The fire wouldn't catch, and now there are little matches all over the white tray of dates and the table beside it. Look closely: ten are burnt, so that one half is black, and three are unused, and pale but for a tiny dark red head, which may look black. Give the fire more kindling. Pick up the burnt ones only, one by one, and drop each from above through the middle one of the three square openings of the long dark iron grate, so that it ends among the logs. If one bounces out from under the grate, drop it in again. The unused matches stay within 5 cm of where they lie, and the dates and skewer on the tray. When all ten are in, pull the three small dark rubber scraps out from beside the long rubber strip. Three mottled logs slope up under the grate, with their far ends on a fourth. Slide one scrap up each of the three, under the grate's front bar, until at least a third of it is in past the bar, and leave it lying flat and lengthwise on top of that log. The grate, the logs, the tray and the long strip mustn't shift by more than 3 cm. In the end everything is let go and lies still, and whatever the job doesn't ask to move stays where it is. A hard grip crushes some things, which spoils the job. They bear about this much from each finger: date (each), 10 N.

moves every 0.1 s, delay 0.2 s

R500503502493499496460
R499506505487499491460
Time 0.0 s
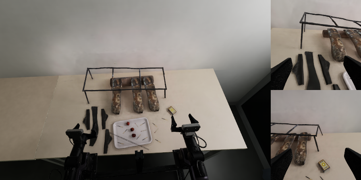C557 R563713345486512598599507513100 L422723335504527596599488499100

R499510510477497485460
R499513513470495480460
R500518516465491476460
R501523518462489475476
R502529520461486476492
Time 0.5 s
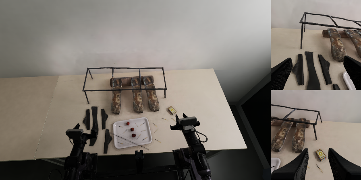C557 R563717347487539591599496516030 L422723335504527596599488499100

R502533520460484479500
R503539520459482482500
R504543519459482484500
R505552516459480486500
R506559513458479488500
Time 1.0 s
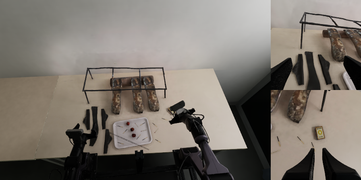C557 R563730355492584554588480544014 L422723335504527596599488499100

R507560508465481491500
R507556504471484494500
R506541500483490497500
R505529499490494498500
R504515500496497498500
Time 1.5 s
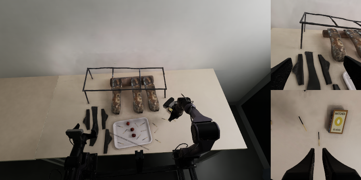C557 R563753359498600504572498570014 L422723335504527596599488499100

R504508501
R503503502
R503502501
R502502501
R502502501
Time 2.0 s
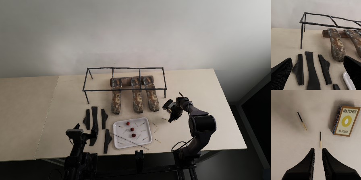C557 R564758359499600499569502572014 L422723335504527596599488499100

R502502501
hold
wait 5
R499511504500501501500
R499522508
R499525507
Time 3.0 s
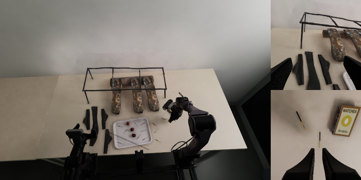C557 R565759359500600498569501573014 L422723335504527596599488499100

R499522504
R499516500
R499513497
R499511494
R499509493
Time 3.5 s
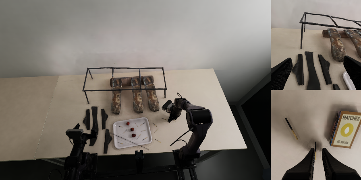C557 R565767362500600500569500573014 L422723335504527596599488499100

R499507492
R498506492
R498506492
R498505492
R499505492
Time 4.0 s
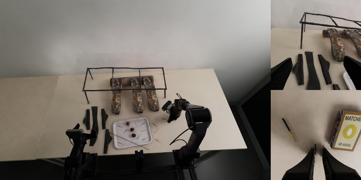C557 R565768362500600500569500573014 L422723335504527596599488499100

R499505492
R498505492
R498505492
R499504492
R499504493
R499505493
R498505492
R498504492
R499504493
R499505492
R499505492498501501486
R498504493498501501486
R498504491
R498505490497500501500
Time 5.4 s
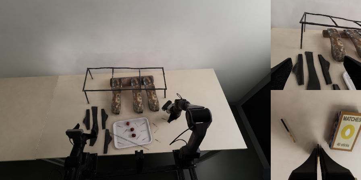C557 R565768363500600501569499572002 L422723335504527596599488499100

R498505490497500501500
R498505490497500501500
R498497491497501500500
R498490492497501500500
R498477492497501501500
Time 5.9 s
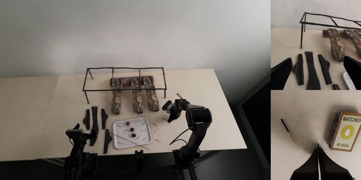C557 R565768363500600501569499573001 L422723335504527596599488499100

R498463494
R498457498
R498457499
R499471499
R499483498
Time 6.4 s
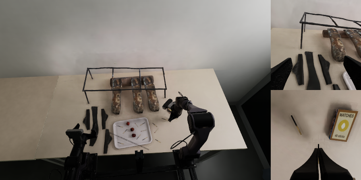C557 R565759362499600499569501573001 L422723335504527596599488499100

R499491499
R499493499
R499493500
R499493500
R499494500
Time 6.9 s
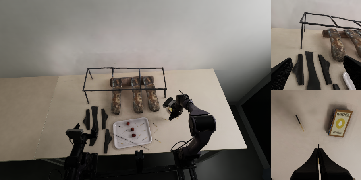C557 R565755361499600499569502573001 L422723335504527596599488499100

R499496500
hold
hold
hold
R497488507504502502500
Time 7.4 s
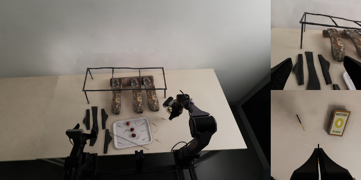C557 R564753361499600499569501573001 L422723335504527596599488499100

R493475514508503505500
R482463530512504507500
R473456543515505507500
R462455552515504507500
R453456555515504507500
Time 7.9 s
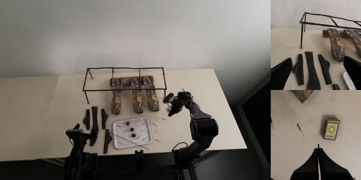C557 R561745368494599508572499570001 L422723335504527596599488499100

R446460554513503507500
R441466552511503507500
R436470548510503508500
R434473546509503508500
R431477544509503508500
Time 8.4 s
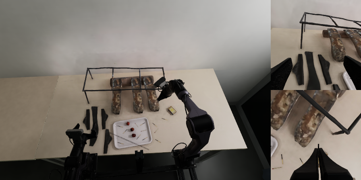C557 R540726390484594530576492565001 L422723335504527596599488499100

R429480543508503508500
R425485540508502509500
R423489538508502509500
R422497538508502510500
R421503539508502510500
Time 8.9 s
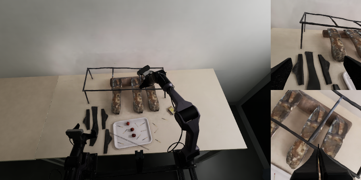C557 R510715407472586542579496561001 L422723335504527596599488499100

R434512537507502508500
R446518534507502507500
R466519526505501504500
R480516521504501502500
R490509513504500501500
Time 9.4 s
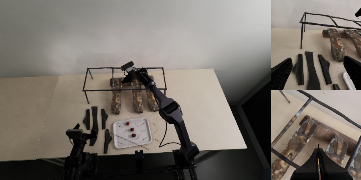C557 R483717419463579549581502559001 L422723335504527596599488499100

R495504507503500500500
R496502504
R497503503
R497503503
R497503503
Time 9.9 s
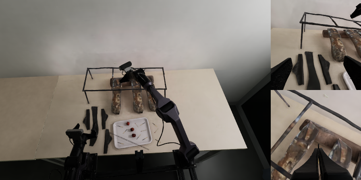C557 R478720423461577551582503557001 L422723335504527596599488499100

R497503503
R498502502
R498500501
hold
hold
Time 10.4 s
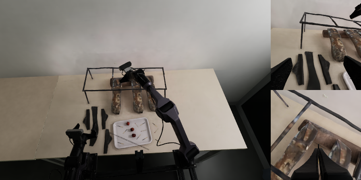C557 R478721424462576552582501557001 L422723335504527596599488499100

hold
R500500500500500500514
R500500500500500500514
R500500500500500500510
hold
hold
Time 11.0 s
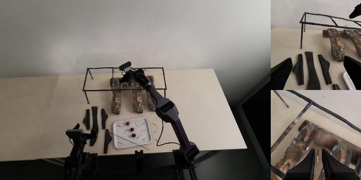C557 R478721424462576553582501558013 L422723335504527596599488499100

hold
R509494490499498498500
R519487480497497496500
R538485465495494492500
R554483455494492489500
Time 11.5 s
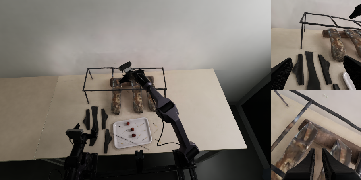C557 R479721423463577552581501558013 L422723335504527596599488499100

R570495449492491487500
R577507447491491485500
R576521445490490485500
R574529444489489486500
R569536443488489487500
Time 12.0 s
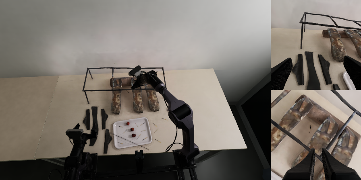C557 R499717408470585543575493566013 L422723335504527596599488499100

R565540443488488488500
R559544442488488489500
R556547441487487489500
R550552441486486490500
R546556441484485490500
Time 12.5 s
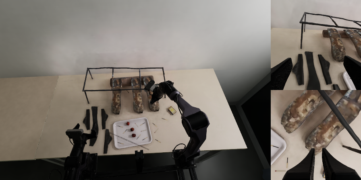C557 R531733384484596523560491579013 L422723335504527596599488499100

R535553451485486490500
R526548460487487491500
R516537475490490493500
R511530483492492494500
R507519489495495496500
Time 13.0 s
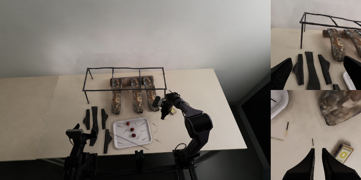C557 R546753365495600504543499590013 L422723335504527596599488499100

R504511491496497498500
R503506491497499499500
R502505491497499499500
R502505491497499499500
R502505491497500499500
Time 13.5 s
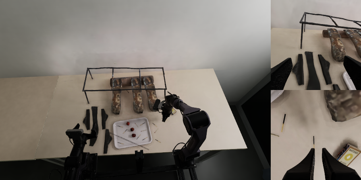C557 R548757364499600501539500592013 L422723335504527596599488499100

R502504493
R501503495
R501501497
R500501498
hold
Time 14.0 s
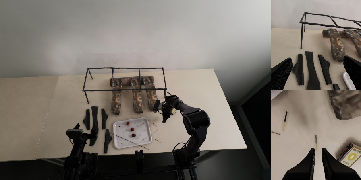C557 R549759362500600499539501592013 L422723335504527596599488499100

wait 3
R500510498
R499520497
R499524498
R498523501
R498516503
R498512503
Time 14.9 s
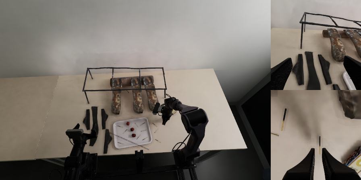C557 R549765360500600497538503592013 L422723335504527596599488499100

R499507502
R499504501
R499502501
R499502501
R499502501501500501486
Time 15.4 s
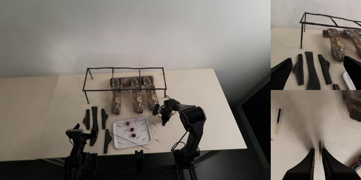C557 R549768361500600497538502592013 L422723335504527596599488499100

R499502501501500501486
R499502500
R500502500
hold
hold
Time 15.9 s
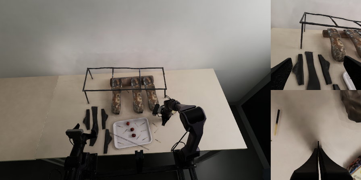C557 R549768361500600498538501592001 L422723335504527596599488499100

R499496500
R499491500
R499477500
R499463501
R499454503
R499453505
R499466504
R499479504
R500487504
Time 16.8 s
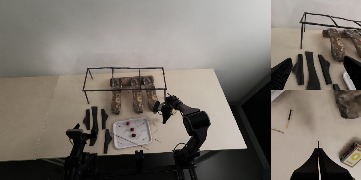C557 R549757360500600497538502593001 L422723335504527596599488499100

R499489505
R499490505
R499490506
R500492505
R500495503
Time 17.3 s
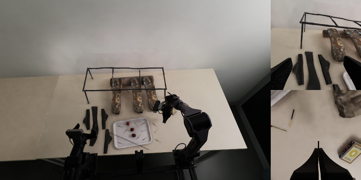C557 R549755360500600497537503593001 L422723335504527596599488499100

R501497501
hold
hold
hold
R496487507504505504499
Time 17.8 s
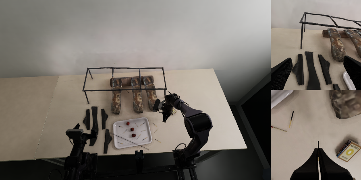C557 R548753361500600499538501593001 L422723335504527596599488499100

R491475514507509507499
R478461530512512510499
R468454542514514512499
R456451551514514513499
R448451554513514513499
R441456554511512513499
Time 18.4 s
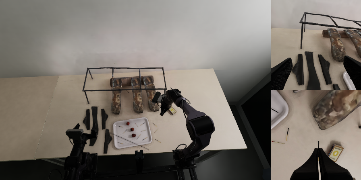C557 R542740372490599513550494587001 L422723335504527596599488499100

R438463553510512512499
R434468551508511513499
R431471549508511513499
R428476548507510513499
R425481547507510513499
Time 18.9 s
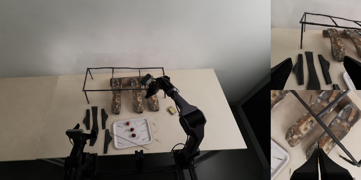C557 R517721395476591533565490575001 L422723335504527596599488499100

R423492547507509514499
R422500548507509514499
R434512543506508512499
R446519537505507510499
R465521525503505506499
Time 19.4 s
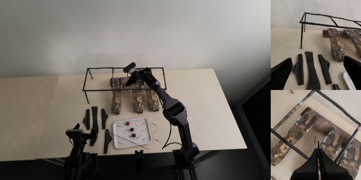C557 R486714414464581546576497565001 L422723335504527596599488499100

R478518519502503504499
R489512510
R493507504
R496505501
R496504501
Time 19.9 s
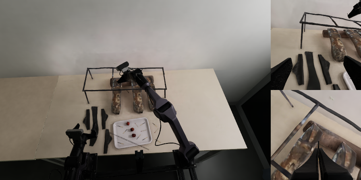C557 R474720423460576551580501561001 L422723335504527596599488499100

R496504501
R496504500
R496504500
R498503500
R498502501
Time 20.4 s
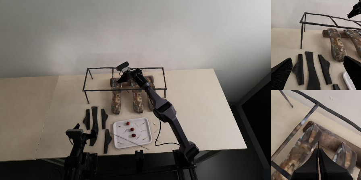C557 R474721423460576551580501560001 L422723335504527596599488499100

hold
hold
hold
R500498500
R500498500
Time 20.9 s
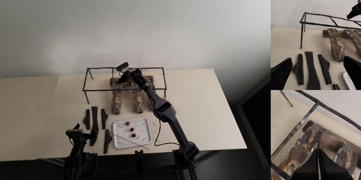C557 R474722423460577551580501560001 L422723335504527596599488499100

R500498500
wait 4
R500498500500500500514
R500499499500500500514
R500499499500500500510
hold
hold
hold
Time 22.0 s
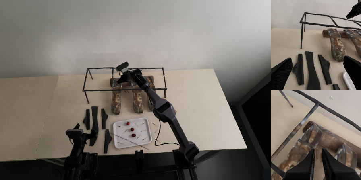C557 R473721423460576551580501560013 L422723335504527596599488499100

R508493489498500498500
R516485479497499497500
R530482461494499495500
R539482448493498493500
R546495437491496491500
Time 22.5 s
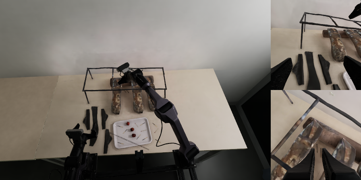C557 R477720418462579548580501560013 L422723335504527596599488499100

R549507434490496490500
R551522434489496490500
R550531435488496490500
R549539437488496490500
R548543439488496491500
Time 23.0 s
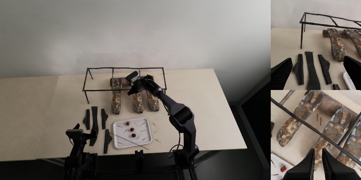C557 R497719392472589535577498564013 L422723335504527596599488499100

R545547440487497491500
R544550442487497491500
R541553444486497490500
R540556445485496489500
R532553456486496490500
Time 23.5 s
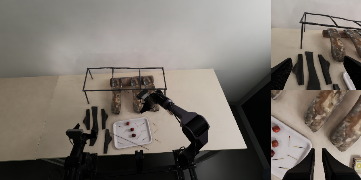C557 R518737366486597518573498568013 L422723335504527596599488499100

R525549466487496491500
R514537480490497493500
R509530488492498494500
R505519494495499496500
R504512496496499498500
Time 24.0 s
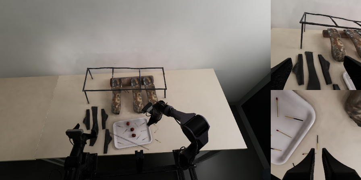C557 R529755351497600502570500571013 L422723335504527596599488499100

R503508497497499498500
R503507496497499498500
R503506496497499499500
R503506497497500499500
R502505497
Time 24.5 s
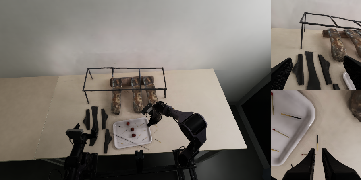C557 R529757351499600500570500572013 L422723335504527596599488499100

R502503497
R501501498
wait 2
R500511499
R499522500500502499500
R499527500
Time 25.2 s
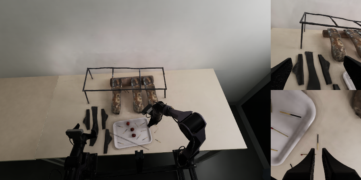C557 R530759350500600499569501572013 L422723335504527596599488499100

R498525502
R497517502
R497511502
R497506502
R498504501
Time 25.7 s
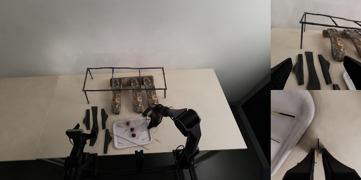C557 R531768350501600497570501571013 L422723335504527596599488499100

R498503501
R498503501
R498503501501500500486
R498503501501500500486
R499503500
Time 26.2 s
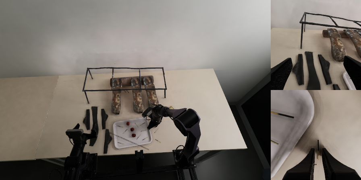C557 R530768350501600497571501571013 L422723335504527596599488499100

R499503500
R498503500
R498503500
R498497500
R498492501
R498478501
R497464502
R496455503
R496455504
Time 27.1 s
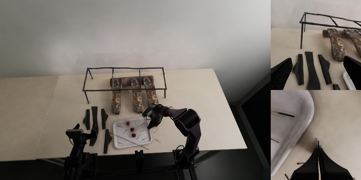C557 R531766349502600497571501571001 L422723335504527596599488499100

R497469503
R497481503
R497490503
R496492504
R496492504503499501499
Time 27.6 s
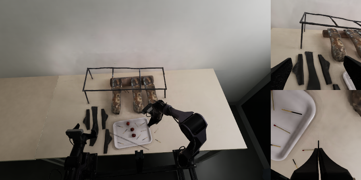C557 R530755349502600496570502571001 L422723335504527596599488499100

R496492504503499501499
R497494504
R498496503
R499498501
hold
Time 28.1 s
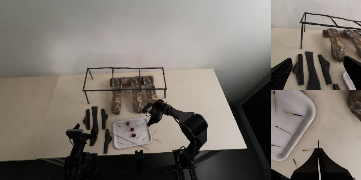C557 R530754350501600498570501571001 L422723335504527596599488499100

hold
hold
R497488506504502503499
R493476511508503506499
R484462526513504510499
R476455538515505512499
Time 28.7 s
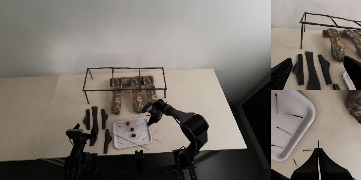C557 R529752351499600501571500571001 L422723335504527596599488499100

R469452550515506512499
R467452556515506512499
R466455560513506512499
R466462561512506511499
R465467563511506510499
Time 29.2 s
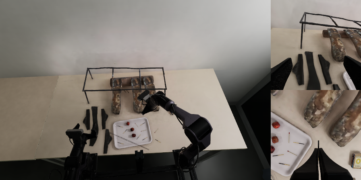C557 R517732368484596522574497567001 L422723335504527596599488499100

R464470565510506510499
R463476568510506510499
R462481570510505510499
R461493571510505510499
R461501573510505509499
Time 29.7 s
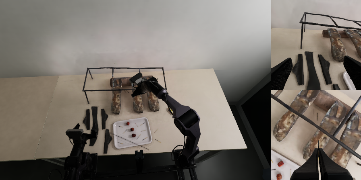C557 R499717394471587540579498562001 L422723335504527596599488499100

R467512563508504508499
R472518555507503507499
R482517538505502505499
R489514528504502503499
R495508517503502502499
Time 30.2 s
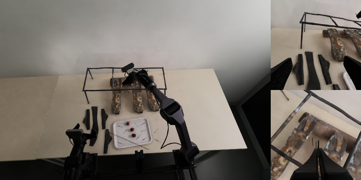C557 R483719418464579550581500558001 L422723335504527596599488499100

R499503511502502502499
R500502508
R500501507
R500502507
R501503506
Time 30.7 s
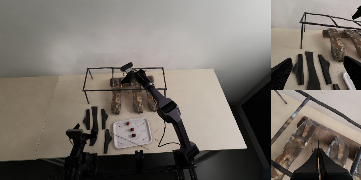C557 R481721422464578552582501557001 L422723335504527596599488499100

R501503505
R502502504
R502501502
hold
hold
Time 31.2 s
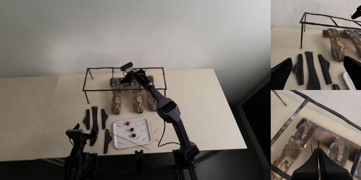C557 R481722423463577553583501556001 L422723335504527596599488499100

hold
R500501499500499500514
R500501499500499500514
R500501499500500500510
hold
R499498499
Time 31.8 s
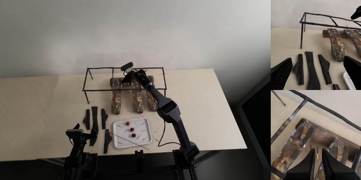C557 R481722424464577553583501556013 L422723335504527596599488499100

R499498499
R505492489500496498500
R512486478499492495500
R520484458498485490500
R524484443497479487500
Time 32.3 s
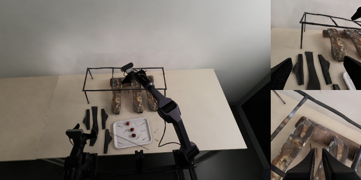C557 R482723423464577552583500556013 L422723335504527596599488499100

R524498430496474483500
R522511423495470482500
R518526421494467481500
R514534421494465480500
R512540423494463480500
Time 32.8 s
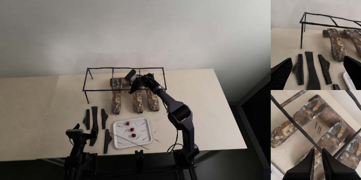C557 R494720399466586538559488580013 L422723335504527596599488499100

R512543425494462480500
R514547430493461480500
R514549434492460480500
R515550443492459480500
R516551449492458480500
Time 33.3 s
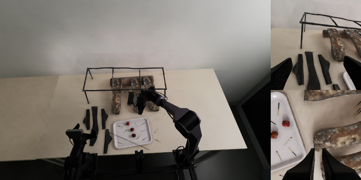C557 R501736370477596516509486599013 L422723335504527596599488499100

R515545463493463482500
R513543473493468484500
R510532484494478488500
R507524489495484490500
R505515493497491493500
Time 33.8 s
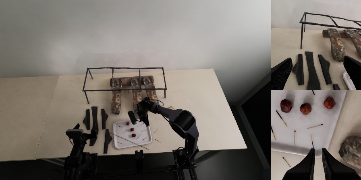C557 R505752355493600502461495592013 L422723335504527596599488499100

R503509494498495496500
R502505496498497497500
R502504496498498497500
R502504496498498497500
R502504496498498497500
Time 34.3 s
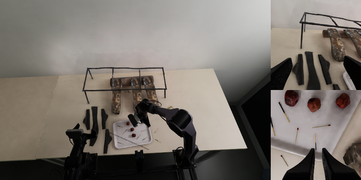C557 R506757354499600500451500587013 L422723335504527596599488499100

R502503497
R501501498
hold
hold
hold
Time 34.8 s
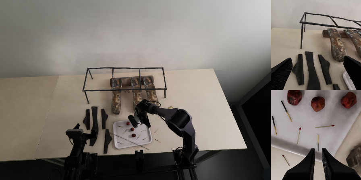C557 R507758353501600498449502586013 L422723335504527596599488499100

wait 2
R500510500501500501500
R501520500
R501526500
R501527499
R501520499
R501514499
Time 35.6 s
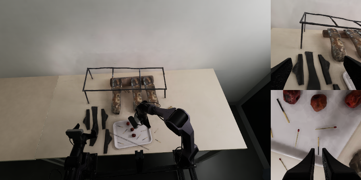C557 R507763353501600498449502586013 L422723335504527596599488499100

R501509499
R501507498
R502505498
R502504497
R501504497500500501486
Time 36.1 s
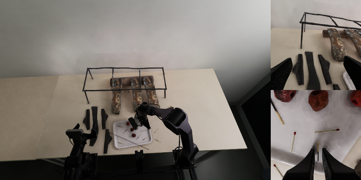C557 R507767353501600498449502586013 L422723335504527596599488499100

R501503498500500501486
R501503498
R501503498
R501502498
R501502499
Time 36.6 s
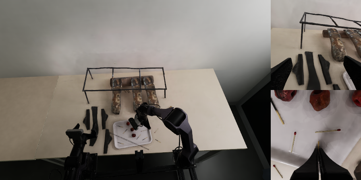C557 R507767353501600499448501585001 L422723335504527596599488499100

R501497499
R500491499
R500477499
R500463499
R499454501
R496451503
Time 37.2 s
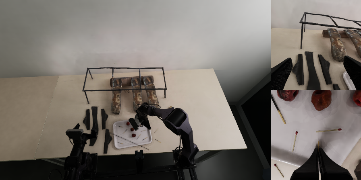C557 R508766352501600498448502585001 L422723335504527596599488499100

R497464503
R498477503
R498486502
R498489503
R497489504
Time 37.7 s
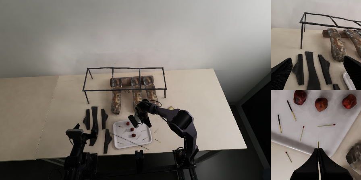C557 R508755352501600498448502585001 L422723335504527596599488499100

R497489504
R498490503
R499494502
R500497501
hold
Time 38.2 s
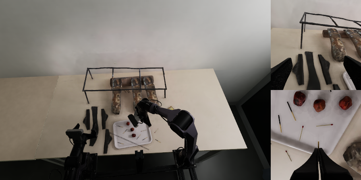C557 R507753352500600499448501585001 L422723335504527596599488499100

R499493503501507503500
R497486505502513506500
R492474515504524511500
R487467523505531515500
R481460538507537519500
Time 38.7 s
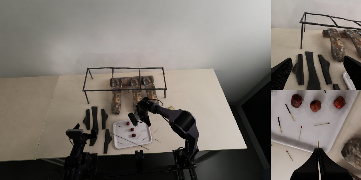C557 R507749353497600500455498589001 L422723335504527596599488499100

R478456548507539521500
R475453559507539522500
R475452565507539522500
R475456569505537521500
R476464571504536520500
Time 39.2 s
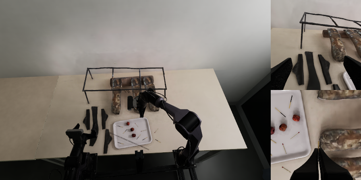C557 R499732369476596516505485599001 L422723335504527596599488499100

R476471574503534520500
R476476575503533520500
R475486578503532520500
R473494579503531519500
R475507568503526516500
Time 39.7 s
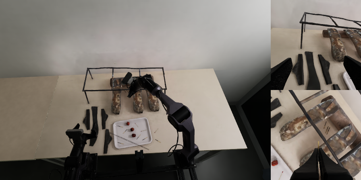C557 R487716398462585536555489583001 L422723335504527596599488499100

R477516556502521513500
R484519537501513508500
R488517525501508505500
R493511513501504502500
R496507507
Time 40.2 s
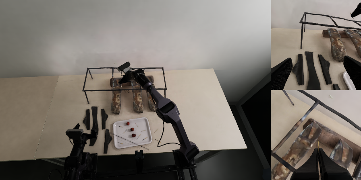C557 R477719421460577550579501561001 L422723335504527596599488499100

R497505503
R497504502
R497504502
R498504502
R498504502
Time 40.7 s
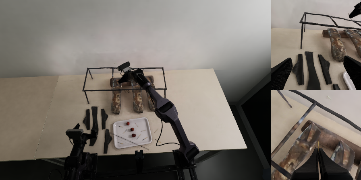C557 R476720423461576551581502559001 L422723335504527596599488499100

R498502502
R498501501
hold
hold
R500499500501500500514
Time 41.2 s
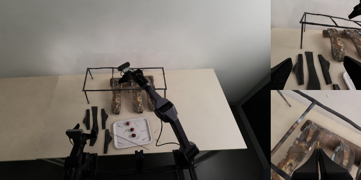C557 R476722423461576552581501559001 L422723335504527596599488499100

R500499500500500500513
R500500500500500500510
hold
hold
hold
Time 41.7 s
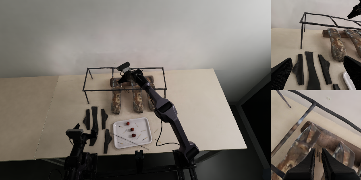C557 R475721424461576552581501559013 L422723335504527596599488499100

R507493488498499498500
R513486477497498497500
R520480456495496495500
R523475440494495494500
R524481426492493493500
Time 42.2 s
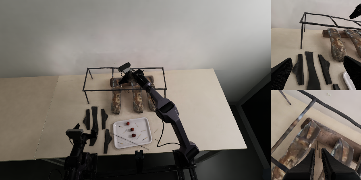C557 R478720419463578550581501559013 L422723335504527596599488499100

R524489418491492493500
R526501415491492492500
R527510415490493492500
R529518418490493492500
R532523420491493492500
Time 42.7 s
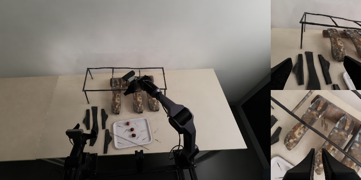C557 R490714389467586538575499566013 L422723335504527596599488499100

R535529424491493492500
R536533427492493492500
R537537432492493491500
R538540434493493491500
R540544438492493490500
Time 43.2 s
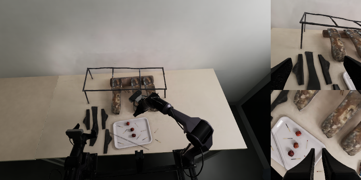C557 R505724357475594523568500573013 L422723335504527596599488499100

R541547441492493490500
R542551445492492489500
R543554448491491489500
R537550459491492489500
R530545469492492490500
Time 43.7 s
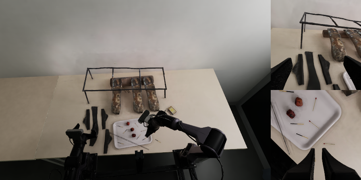C557 R521741334487599511561499580013 L422723335504527596599488499100

R518533481494494493500
R511527488494495495500
R506516493496497497500
R504509495497498498500
R503506495
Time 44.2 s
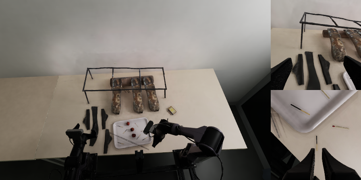C557 R532757323499600502552499585013 L422723335504527596599488499100

R503505495
R503505495
R503504496
R503503496
R502502498
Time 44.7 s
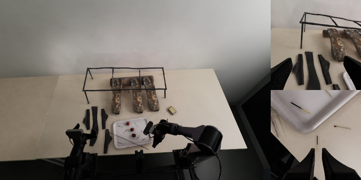C557 R533758323500600501551499586013 L422723335504527596599488499100

R502501499
hold
hold
hold
R500510500
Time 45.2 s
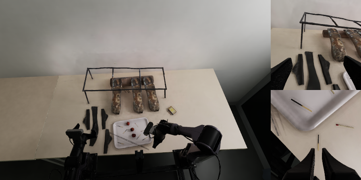C557 R533759322501600499551500586013 L422723335504527596599488499100

R500521500500502500500
R500525501
R498524502
R497516502
R498511502
R499506501
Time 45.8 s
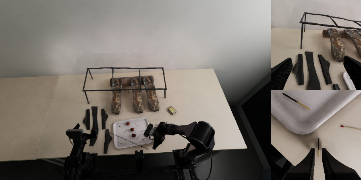C557 R534766321502600499551500586013 L422723335504527596599488499100

R500505500
R500503500
R500503500
R500503500501501500486
R500503500501501500486
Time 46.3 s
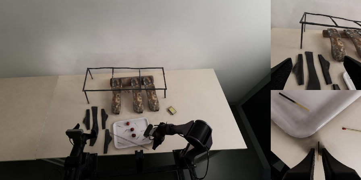C557 R534768322501600499551500586013 L422723335504527596599488499100

R500500500
R500500500500500500500
hold
hold
R500496499
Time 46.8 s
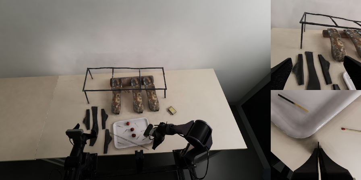C557 R533768322501600499552500585001 L422723335504527596599488499100

R499492499
R499478499
R498464500
R496457502
R497457502
R497471501
R498483501
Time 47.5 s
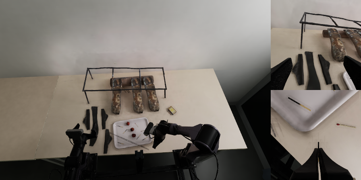C557 R533759322501600499552501585001 L422723335504527596599488499100

R498491501
R497493502
R495493503
R495494503
R496495503
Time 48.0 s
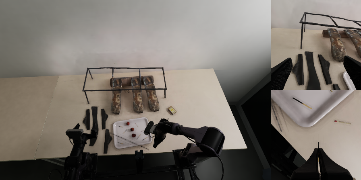C557 R534755321502600498552501585001 L422723335504527596599488499100

R498497502
hold
hold
hold
R495488505503502503499
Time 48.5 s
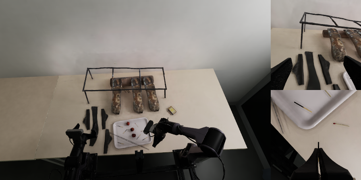C557 R533753322500600499552501585001 L422723335504527596599488499100

R489477511507504506499
R478464524509507509499
R470457535510509511499
R463454547510509512499
R462454554510509511499
R462458560510509510499
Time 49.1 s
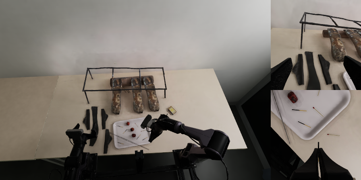C557 R526744327491599507557499582001 L422723335504527596599488499100

R464463562508509509499
R467467566508509508499
R468470569508508507499
R469474572507507507499
R471477574507507507499
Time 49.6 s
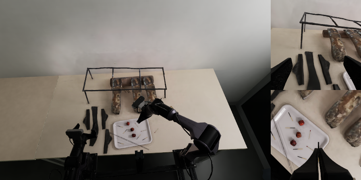C557 R508724351476594522566499575001 L422723335504527596599488499100

R474482577508507507499
R475486578508507507499
R476493580508507507499
R477498582508506507499
R478506583509506507499
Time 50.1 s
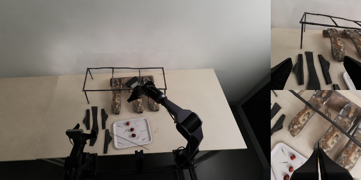C557 R493713384468587537575499566001 L422723335504527596599488499100

R478512584509506507499
R479518571508505507499
R481521559507505506499
R486519540505504505499
R489514527504503504499
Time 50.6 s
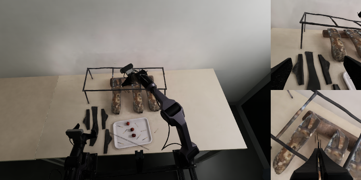C557 R483716412464580548579499561001 L422723335504527596599488499100

R495508516503502502499
R498503511502501502499
R500501508
R501501507
R501502506
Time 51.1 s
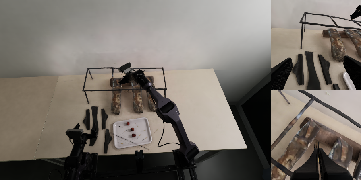C557 R478721421462577551581501559001 L422723335504527596599488499100

R502503506
R501502505
R501501504
R500500502
hold
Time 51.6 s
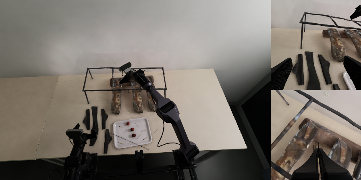C557 R479722423462577552581501558001 L422723335504527596599488499100

hold
R499500500500500500514
R500500500500500500513
R500500500500500500510
hold
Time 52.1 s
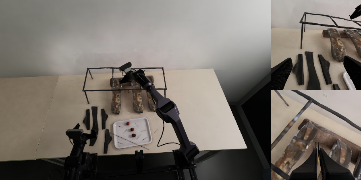C557 R479722423462576552582501558004 L422723335504527596599488499100

hold
hold
R506494488500496497500
R512488476499491494500
R515485453499482489500
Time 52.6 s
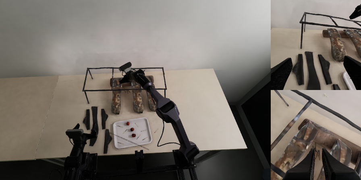C557 R479722423462577552581501558013 L422723335504527596599488499100

R515482436499476487500
R512492421499471485500
R506503413498468484500
R501516409498465483500
R500523410498465483500
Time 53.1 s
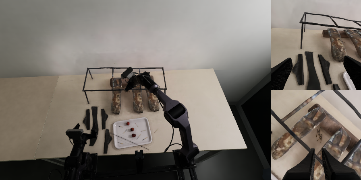C557 R486717407462582543567492574013 L422723335504527596599488499100

R503529412498464483500
R505532415498464483500
R509536418498462483500
R512539419498461483500
R516543424499459483500
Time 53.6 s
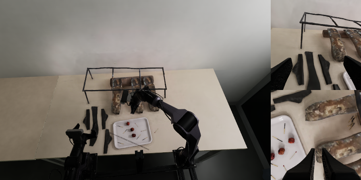C557 R489728368469593520516484597013 L422723335504527596599488499100

R519545427499458482500
R521546438499456481500
R523546446499455481500
R520540463498460483500
R517538474498466485500
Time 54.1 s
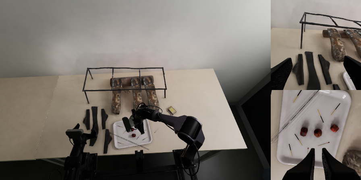C557 R496745339485599504457490590013 L422723335504527596599488499100

R513529485498476488500
R511522490498483491500
R508513494498490494500
R507508495499494496500
R506505495499496497500
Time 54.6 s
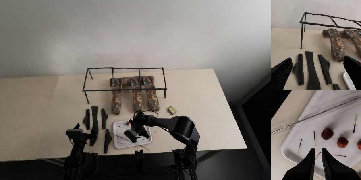C557 R500756332498600499427499569013 L422723335504527596599488499100

R505505495499497497500
R506505495499498497500
R506505495499498497500
R506504496499498497500
R504503497
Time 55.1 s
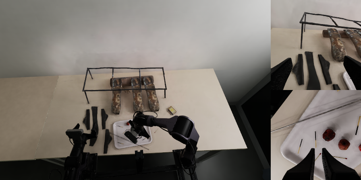C557 R500757332499600499426500567013 L422723335504527596599488499100

R503501499
hold
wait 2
R502510500
R503521500
R501525501
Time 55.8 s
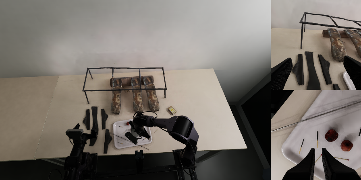C557 R501758331500600499424501565013 L422723335504527596599488499100

R498524502
R496517502
R496511502
R497506501
R498504501
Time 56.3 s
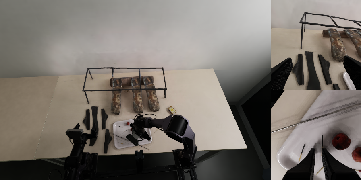C557 R503766331503600498424504565013 L422723335504527596599488499100

R498504501
R498504501
R498504501501500501486
R498504501501500501486
R500504499
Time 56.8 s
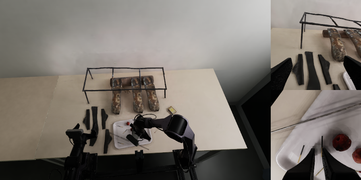C557 R502767331502600498424503565008 L422723335504527596599488499100

R502504499
R502504499
R502503498
R502498498
R502492499
R501478499
R500464499
R499454500
R493449505502500503500
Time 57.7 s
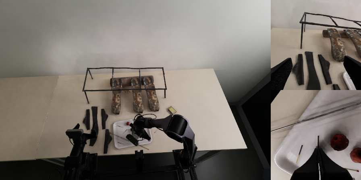C557 R503766331503600498424504565000 L422723335504527596599488499100

R491461506502500504500
R492473505502500504500
R492482505502500504500
R492484505503500504500
R491484505503500505500
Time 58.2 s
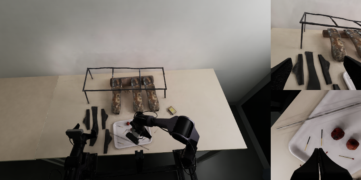C557 R503756330505600496424506564000 L422723335504527596599488499100

R491484505503500505500
R493488505502500504500
R496493503
R499497501
hold
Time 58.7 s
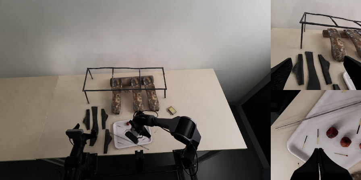C557 R502753331502600498423502564000 L422723335504527596599488499100

hold
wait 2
R501510499500501500514
R501521498500503500514
R501531498500503500511
R501539498
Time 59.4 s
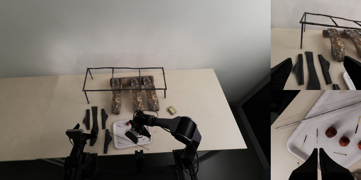C557 R501753331501600499424502564008 L422723335504527596599488499100

R502536498
R502531498
R501523497
R501519497
R502516496
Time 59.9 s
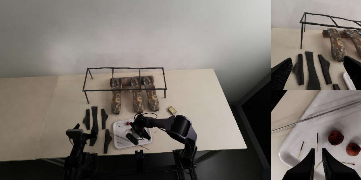C557 R502763331501600499425501566013 L422723335504527596599488499100

R503514495
R504512495
R504511495
R503510495
R503509495
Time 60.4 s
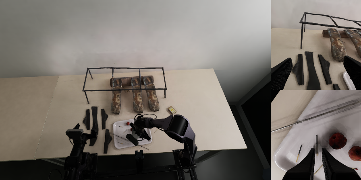C557 R502766331500600500425501566013 L422723335504527596599488499100

R503509495
R503508495
R503508495
R502506496
R502505497
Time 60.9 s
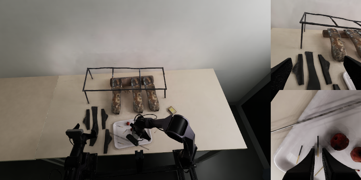C557 R502767331501600499425501566013 L422723335504527596599488499100

R502504498
R502504498
R502504498
R502504498
R502504498
R502504498
R502504498
R502504498
R502504498
R502504498500500499486
R502504498500500499486
R504504497
R505504496
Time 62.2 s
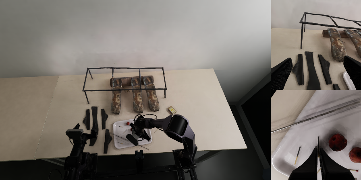C557 R501767332499600500425499566002 L422723335504527596599488499100

R505504496
R505504496
R504497497
R502490498
R503476497
R502462498
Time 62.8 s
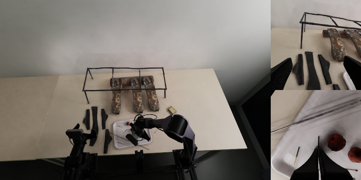C557 R501767332499600500426499567001 L422723335504527596599488499100

R496453503
R490449508503500504499
R490461508503500505499
R491473508503500505499
R492482508503500504499
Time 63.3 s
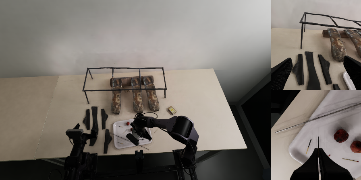C557 R504758329505600496425506566001 L422723335504527596599488499100

R491484508503500505499
R491485508504500505499
R490485509504499505499
R492487507503499504499
R495492505502500502499
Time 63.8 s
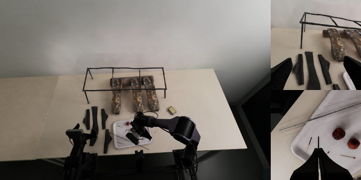C557 R503755329504600497425505566001 L422723335504527596599488499100

R499496502
hold
hold
hold
hold
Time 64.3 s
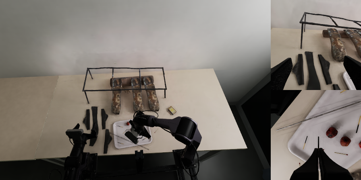C557 R502752330501600499425502566001 L422723335504527596599488499100

R498494502501507503499
R497488505502514507499
R491478515502525512499
R487472524502533515499
R481466539502540518499
R474460551502543521499
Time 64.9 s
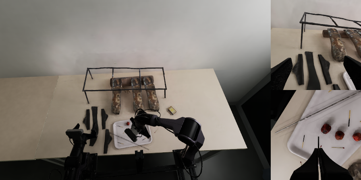C557 R501748332497600501433497574001 L422723335504527596599488499100

R473457564502543522499
R474456571502543521499
R478460576501540520499
R482466578500539519499
R487471580500536518499
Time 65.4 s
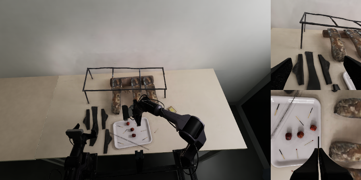C557 R491730355473595515492482598001 L422723335504527596599488499100

R490474582500535517499
R492479584500534517499
R494484585500533517499
R494493586500533518499
R494500588501532518499
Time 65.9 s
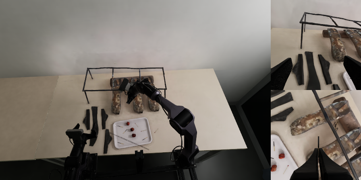C557 R484717389462586533544485588001 L422723335504527596599488499100

R491511575501528515499
R488517563501523513499
R488519542501516509499
R490516527501511506499
R495511515500506503499
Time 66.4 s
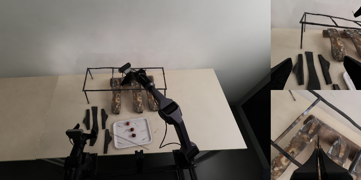C557 R480717417461578548575497566001 L422723335504527596599488499100

R496505508501502502499
R497503503
R498503502
R498503502
R498503502
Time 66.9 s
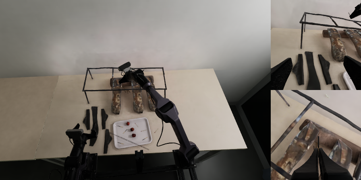C557 R478721423462577552581500558001 L422723335504527596599488499100

R498503502
R498503501
R499503501
R499503500
R500503500
R500502500
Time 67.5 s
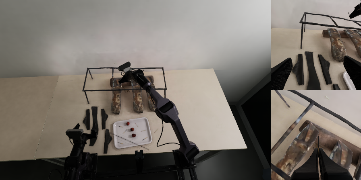C557 R477721423462576553581500558001 L422723335504527596599488499100

hold
hold
hold
R500499500500500500514
R500499500500500500513
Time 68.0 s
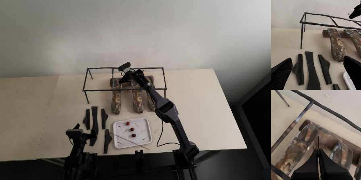C557 R477722423462576553581500558001 L422723335504527596599488499100

R500499500500500500510
hold
hold
hold
R506492488499497497500
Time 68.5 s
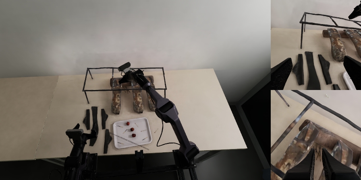C557 R477722423462576552581500558013 L422723335504527596599488499100

R512486476498493495500
R516483452497486491500
R517480435497481489500
R515489421497478487500
R511498413496476487500
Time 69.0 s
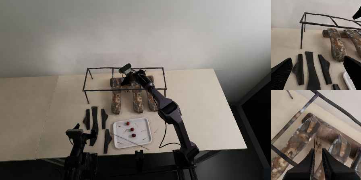C557 R481719415463580547576497565013 L422723335504527596599488499100

R508511409496474487500
R508518410496474487500
R511525414496474487500
R513528417497474487500
R517533420497473486500
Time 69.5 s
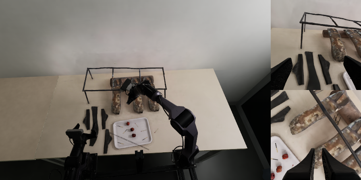C557 R488720384466589531551490585013 L422723335504527596599488499100

R520536422497472486500
R525540426497470485500
R528543429497469485500
R532548434497465483500
R535552438497463482500
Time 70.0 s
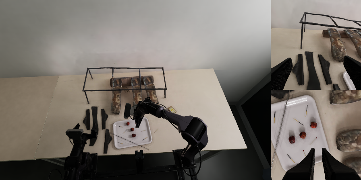C557 R496733351476596513513490599013 L422723335504527596599488499100

R531548454497465483500
R525542468497469485500
R516531483497477490500
R511524491498484492500
R508515496499491495500
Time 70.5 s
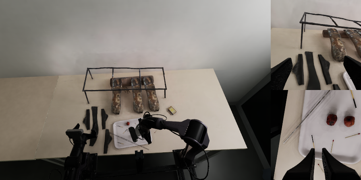C557 R509753328496600500462498593013 L422723335504527596599488499100

R506509497499495497500
R506506497500498498500
R506505497
R506505497
R505504498
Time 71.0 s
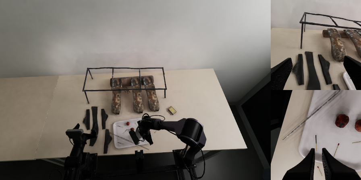C557 R510757327499600499453500588013 L422723335504527596599488499100

R504503498
R503502499
R502502499
hold
hold
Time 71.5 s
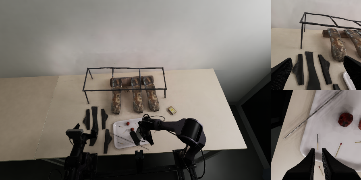C557 R511757326501600499452501588013 L422723335504527596599488499100

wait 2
R499510500
R498520500499499500500
R498524500
R498523500
R499517500
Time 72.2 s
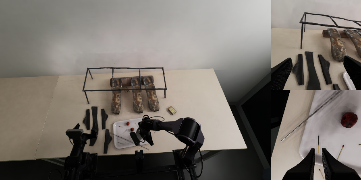C557 R511762326502600499452502588013 L422723335504527596599488499100

R499512500
R499507499
R499504499
R499503499
R500503499
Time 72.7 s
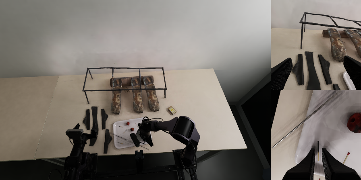C557 R511767327502600499452502588013 L422723335504527596599488499100

R500502499499500500486
R499502499499500500486
R501503497
R501502497
R502502497
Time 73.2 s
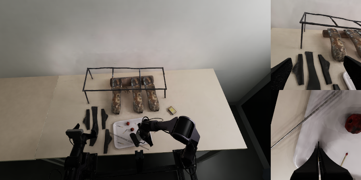C557 R510767327501600500452501588001 L422723335504527596599488499100

R502502497
R501496498
R501491499
R500477500
R499463500
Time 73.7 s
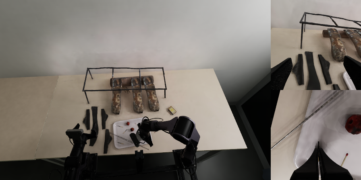C557 R510767327501600499452501587001 L422723335504527596599488499100

R496453503
R494451505502500503500
R495464505503500503500
R496477504503500503500
R496486504503501503500
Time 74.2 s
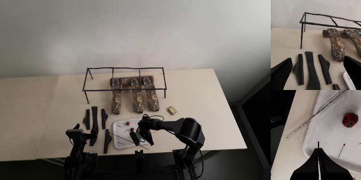C557 R511757325504600496452505587001 L422723335504527596599488499100

R496488505503501503500
R496488505503500503500
R496488505503500503500
R496491505
R497494504
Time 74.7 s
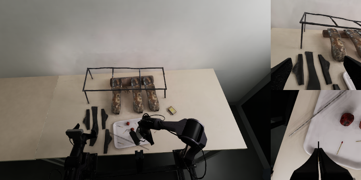C557 R511754325503600497451504587001 L422723335504527596599488499100

R499497502
hold
hold
R497492504501507503500
R494484507503514507500
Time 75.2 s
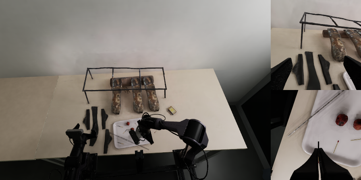C557 R510752326501600498452502588001 L422723335504527596599488499100

R483471521504525512500
R475462535505532517500
R467456552504536519500
R465454560504536519500
R466456567503534518500
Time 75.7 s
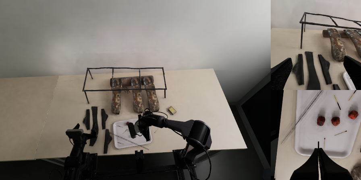C557 R504743334488599505476492597001 L422723335504527596599488499100

R468462570501532517500
R473468573501529515500
R475471576501528515500
R479475579501527515500
R481478581501526515500
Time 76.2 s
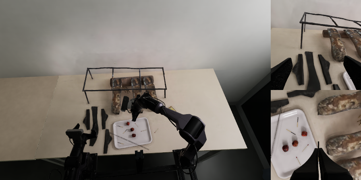C557 R490724362470593521523485596001 L422723335504527596599488499100

R485483584501525514500
R486487585502525514500
R487497586502525515500
R486505587502525515500
R486515575502522513500
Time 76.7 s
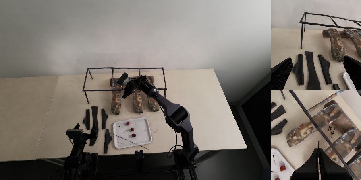C557 R481715392463586536555489583001 L422723335504527596599488499100

R487522562502519511500
R490522540501513507500
R492518526501509505500
R497512514500505503500
R499506508
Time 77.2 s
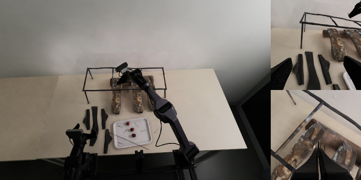C557 R473720420461577549578500563001 L422723335504527596599488499100

R499504505
R500503504
R500504503
R501505503
R501504503
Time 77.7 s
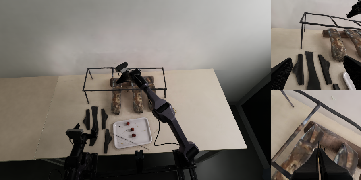C557 R472721422461577551580501560001 L422723335504527596599488499100

R501503503
R500502502
hold
R500498501
hold
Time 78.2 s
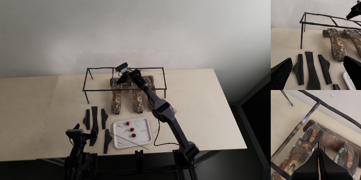C557 R473722423461577550580501560001 L422723335504527596599488499100

hold
hold
hold
R500498500
R500497500
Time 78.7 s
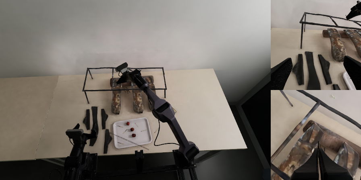C557 R472723423461577551580501560001 L422723335504527596599488499100

R500497500
R500497500501500500514
R500497500500500500514
R500497500500500500510
hold
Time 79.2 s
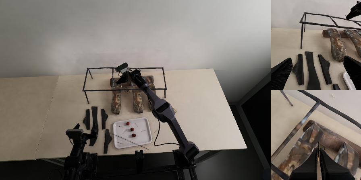C557 R472723423461577551580501560008 L422723335504527596599488499100

R500504499
R501507499
R508496491499499499536
R515487482499498498536
R529472469499497498523 L504499500495504505460
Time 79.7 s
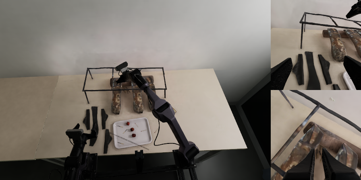C557 R473721423461577551580501560020 L422723335504527596599488499100

R539459460501496499505 L509497501491508510460
R550460451500496499500 L516496503485516518460
R556467445500496499500 L520495505481521525460
R558479441499496499500 L524497507478526529460
R558488438499496499500 L526499510478529531475
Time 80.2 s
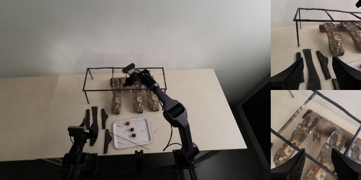C557 R489712408464581547578499562049 L426722336511539592599498489047

R556497436499495499500 L529504512478532531491
R554503435498495498500 L531507513479534530500
R550510433498495499500 L535512512479536528500
R547515432498495499500 L537515512480536527500
R543522430498495500500 L538521511480537526500
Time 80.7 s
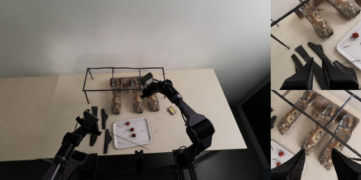C557 R515709383465584542575499566049 L436722341521571567579528446015

R540527430499495500500 L538525511481538525500
R534533430499495500500 L539532508481539525500
R530538430499495500500 L540537506481540524500
R522536441499496501500 L540546501481540523500
R515533450500496502500 L539552499481541522500
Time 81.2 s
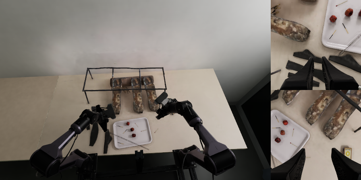C557 R534717356464586537571500570049 L450730346520592535535527410015

R508524466500497502500 L532553495483535518500
R504517476500497502500 L524551493485529515500
R500509487 L513539493490519509500
R498505493 L506528494494511506500
R498502496 L502514496497505503500
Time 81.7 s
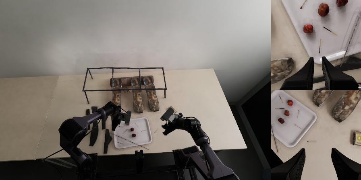C557 R542729338462586535568500573049 L466752347503600503479503402015

R498502497 L501507498499503501500
R498501497 L500503499
R497502497 L500502499
R498501497 L499502498
R499501498 L499502498
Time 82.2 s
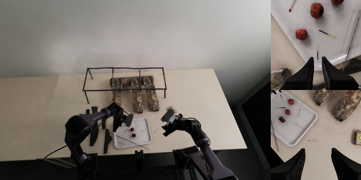C557 R542730337461585535568501574049 L467757346500600499473499404015

L499501498
L499501498
L499501498
hold
L498511498
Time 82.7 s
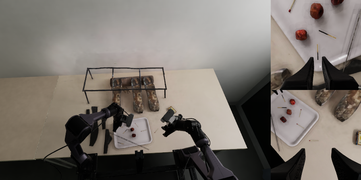C557 R541730336461585534567501574049 L467757346500600499472499404015

L496520497499499501500
L497524497
L499522499
L500516501
L500511501
L500508501
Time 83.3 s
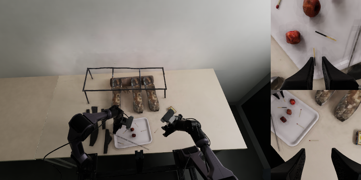C557 R541730336461585534567501574049 L466764344499600497472497404015

L499506500
L499505500
L498504499
L499502500
L499502500
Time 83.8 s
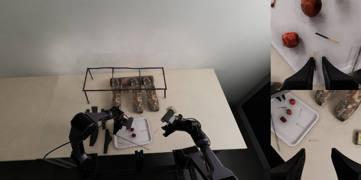C557 R542730336461585534567501574049 L466767344499600497471497404015

L499502500
L499502500
L499502500
L499502500
L499502500
L499502500
L499502500
L499502500
L499502500
L499502500
L499502500
L498503499
L498505499
L498505499
L498504499
L498504499
L498504499
L498504499
L498504499
L498504499
L498504499
L498504499
L498504499
L498504499
L498504499
L498504499
L498504499500499501486
L498504499500499500486
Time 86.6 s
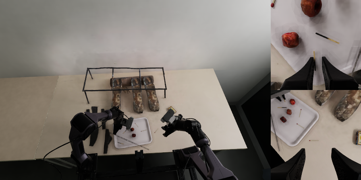C557 R542730336461585534567501574049 L466767344499600498471498404015

L498504498
L498504499
L498504499
L498504499
L499498501
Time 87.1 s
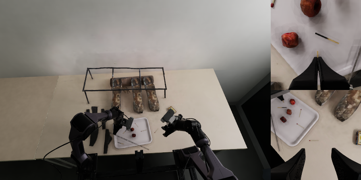C557 R541730336461585534567501574049 L466767344500600498472498404001

L500492502
L500478502
L500464502
L501454503
L501451503
L500465502
L500478501
L500488500
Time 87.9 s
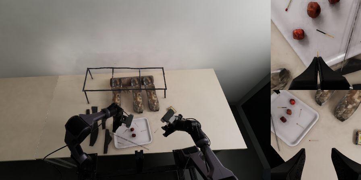C557 R541730336461585534567501574049 L466756345499600498472498404001

L500491501
L501491502
L501491502
L501493502
L501496501
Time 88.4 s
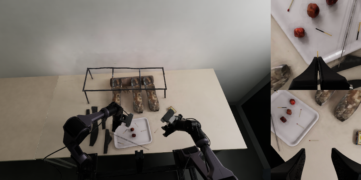C557 R541730336461585534567501574049 L466753345499600498472497404001

hold
hold
L501493503502493497500
L503486505504487494500
L507475516506477489500
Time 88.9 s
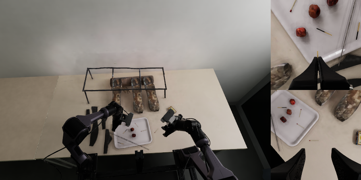C557 R541730336461585534567501574049 L466752345500600499472498404001

L511468525508470485500
L515460541509464482500
L518456552510461480500
L519454563510461479500
L518454568510462479500
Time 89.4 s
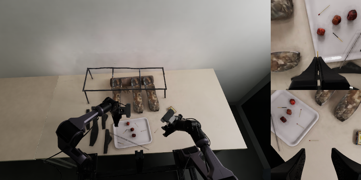C557 R541730336461585534567501574049 L469740354513599510507509401001

L516459573509464480500
L514466575507465481500
L513473578506467482500
L513477580506469482500
L516487582507470482500
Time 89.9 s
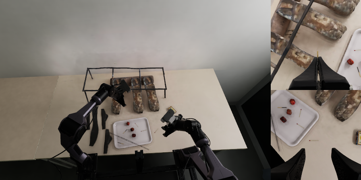C557 R541730336461585534567501574049 L474721383526590535558514420001

L517496583507471482500
L518507572506477485500
L518515560505482488500
L515516541504488492500
L513513528503492494500
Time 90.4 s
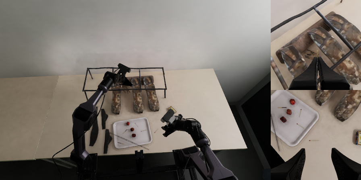C557 R541730336461585534567501574049 L480717412528581552585505447001

L509508516503496497500
L507503509503498498500
L506502505
L506502504
L505502503
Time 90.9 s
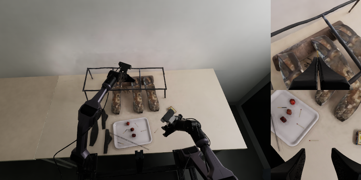C557 R541730336461585534567501574049 L482721423527577557591500458001

L505503503
L504503502
L503503501
L501503500
L500502500
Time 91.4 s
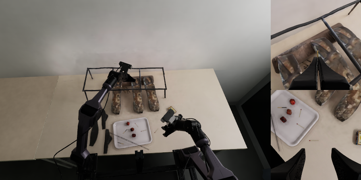C557 R541730336461585534567501574049 L483721424528576559591500458001

hold
hold
hold
L500501500499500500514
L500501500499500500514
L500500500499500500510
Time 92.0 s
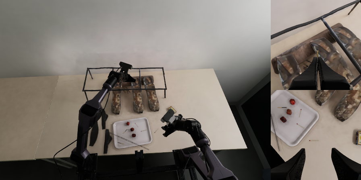C557 R541730336461585534567501574049 L484722424528576559591500457002

L499498500
L499497500
hold
L495493488499501501500
L490488475497502502500
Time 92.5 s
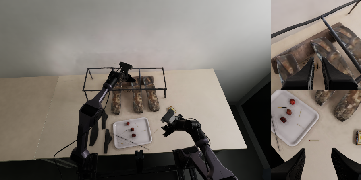C557 R541730336461585534567501574049 L484722424527576558591500457014

L489486452494503504500
L491484435492505505500
L497494422489506505500
L500505416488507506500
L501518415486507507500
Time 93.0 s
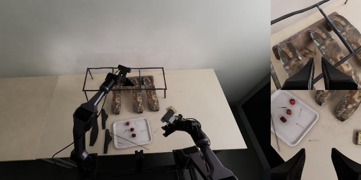C557 R541730336461585534567501574049 L481719408526582551589500455014

L501525416486506507500
L498531418486506508500
L496535420487506509500
L493539423487507511500
L490543425487508512500
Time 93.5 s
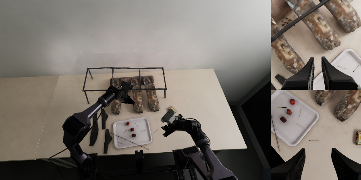C557 R541730336461585534567501574049 L482727374522592532584498446014

L486548429486508513500
L483551432486509514500
L484549447487508513500
L487545461488507511500
L492536478491505508500
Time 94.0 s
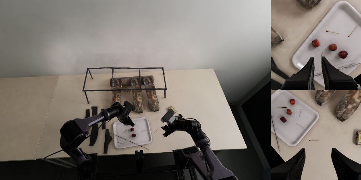C557 R541730336461585534567501574049 L479743347509599512578500438014

L494528486493504505500
L497517492495503503500
L498510494497501501500
L499506496
L499504497
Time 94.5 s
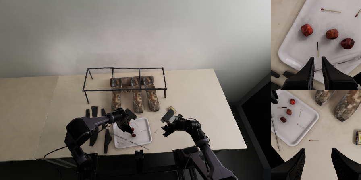C557 R541730336461585534567501574049 L476756337499600500573501432014

L498504497
L498504497
L498504497
L499503498
hold
hold
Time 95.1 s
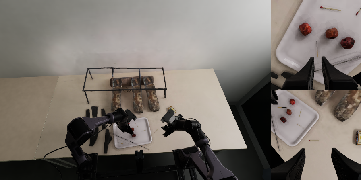C557 R541730336461585534567501574049 L476757336499600499574500432014

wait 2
L503511501
L506523503501501500500
L505527502
L504525501
L502517501
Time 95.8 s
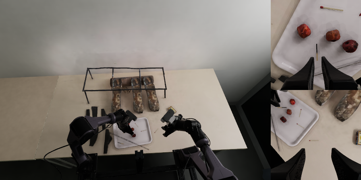C557 R541730336461585534567501574049 L476761336499600499573500432014

L501511501
L501506500
L500504500
L500502500
L500502500
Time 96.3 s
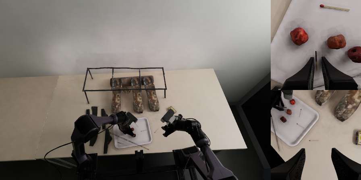C557 R541730336461585534567501574049 L477767336499600499573500432014

L500503500500501500487
L500503500500501500487
L499503500
L498502500
L498502500
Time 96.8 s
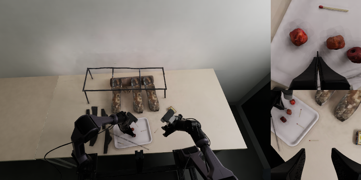C557 R541730336461585534567501574049 L477767336500600499573500432001

L498502500
L499497500
L499491500
L499477500
L499463500
L501454502
L503451503
L502465502
L501477501
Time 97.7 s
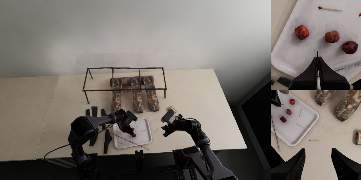C557 R541730336461585534567501574049 L477760336499600498573500432001

L501486501
L502488501
L502488502
L502488502
L502490502
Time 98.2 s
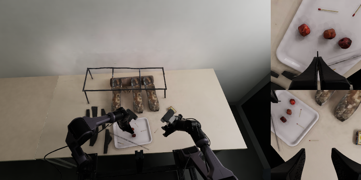C557 R541730336461585534567501574049 L477755336498600498573500432001

L501494501
L501498500
hold
L502488506505497497500
L504476512509495494500
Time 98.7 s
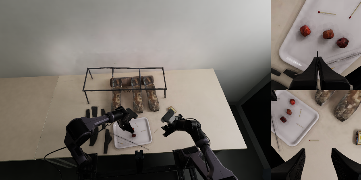C557 R541730336461585534567501574049 L477752337500600499573500432001

L507463529513492489500
L510456544514490486500
L509454559515490486500
L507455567515489486500
L503458572515491487500
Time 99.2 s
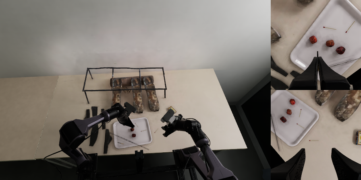C557 R541730336461585534567501574049 L479742343508599510577500436001

L501460575515492488500
L498466577514493490500
L497472578513493491500
L495478579513493492500
L495482581513493493500
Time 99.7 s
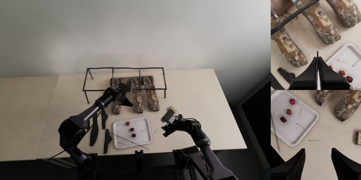C557 R541730336461585534567501574049 L479724373521592533585500447001

L496490583513493493500
L498497584513493493500
L503507573511494494500
L508513561509496495500
L510515542506497496500
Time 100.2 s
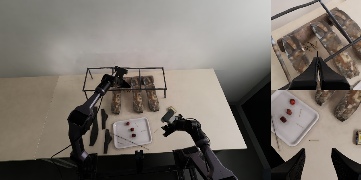C557 R541730336461585534567501574049 L475716409524581553590501457001

L509513528504498496500
L505508516503499497500
L502504510502499498500
L501502507
L501502506
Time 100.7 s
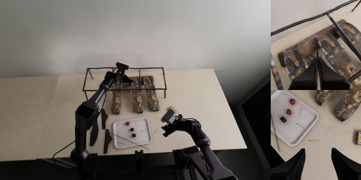C557 R541730336461585534567501574049 L478721421525577559591501459001

L500503506
L500504505
L501504504
L501502503
hold
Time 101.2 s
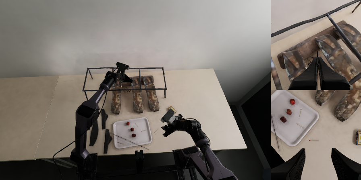C557 R541730336461585534567501574049 L478721422526576559591501459001

hold
hold
L500499500500500500514
L500499500500500500514
L500500500500500500510
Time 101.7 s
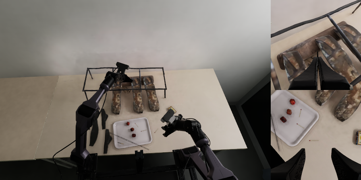C557 R541730336461585534567501574049 L478721423526576560591500460002

hold
hold
hold
L495495486499503502500
L491489473498506504500
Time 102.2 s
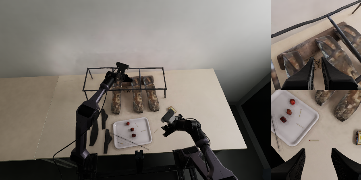C557 R541730336461585534567501574049 L478721423526576560591500460014

L493486448496513507500
L497482430495518510500
L504490415494522511500
L511499406493525512500
L513511404492526512500
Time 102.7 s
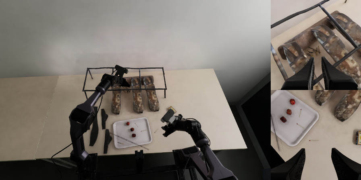C557 R541730336461585534567501574049 L476718408528580553586504449014

L511518404492526513500
L507525406492526513500
L503528407493527514500
L496533410494528515500
L491536412494530516500
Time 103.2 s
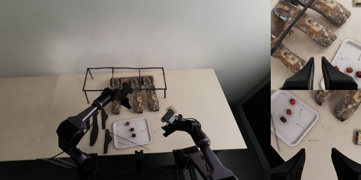C557 R541730336461585534567501574049 L482722370530589533563508422014

L484541415495532517500
L479544418495533518500
L472549424495537519500
L468553431495540520500
L472549449496537518500
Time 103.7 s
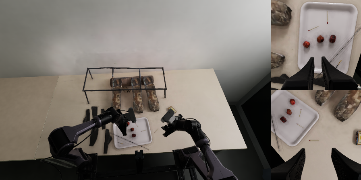C557 R541730336461585534567501574049 L478738334520597513524508403014

L477543464496533515500
L484533480496524511500
L488525489496518509500
L492515494498511506500
L494508495499507504500
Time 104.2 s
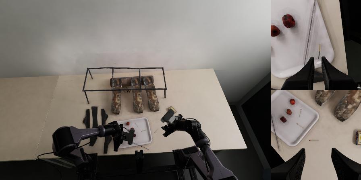C557 R541730336461585534567501574049 L470755317503600501481501402014

L495504496499504502500
L494504496499503502500
L494504497499503503500
L494504497499503503500
L495503497499502502500
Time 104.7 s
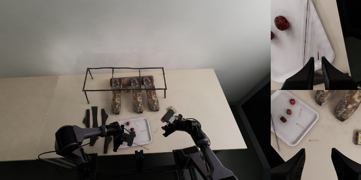C557 R541730336461585534567501574049 L470757317501600500475500403014

L496502497
L497501498
hold
hold
hold
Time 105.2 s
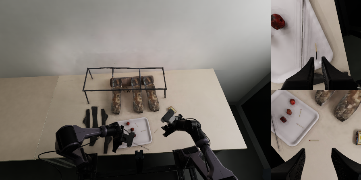C557 R541730336461585534567501574049 L468758316500600499474499404014

L501510500
L501521500
L501525500
L502524501
L502517502
L502512502
L501507501
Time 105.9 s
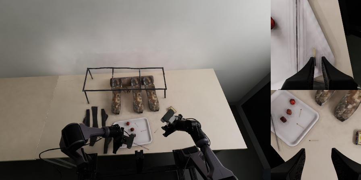C557 R541730336461585534567501574049 L468764315499600498473498404014

L500505501
L499504500
L499504499
L498503499500499501487
L498503499500499501487
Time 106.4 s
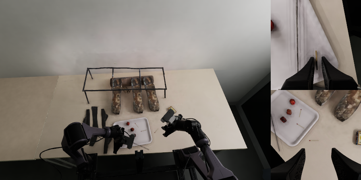C557 R541730336461585534567501574049 L468767316500600499473499404014

L499503500
L499503500
L499503500
L499502500
L499497500
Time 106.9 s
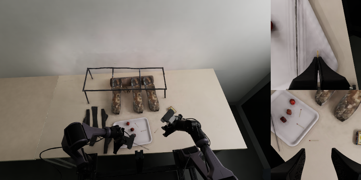C557 R541730336461585534567501574049 L468767316500600499473499404001

L500491500
L500477500
L501463500
L502455501
L503455502
L502468501
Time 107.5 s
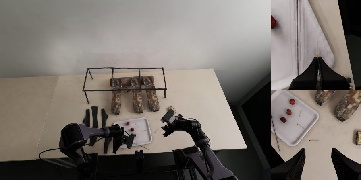C557 R541730336461585534567501574049 L468762315498600498473498404001

L502480501
L502488501
L504491501
L504491502
L504491502
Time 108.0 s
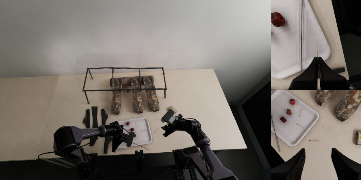C557 R541730336461585534567501574049 L467755315497600498474498404001

L503493501
L502496500
L501498500
hold
hold
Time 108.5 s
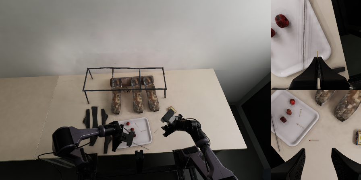C557 R541730336461585534567501574049 L468752316499600499474499404001

hold
L503491504502493496500
L506482507504486493500
L516469523506475487500
L523460538506466484500
L527455557506463482500
L528454567505463481500
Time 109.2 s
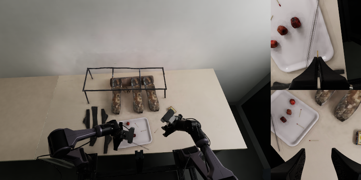C557 R541730336461585534567501574049 L472746320508600505489506401001

L524456575505465482500
L520461578504467484500
L514468582504470485500
L509472584504472486500
L503476587504473487500
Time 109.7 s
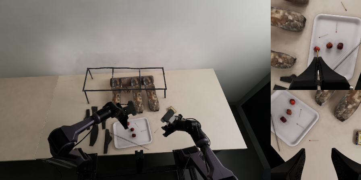C557 R541730336461585534567501574049 L482726349526594523538512408001

L500478590505474487500
L497483592506474487500
L494487593506475487500
L494495595507475487500
L494502596507476487500
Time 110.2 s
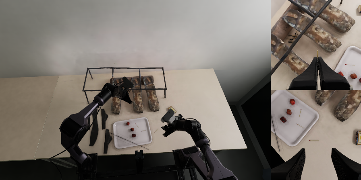C557 R541730336461585534567501574049 L482716384530586541570509429001

L499510583506479488500
L503516570505482490500
L505516548504488493500
L506513533504491495500
L502508519503495497500
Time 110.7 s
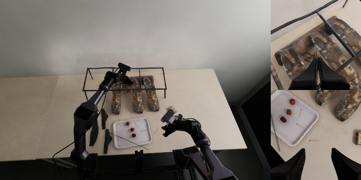C557 R541730336461585534567501574049 L481718417528579555588502453001

L500503512503497498500
L500501508
L499501507
L499502506
L499502506
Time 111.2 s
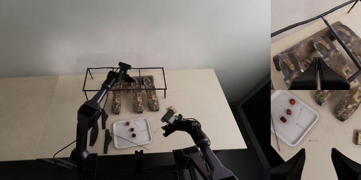C557 R541730336461585534567501574049 L482721422528577558590500457001

L499502505
L498503503
L498502502
hold
hold
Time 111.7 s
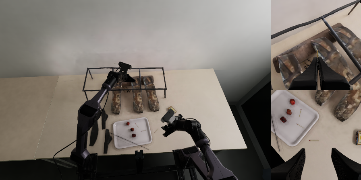C557 R541730336461585534567501574049 L483721423528576559591500458001

hold
L500501500499500500514
L500501500499500500514
L500500500500500500510
hold
hold
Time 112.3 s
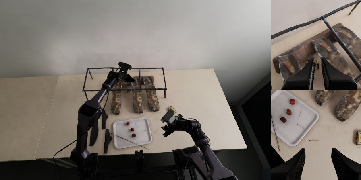C557 R541730336461585534567501574049 L482721423528576559591500458013

hold
L494493486498499500537
L489487474496498501537
L480484452492496501524
L474481436489495501506
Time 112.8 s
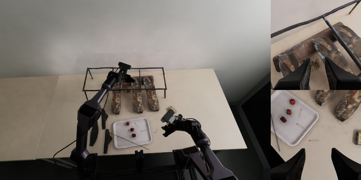C557 R541730336461585534567501574049 L481721422527577558591500458036

L471491422487493502500
L470502415485493502500
L469517414484492503500
L468525416484492503500
L468534419484492504500
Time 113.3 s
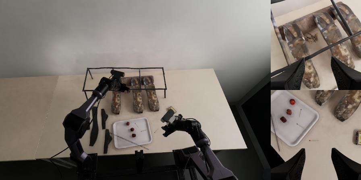C557 R541730336461585534567501574049 L470717394521586547594495467050

L468539422483492504500
L468544425483491505500
L468548427483490505500
L468553430482489506500
L469556434482489506500
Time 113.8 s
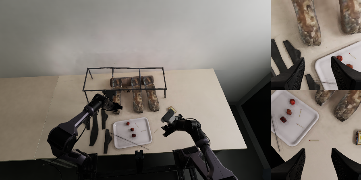C557 R541730336461585534567501574049 L457732362511595528598494481050

L476552448484490505500
L482547460486491504500
L491535476489492502500
L495528485491494502500
L498516492495496501500
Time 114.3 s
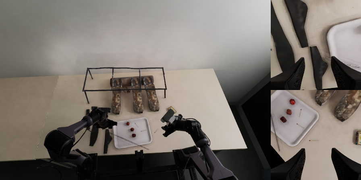C557 R541730336461585534567501574049 L447750340501600507600499495050

L499509495497498501500
L499505496
L499504496
L499504496
L499504496
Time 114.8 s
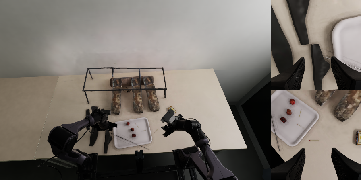C557 R541730336461585534567501574049 L446756337500600501600500500050

L500503496
L500502497
hold
hold
hold
hold
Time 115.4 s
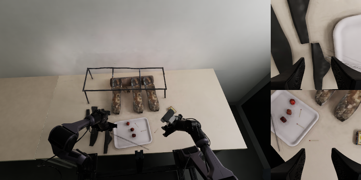C557 R541730336461585534567501574049 L446757336499600500600501500050

L501511504
L502522508499501499500
L502527508
L501526506
L500519503
L499513502
L499508501
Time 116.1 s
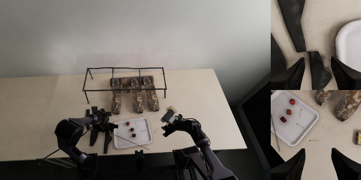C557 R541730336461585534567501574049 L446766338500600498600500500050

L499505501
L499503500
L499503500
L499503501501500500495
L499503501501500500495
L498503500501500500490
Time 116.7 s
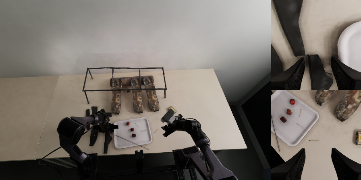C557 R541730336461585534567501574049 L446768338500600499600500500050

L498503499500500500490
L497503499500500501490
L498502498499500501490
L498502498499500501490
L498503498499501501490
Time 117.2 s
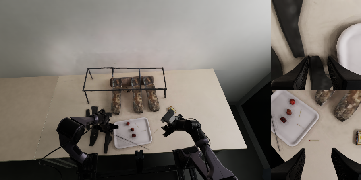C557 R541730336461585534567501574049 L447768339501600500600499500035

L497502498499501501490
L497502498499501501490
L497502497499500501495
L498502497499500501495
L497498498499500501495
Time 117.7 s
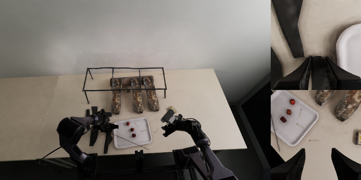C557 R541730336461585534567501574049 L447768339501600501600499501027

L497494498499500501505
L495486498
L495478499
L496471500
L499468503
L501475505
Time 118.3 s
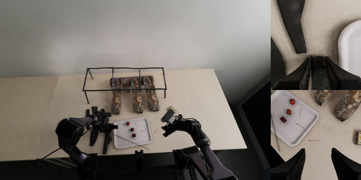C557 R541730336461585534567501574049 L446766337500600498600500501027

L501483505
L501489505
L501490505
L501490505
L501490505
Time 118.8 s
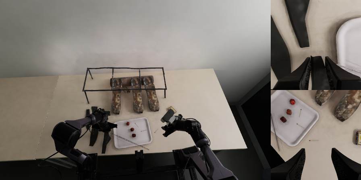C557 R541730336461585534567501574049 L445761337500600498600500501027

L501492504
L501496503
L500498501
hold
hold
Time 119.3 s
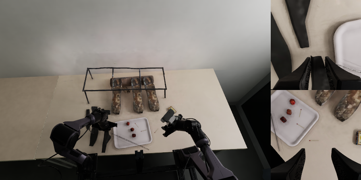C557 R541730336461585534567501574049 L446759338500600500600500501027

hold
hold
L505494503500496500500
L509487506500490500500
R488501499499500498500 L516482511500481500500
R477502498498499497500 L521481513500475500500
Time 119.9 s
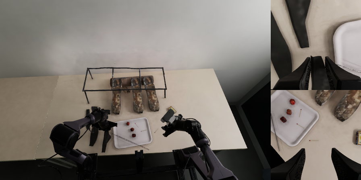C557 R541730336461585534567501574049 L446758339500600500600500503027

R461502499497499496500 L524485514499471500500
R450501503497499495500 L525490514498468500500
R439502504497499494500 L525496514498467501500
R433504503497499494500 L525498513498467501500
R431507503496498494500 L525500513498467501500
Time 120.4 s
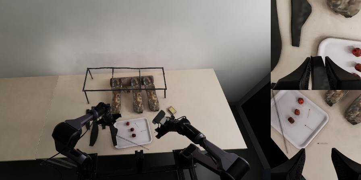C557 R529732333465589528564501577049 L454750347501600502593498537027

R430510502496497495500 L525501513498467501500
R440513502497497496500 L521503511498471501500
R450514503498498497500 L518504509498475501500
R466514503 L512505505498482501500
R478512504 L509505502498488501500
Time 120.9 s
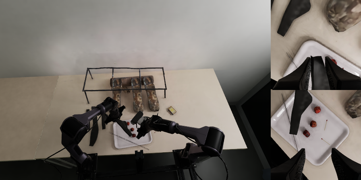C557 R504737333473594520562501578049 L464749354501600501569499573027

R487507503 L505505500498493501500
R492502503 L503505498498497501500
R493499502 L502505497
R494499502 L502504497
R494499502 L502504497
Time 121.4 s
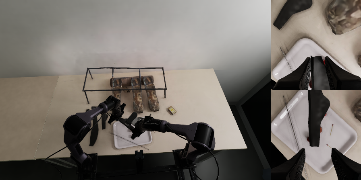C557 R498741333475595519562501578049 L466749356500600501558499581027

R494499502 L502504497
R495499502 L501504498
R497499501 L501503499
hold
hold
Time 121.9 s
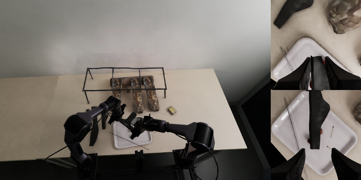C557 R497741333474595520562500579049 L466750355500600500558501581027

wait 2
R495510502
R489519504500501499500
R488525505
R490525505
R493520505
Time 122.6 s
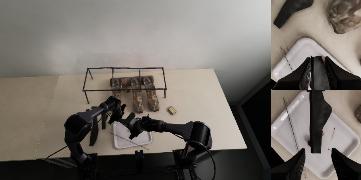C557 R495744334475595520562500579049 L466750355499600499558501581027

R496517504
R499513502
R502510501
R504507499
R505505499
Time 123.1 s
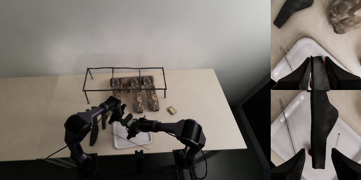C557 R491751336474594521562500579049 L466750355499600499558501581027

R505504498499501499495
R505504498499501498495
R505505498499500498490
R505504499499500499490
R504503499499500499490
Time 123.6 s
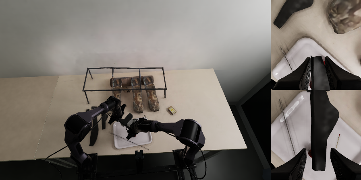C557 R491752336474594521562500578044 L466750355499600499558501581027

R502501499500500499490
R500499500500500500490
R500499500500500500490
R500499500500500500495
R500500500500500500495
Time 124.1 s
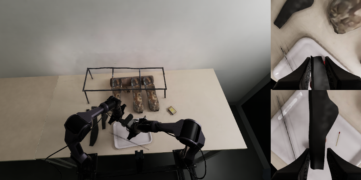C557 R492753335475595520562500578032 L466750355499600499558501581027

R500500500500500500495
R500499500500500500505
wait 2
L500500500500500500524
L500500500500500500524
L500500500500500500515
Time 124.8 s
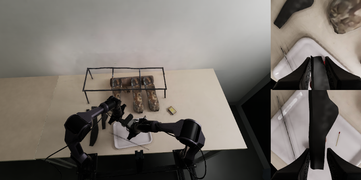C557 R492753335475595520562500578032 L466750355499600499558501581027

hold
hold
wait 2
L486495504501505501500
L473491509503510502500
L458491505506523503500
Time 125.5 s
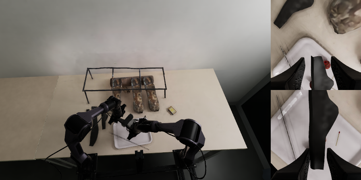C557 R492753335476595520562499578032 L466750355499600499558501581050

L448493497509534505500
R506498504500506501500 L448501487511544507500
R513496507501511501500 L451507484513548507500
R529494517501519501500 L461515484512544506500
R543494526502525500500 L469519485511538505500
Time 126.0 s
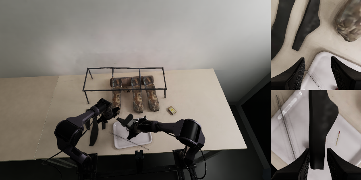C557 R492752336476595521564500577032 L450749353495600508584499554050

R554495535502528500500 L481519491508525503500
R558497539503528500500 L490517496506515502500
R559499542503526501500 L496510500504507500500
R558500543503525501500 L498504501502504500500
R555502544503523501500 L498502500
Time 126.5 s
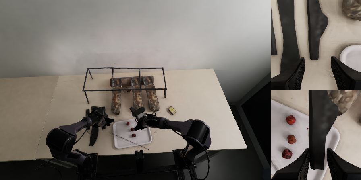C557 R509750348484594530586498551032 L440756347496598520599500517050

R552503546503521502500 L497501499
R543506541503516501500 L498501499
R535509536502512501500 L498501499
R521509526501507500500 L498501499
R512507521501504500500 L498501499
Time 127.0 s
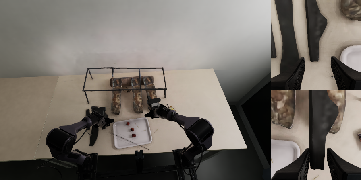C557 R530751365493593536598499522032 L440757347497598522599500515050

R504504514
R501502509
R499501506
R499500505
R499500505
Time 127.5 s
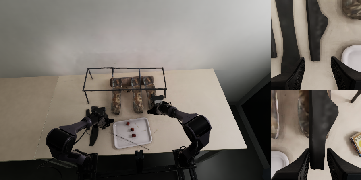C557 R535753371496593536599498517032 L439757347496598521599501514050

R499500504
R499501504
R500501502
hold
hold
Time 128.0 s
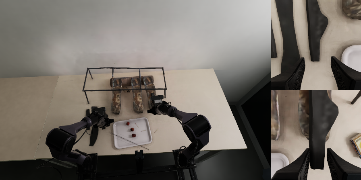C557 R534754371495593537599499517032 L439757347496598521599501514050

hold
hold
R497499507501500501500
R494499514
R492498524
R492497531
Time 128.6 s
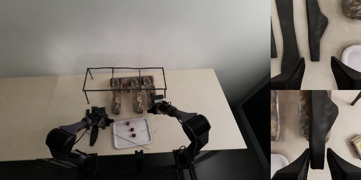C557 R534754373495593537599499517032 L439757347496598521599501514050

R493497534500500501500
R495497533
R497498528
R498499523
R498501514499501500500
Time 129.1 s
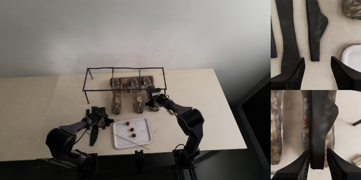C557 R530752387493592540598500518032 L439757347496598521599501514050

R499502508
R499502502
hold
hold
R501500498
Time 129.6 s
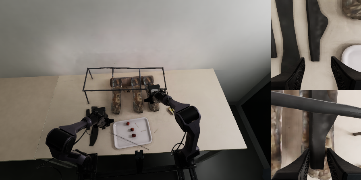C557 R529752393493591540598499518032 L439757347496598521599501514050

R501500498
R500500498
hold
hold
hold
hold
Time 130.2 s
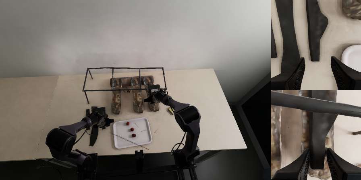C557 R529752393494592539599499517032 L439757347496598521599501514050

R500500500500499500518 L500511501501499500500
R500500500500499500518 L499522503
R500500500500499500512 L499528503
L500528502
R502495495 L500521501
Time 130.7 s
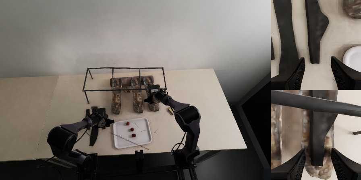C557 R529753392493592539598500518048 L439761347497597522599500514050

R503490490 L500516500
R508485475501501500500 L499511500
R513482462 L499508499
R522482446502501500500 L499506499
R528482438504501500500 L499504498
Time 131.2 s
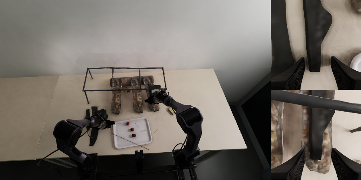C557 R530750390493592539598500518049 L439767348497597523599500515050

R537482433506502500500 L499503498499499500495
R541481433507502501500 L499503498499499500495
R547481435509503501500 L499503498499499500490
R553483438510504501500 L499502499499499500490
R550487447508504500500 L499502499499499500490
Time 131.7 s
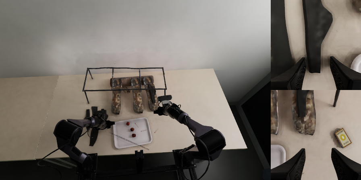C557 R543742366494590544599500514049 L439768348497597523599500515046

R543491455506503500500 L499502498499500501490
R530495469504501500500 L498502498499500501490
R519498478503500500500 L498501498498499501490
R508500488 L498498498498499501490
R503502493 L498494498498500501495
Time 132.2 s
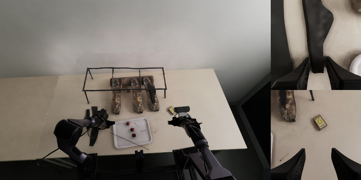C557 R564734347495583556600501508049 L440768348497597524599499515031

R501503496 L499485498499500501495
R500504497 L499477497499500501495
R500504497 L501471498501499500505
R500503497 L503469499
R500502498 L504477500
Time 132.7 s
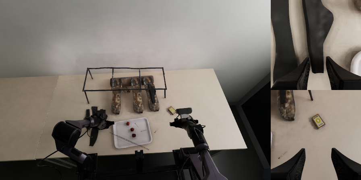C557 R566734345494582557600501509049 L438765347495598521599501516031

L504486501
L505492502
L505493503
L505493504
L505493504
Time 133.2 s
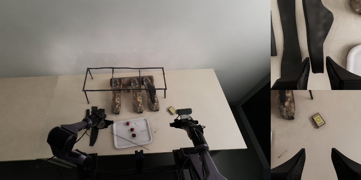C557 R566734345494582556600501509049 L438760345495598520599502517031

L504494503
L503496502
L501498501
hold
hold
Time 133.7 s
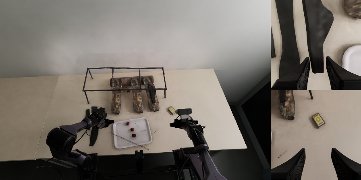C557 R566734345494582556600501509049 L439758347496597523599500516031

hold
L510492501501501500500
L521484503502503500500
L541479508503503500500
L554478512504503501500
L565483517504503501500
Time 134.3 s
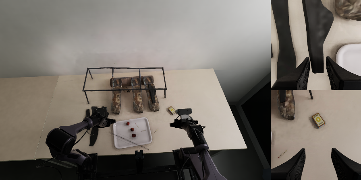C557 R566734345494582556600501509049 L444755347497597524599499513031

L569490519504503502500
L572497521504503503500
L572500522503503503500
L572504525503503503500
L570507526503503503500
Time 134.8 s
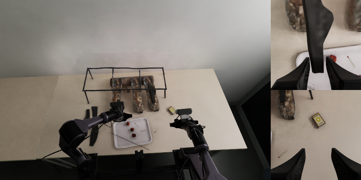C557 R566734345494582556600501509049 L473748356500595531600498507031

L559510525503502503500
L548513523502501503500
L529513518
L517512514
L506510508
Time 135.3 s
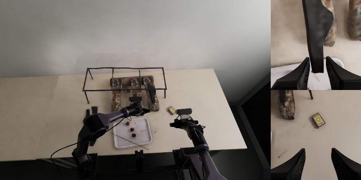C557 R566734345494582556600501509049 L499750366500594534600499503031

L501508504
L498506502
L498505501
L498505501
L498506501
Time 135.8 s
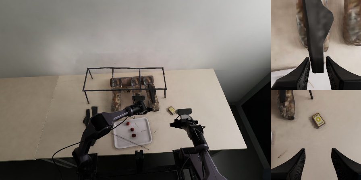C557 R566734345494582556600501509049 L503752369499594534600500503031

L498505501
L499503501
hold
hold
hold
hold
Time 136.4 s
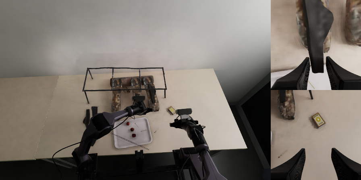C557 R566734345494582556600501509049 L503753369497594534600502503031

L499499508501501499500
L498500516
L498498527
L497497535502500500500
L497497538
L496497537
L496498532
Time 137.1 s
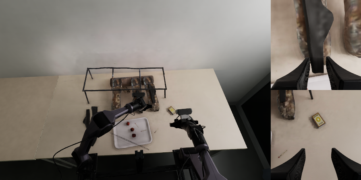C557 R566734345494582556600501509049 L502752378498593536600501502031

L497499526
L498500517
L499501511
L500501505
hold
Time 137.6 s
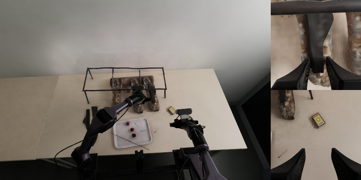C557 R566734345494582556600501509049 L501752390497593537600502502031

hold
hold
hold
L500500500500499499520
L500500500500500499520
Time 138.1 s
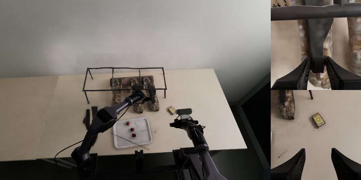C557 R566734345494582556600501509049 L501752391497593536600502502031

L499500500500500500513
hold
hold
hold
hold
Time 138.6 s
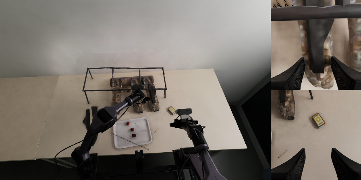C557 R566734345494582556600501509049 L500752391497593536600502503050

L499494495
L499488490
L491482477
L484477466501499499500
L467478456
L455481452501498498500
L440486454501498498500
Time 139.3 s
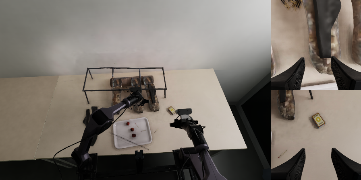C557 R566734345494582556600501509049 L495748382496594534600503503050

L432489458501498498500
L425492465501497498500
L420494471501497498500
L418497476500497499500
L418499477
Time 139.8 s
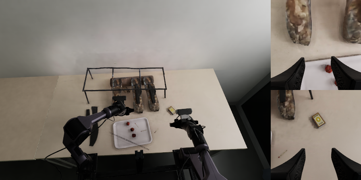C557 R566734345494582556600501509049 L469743362496594533600502507050

L418502479499498498500
L418505480500498498500
L419513482500498498500
L420519484500499499500
L437526488
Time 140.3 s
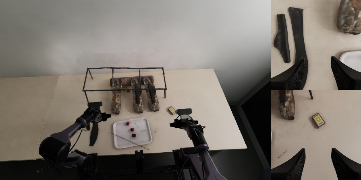C557 R566734345494582556600501509049 L436744353495595531599501512050

L453530493501501499500
L474527499
L487524501
L496514502
L499507501
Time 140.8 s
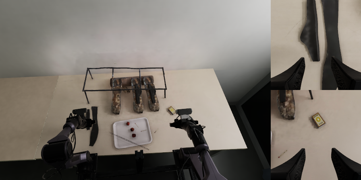C557 R566734345494582556600501509049 L410754346497595530599499514050

L500503501
L500503500
L500503500
L500503500
L500502500
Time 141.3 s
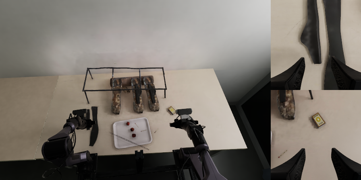C557 R566734345494582556600501509049 L410757347497595531599499514050

hold
hold
hold
L498510500500499501500
L495520501499498501500
L496525501
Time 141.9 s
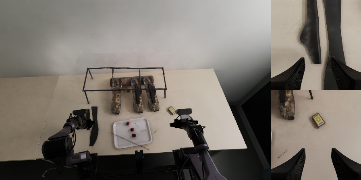C557 R566734345494582556600501509049 L410757347497595530599499514050

L497525502
L499518502
L499513502
L500507501
L500505500
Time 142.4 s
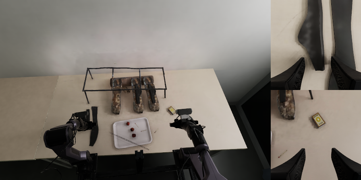C557 R566734345494582556600501509049 L409767347496596529599500516050

L500503499
hold
L500501499500500500495
L500501498500500500495
L500501498500500500490
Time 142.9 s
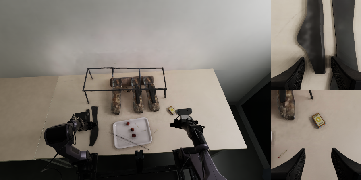C557 R566734345494582556600501509049 L409768347496595530599500516049

L500501498499500500490
L501501498499500500490
L500501498499500500490
L500501498499500500490
L500501498499500500490
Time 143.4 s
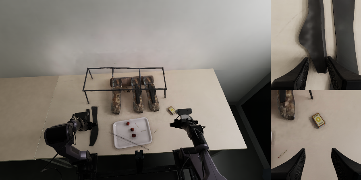C557 R566734345494582556600501509049 L409768347495595531599500516036

L501501498499500500495
L501501499500500500495
L500497499500500500495
L500493499499501500505
L500485498
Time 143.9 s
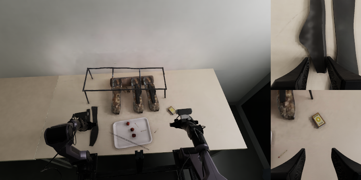C557 R566734345494582556600501509049 L409768347495595530599500517034

L501476498
L500470500
L500468502503499501500
L499477504503499501500
L499485505503499500500
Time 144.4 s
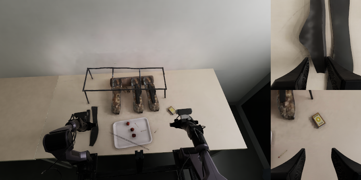C557 R566734345494582556600501509049 L409764344496596527599500515034

L499490506
L499491507503500500500
L500492508503500500500
L500492508504499500500
L500493506503499500500
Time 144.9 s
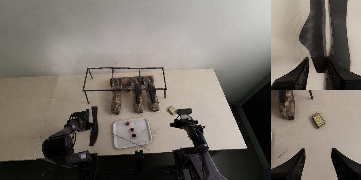C557 R566734345494582556600501509049 L409760343496596527599500515034

L500496504
L500498502
hold
hold
hold
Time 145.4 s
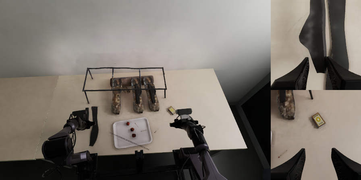C557 R566734345494582556600501509049 L409758345495595529599500515034

L511492502501502500500
L522484503503504500500
L541480509504506501500
L555481513505507501500
L566486519505507501500
L570490523506507501500
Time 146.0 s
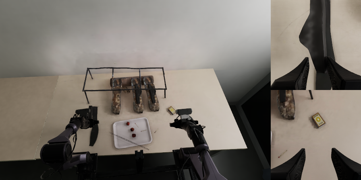C557 R566734345494582556600501509049 L418753347497594533599499512034

L572496527505506501500
L573502529504506501500
L562508527503505502500
L551511525502504502500
L532512518501502502500
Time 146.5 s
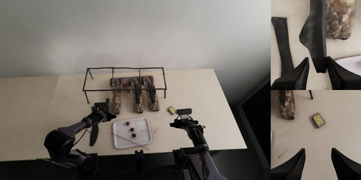C557 R566734345494582556600501509049 L447749359500591541600498502034

L520511513
L509509506
L504507503
L501505500500502502500
L501504500500503502500
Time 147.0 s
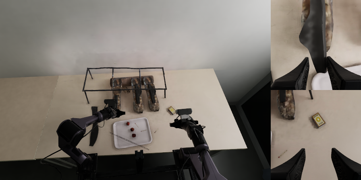C557 R566734345494582556600501509049 L458752366501591542600499502034

L501504500500503502500
L501505499499502502500
L501504499
L501502500
hold
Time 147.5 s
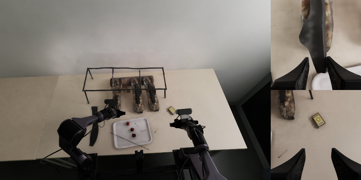C557 R566734345494582556600501509049 L459753366500591542600500501034

hold
hold
hold
hold
L499501507
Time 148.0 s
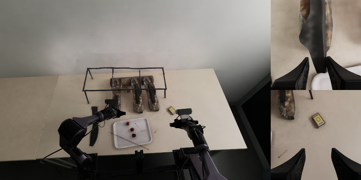C557 R566734345494582556600501509049 L459753366500591542600500500034

L500501514
L501500524501500500500
L500498530
L500497533
L500497534
L499498530
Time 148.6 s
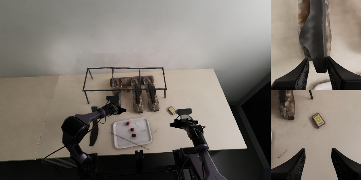C557 R566734345494582556600501509049 L460753374500590543600501498034

L499499525
L498500517
L499500511
L498501505
L498501502
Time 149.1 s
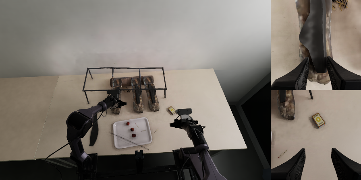C557 R566734345494582556600501509049 L460753385500590543600501498034

L498501501
L498501501
L498501501
L498501501
L498501501
L498501501
L498501501
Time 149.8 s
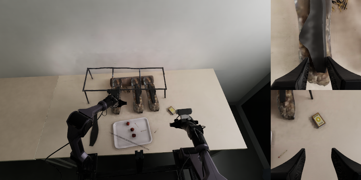C557 R566734345494582556600501509049 L460753386500590543600501498034

hold
hold
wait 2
L499501500501500500518
L500501500501500500518
L501500499501500500512
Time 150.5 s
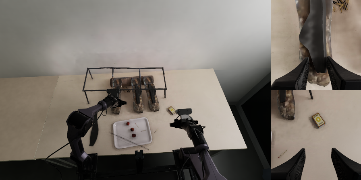C557 R566734345494582556600501509049 L460753386500591542600501499036

L502498499
L503498498
L503498499
L503498499
L502493494
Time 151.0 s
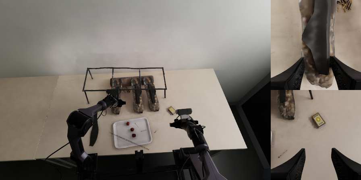C557 R566734345494582556600501509049 L458754386499591542600501500051

L500488489
L496482475
L491478464501499500500
L481477448502498500500
L474476438504497500500
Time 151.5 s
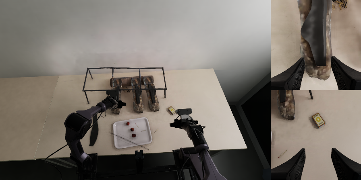C557 R566734345494582556600501509049 L459750381500590543600500499051

L463475433506495501500
L455474433508494501500
L454476446508493501500
L456479458508494501500
L466485474506495501500
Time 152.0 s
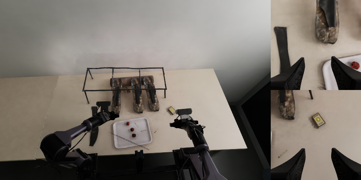C557 R566734345494582556600501509049 L448739355499586551600499502051

L475489483505496501500
L486494492502497501500
L492497496
L495499498
L496499499
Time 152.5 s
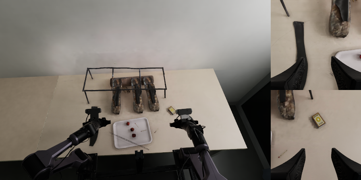C557 R566734345494582556600501509049 L438734346496582557600499508051

L496499499
L497499499
L498500499
hold
hold
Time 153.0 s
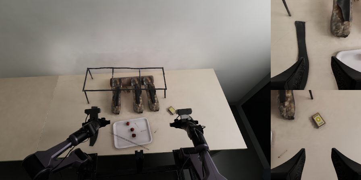C557 R566734345494582556600501509049 L437734345495582557600500509051

hold
hold
hold
hold
hold
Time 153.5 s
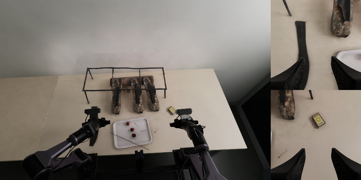C557 R566734345494582556600501509049 L437734345495582556600500509051

hold
hold
hold
hold
hold
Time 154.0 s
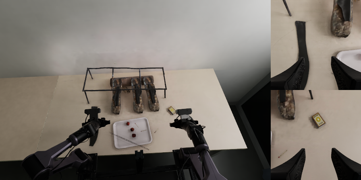C557 R566734345494582556600501509049 L437734345495582556600500509051

hold
hold
hold
hold
hold
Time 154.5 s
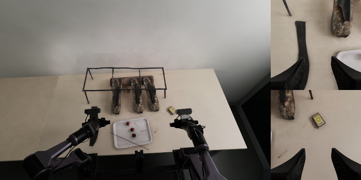C557 R566734345494582556600501509049 L437734345495582556600500509051

done
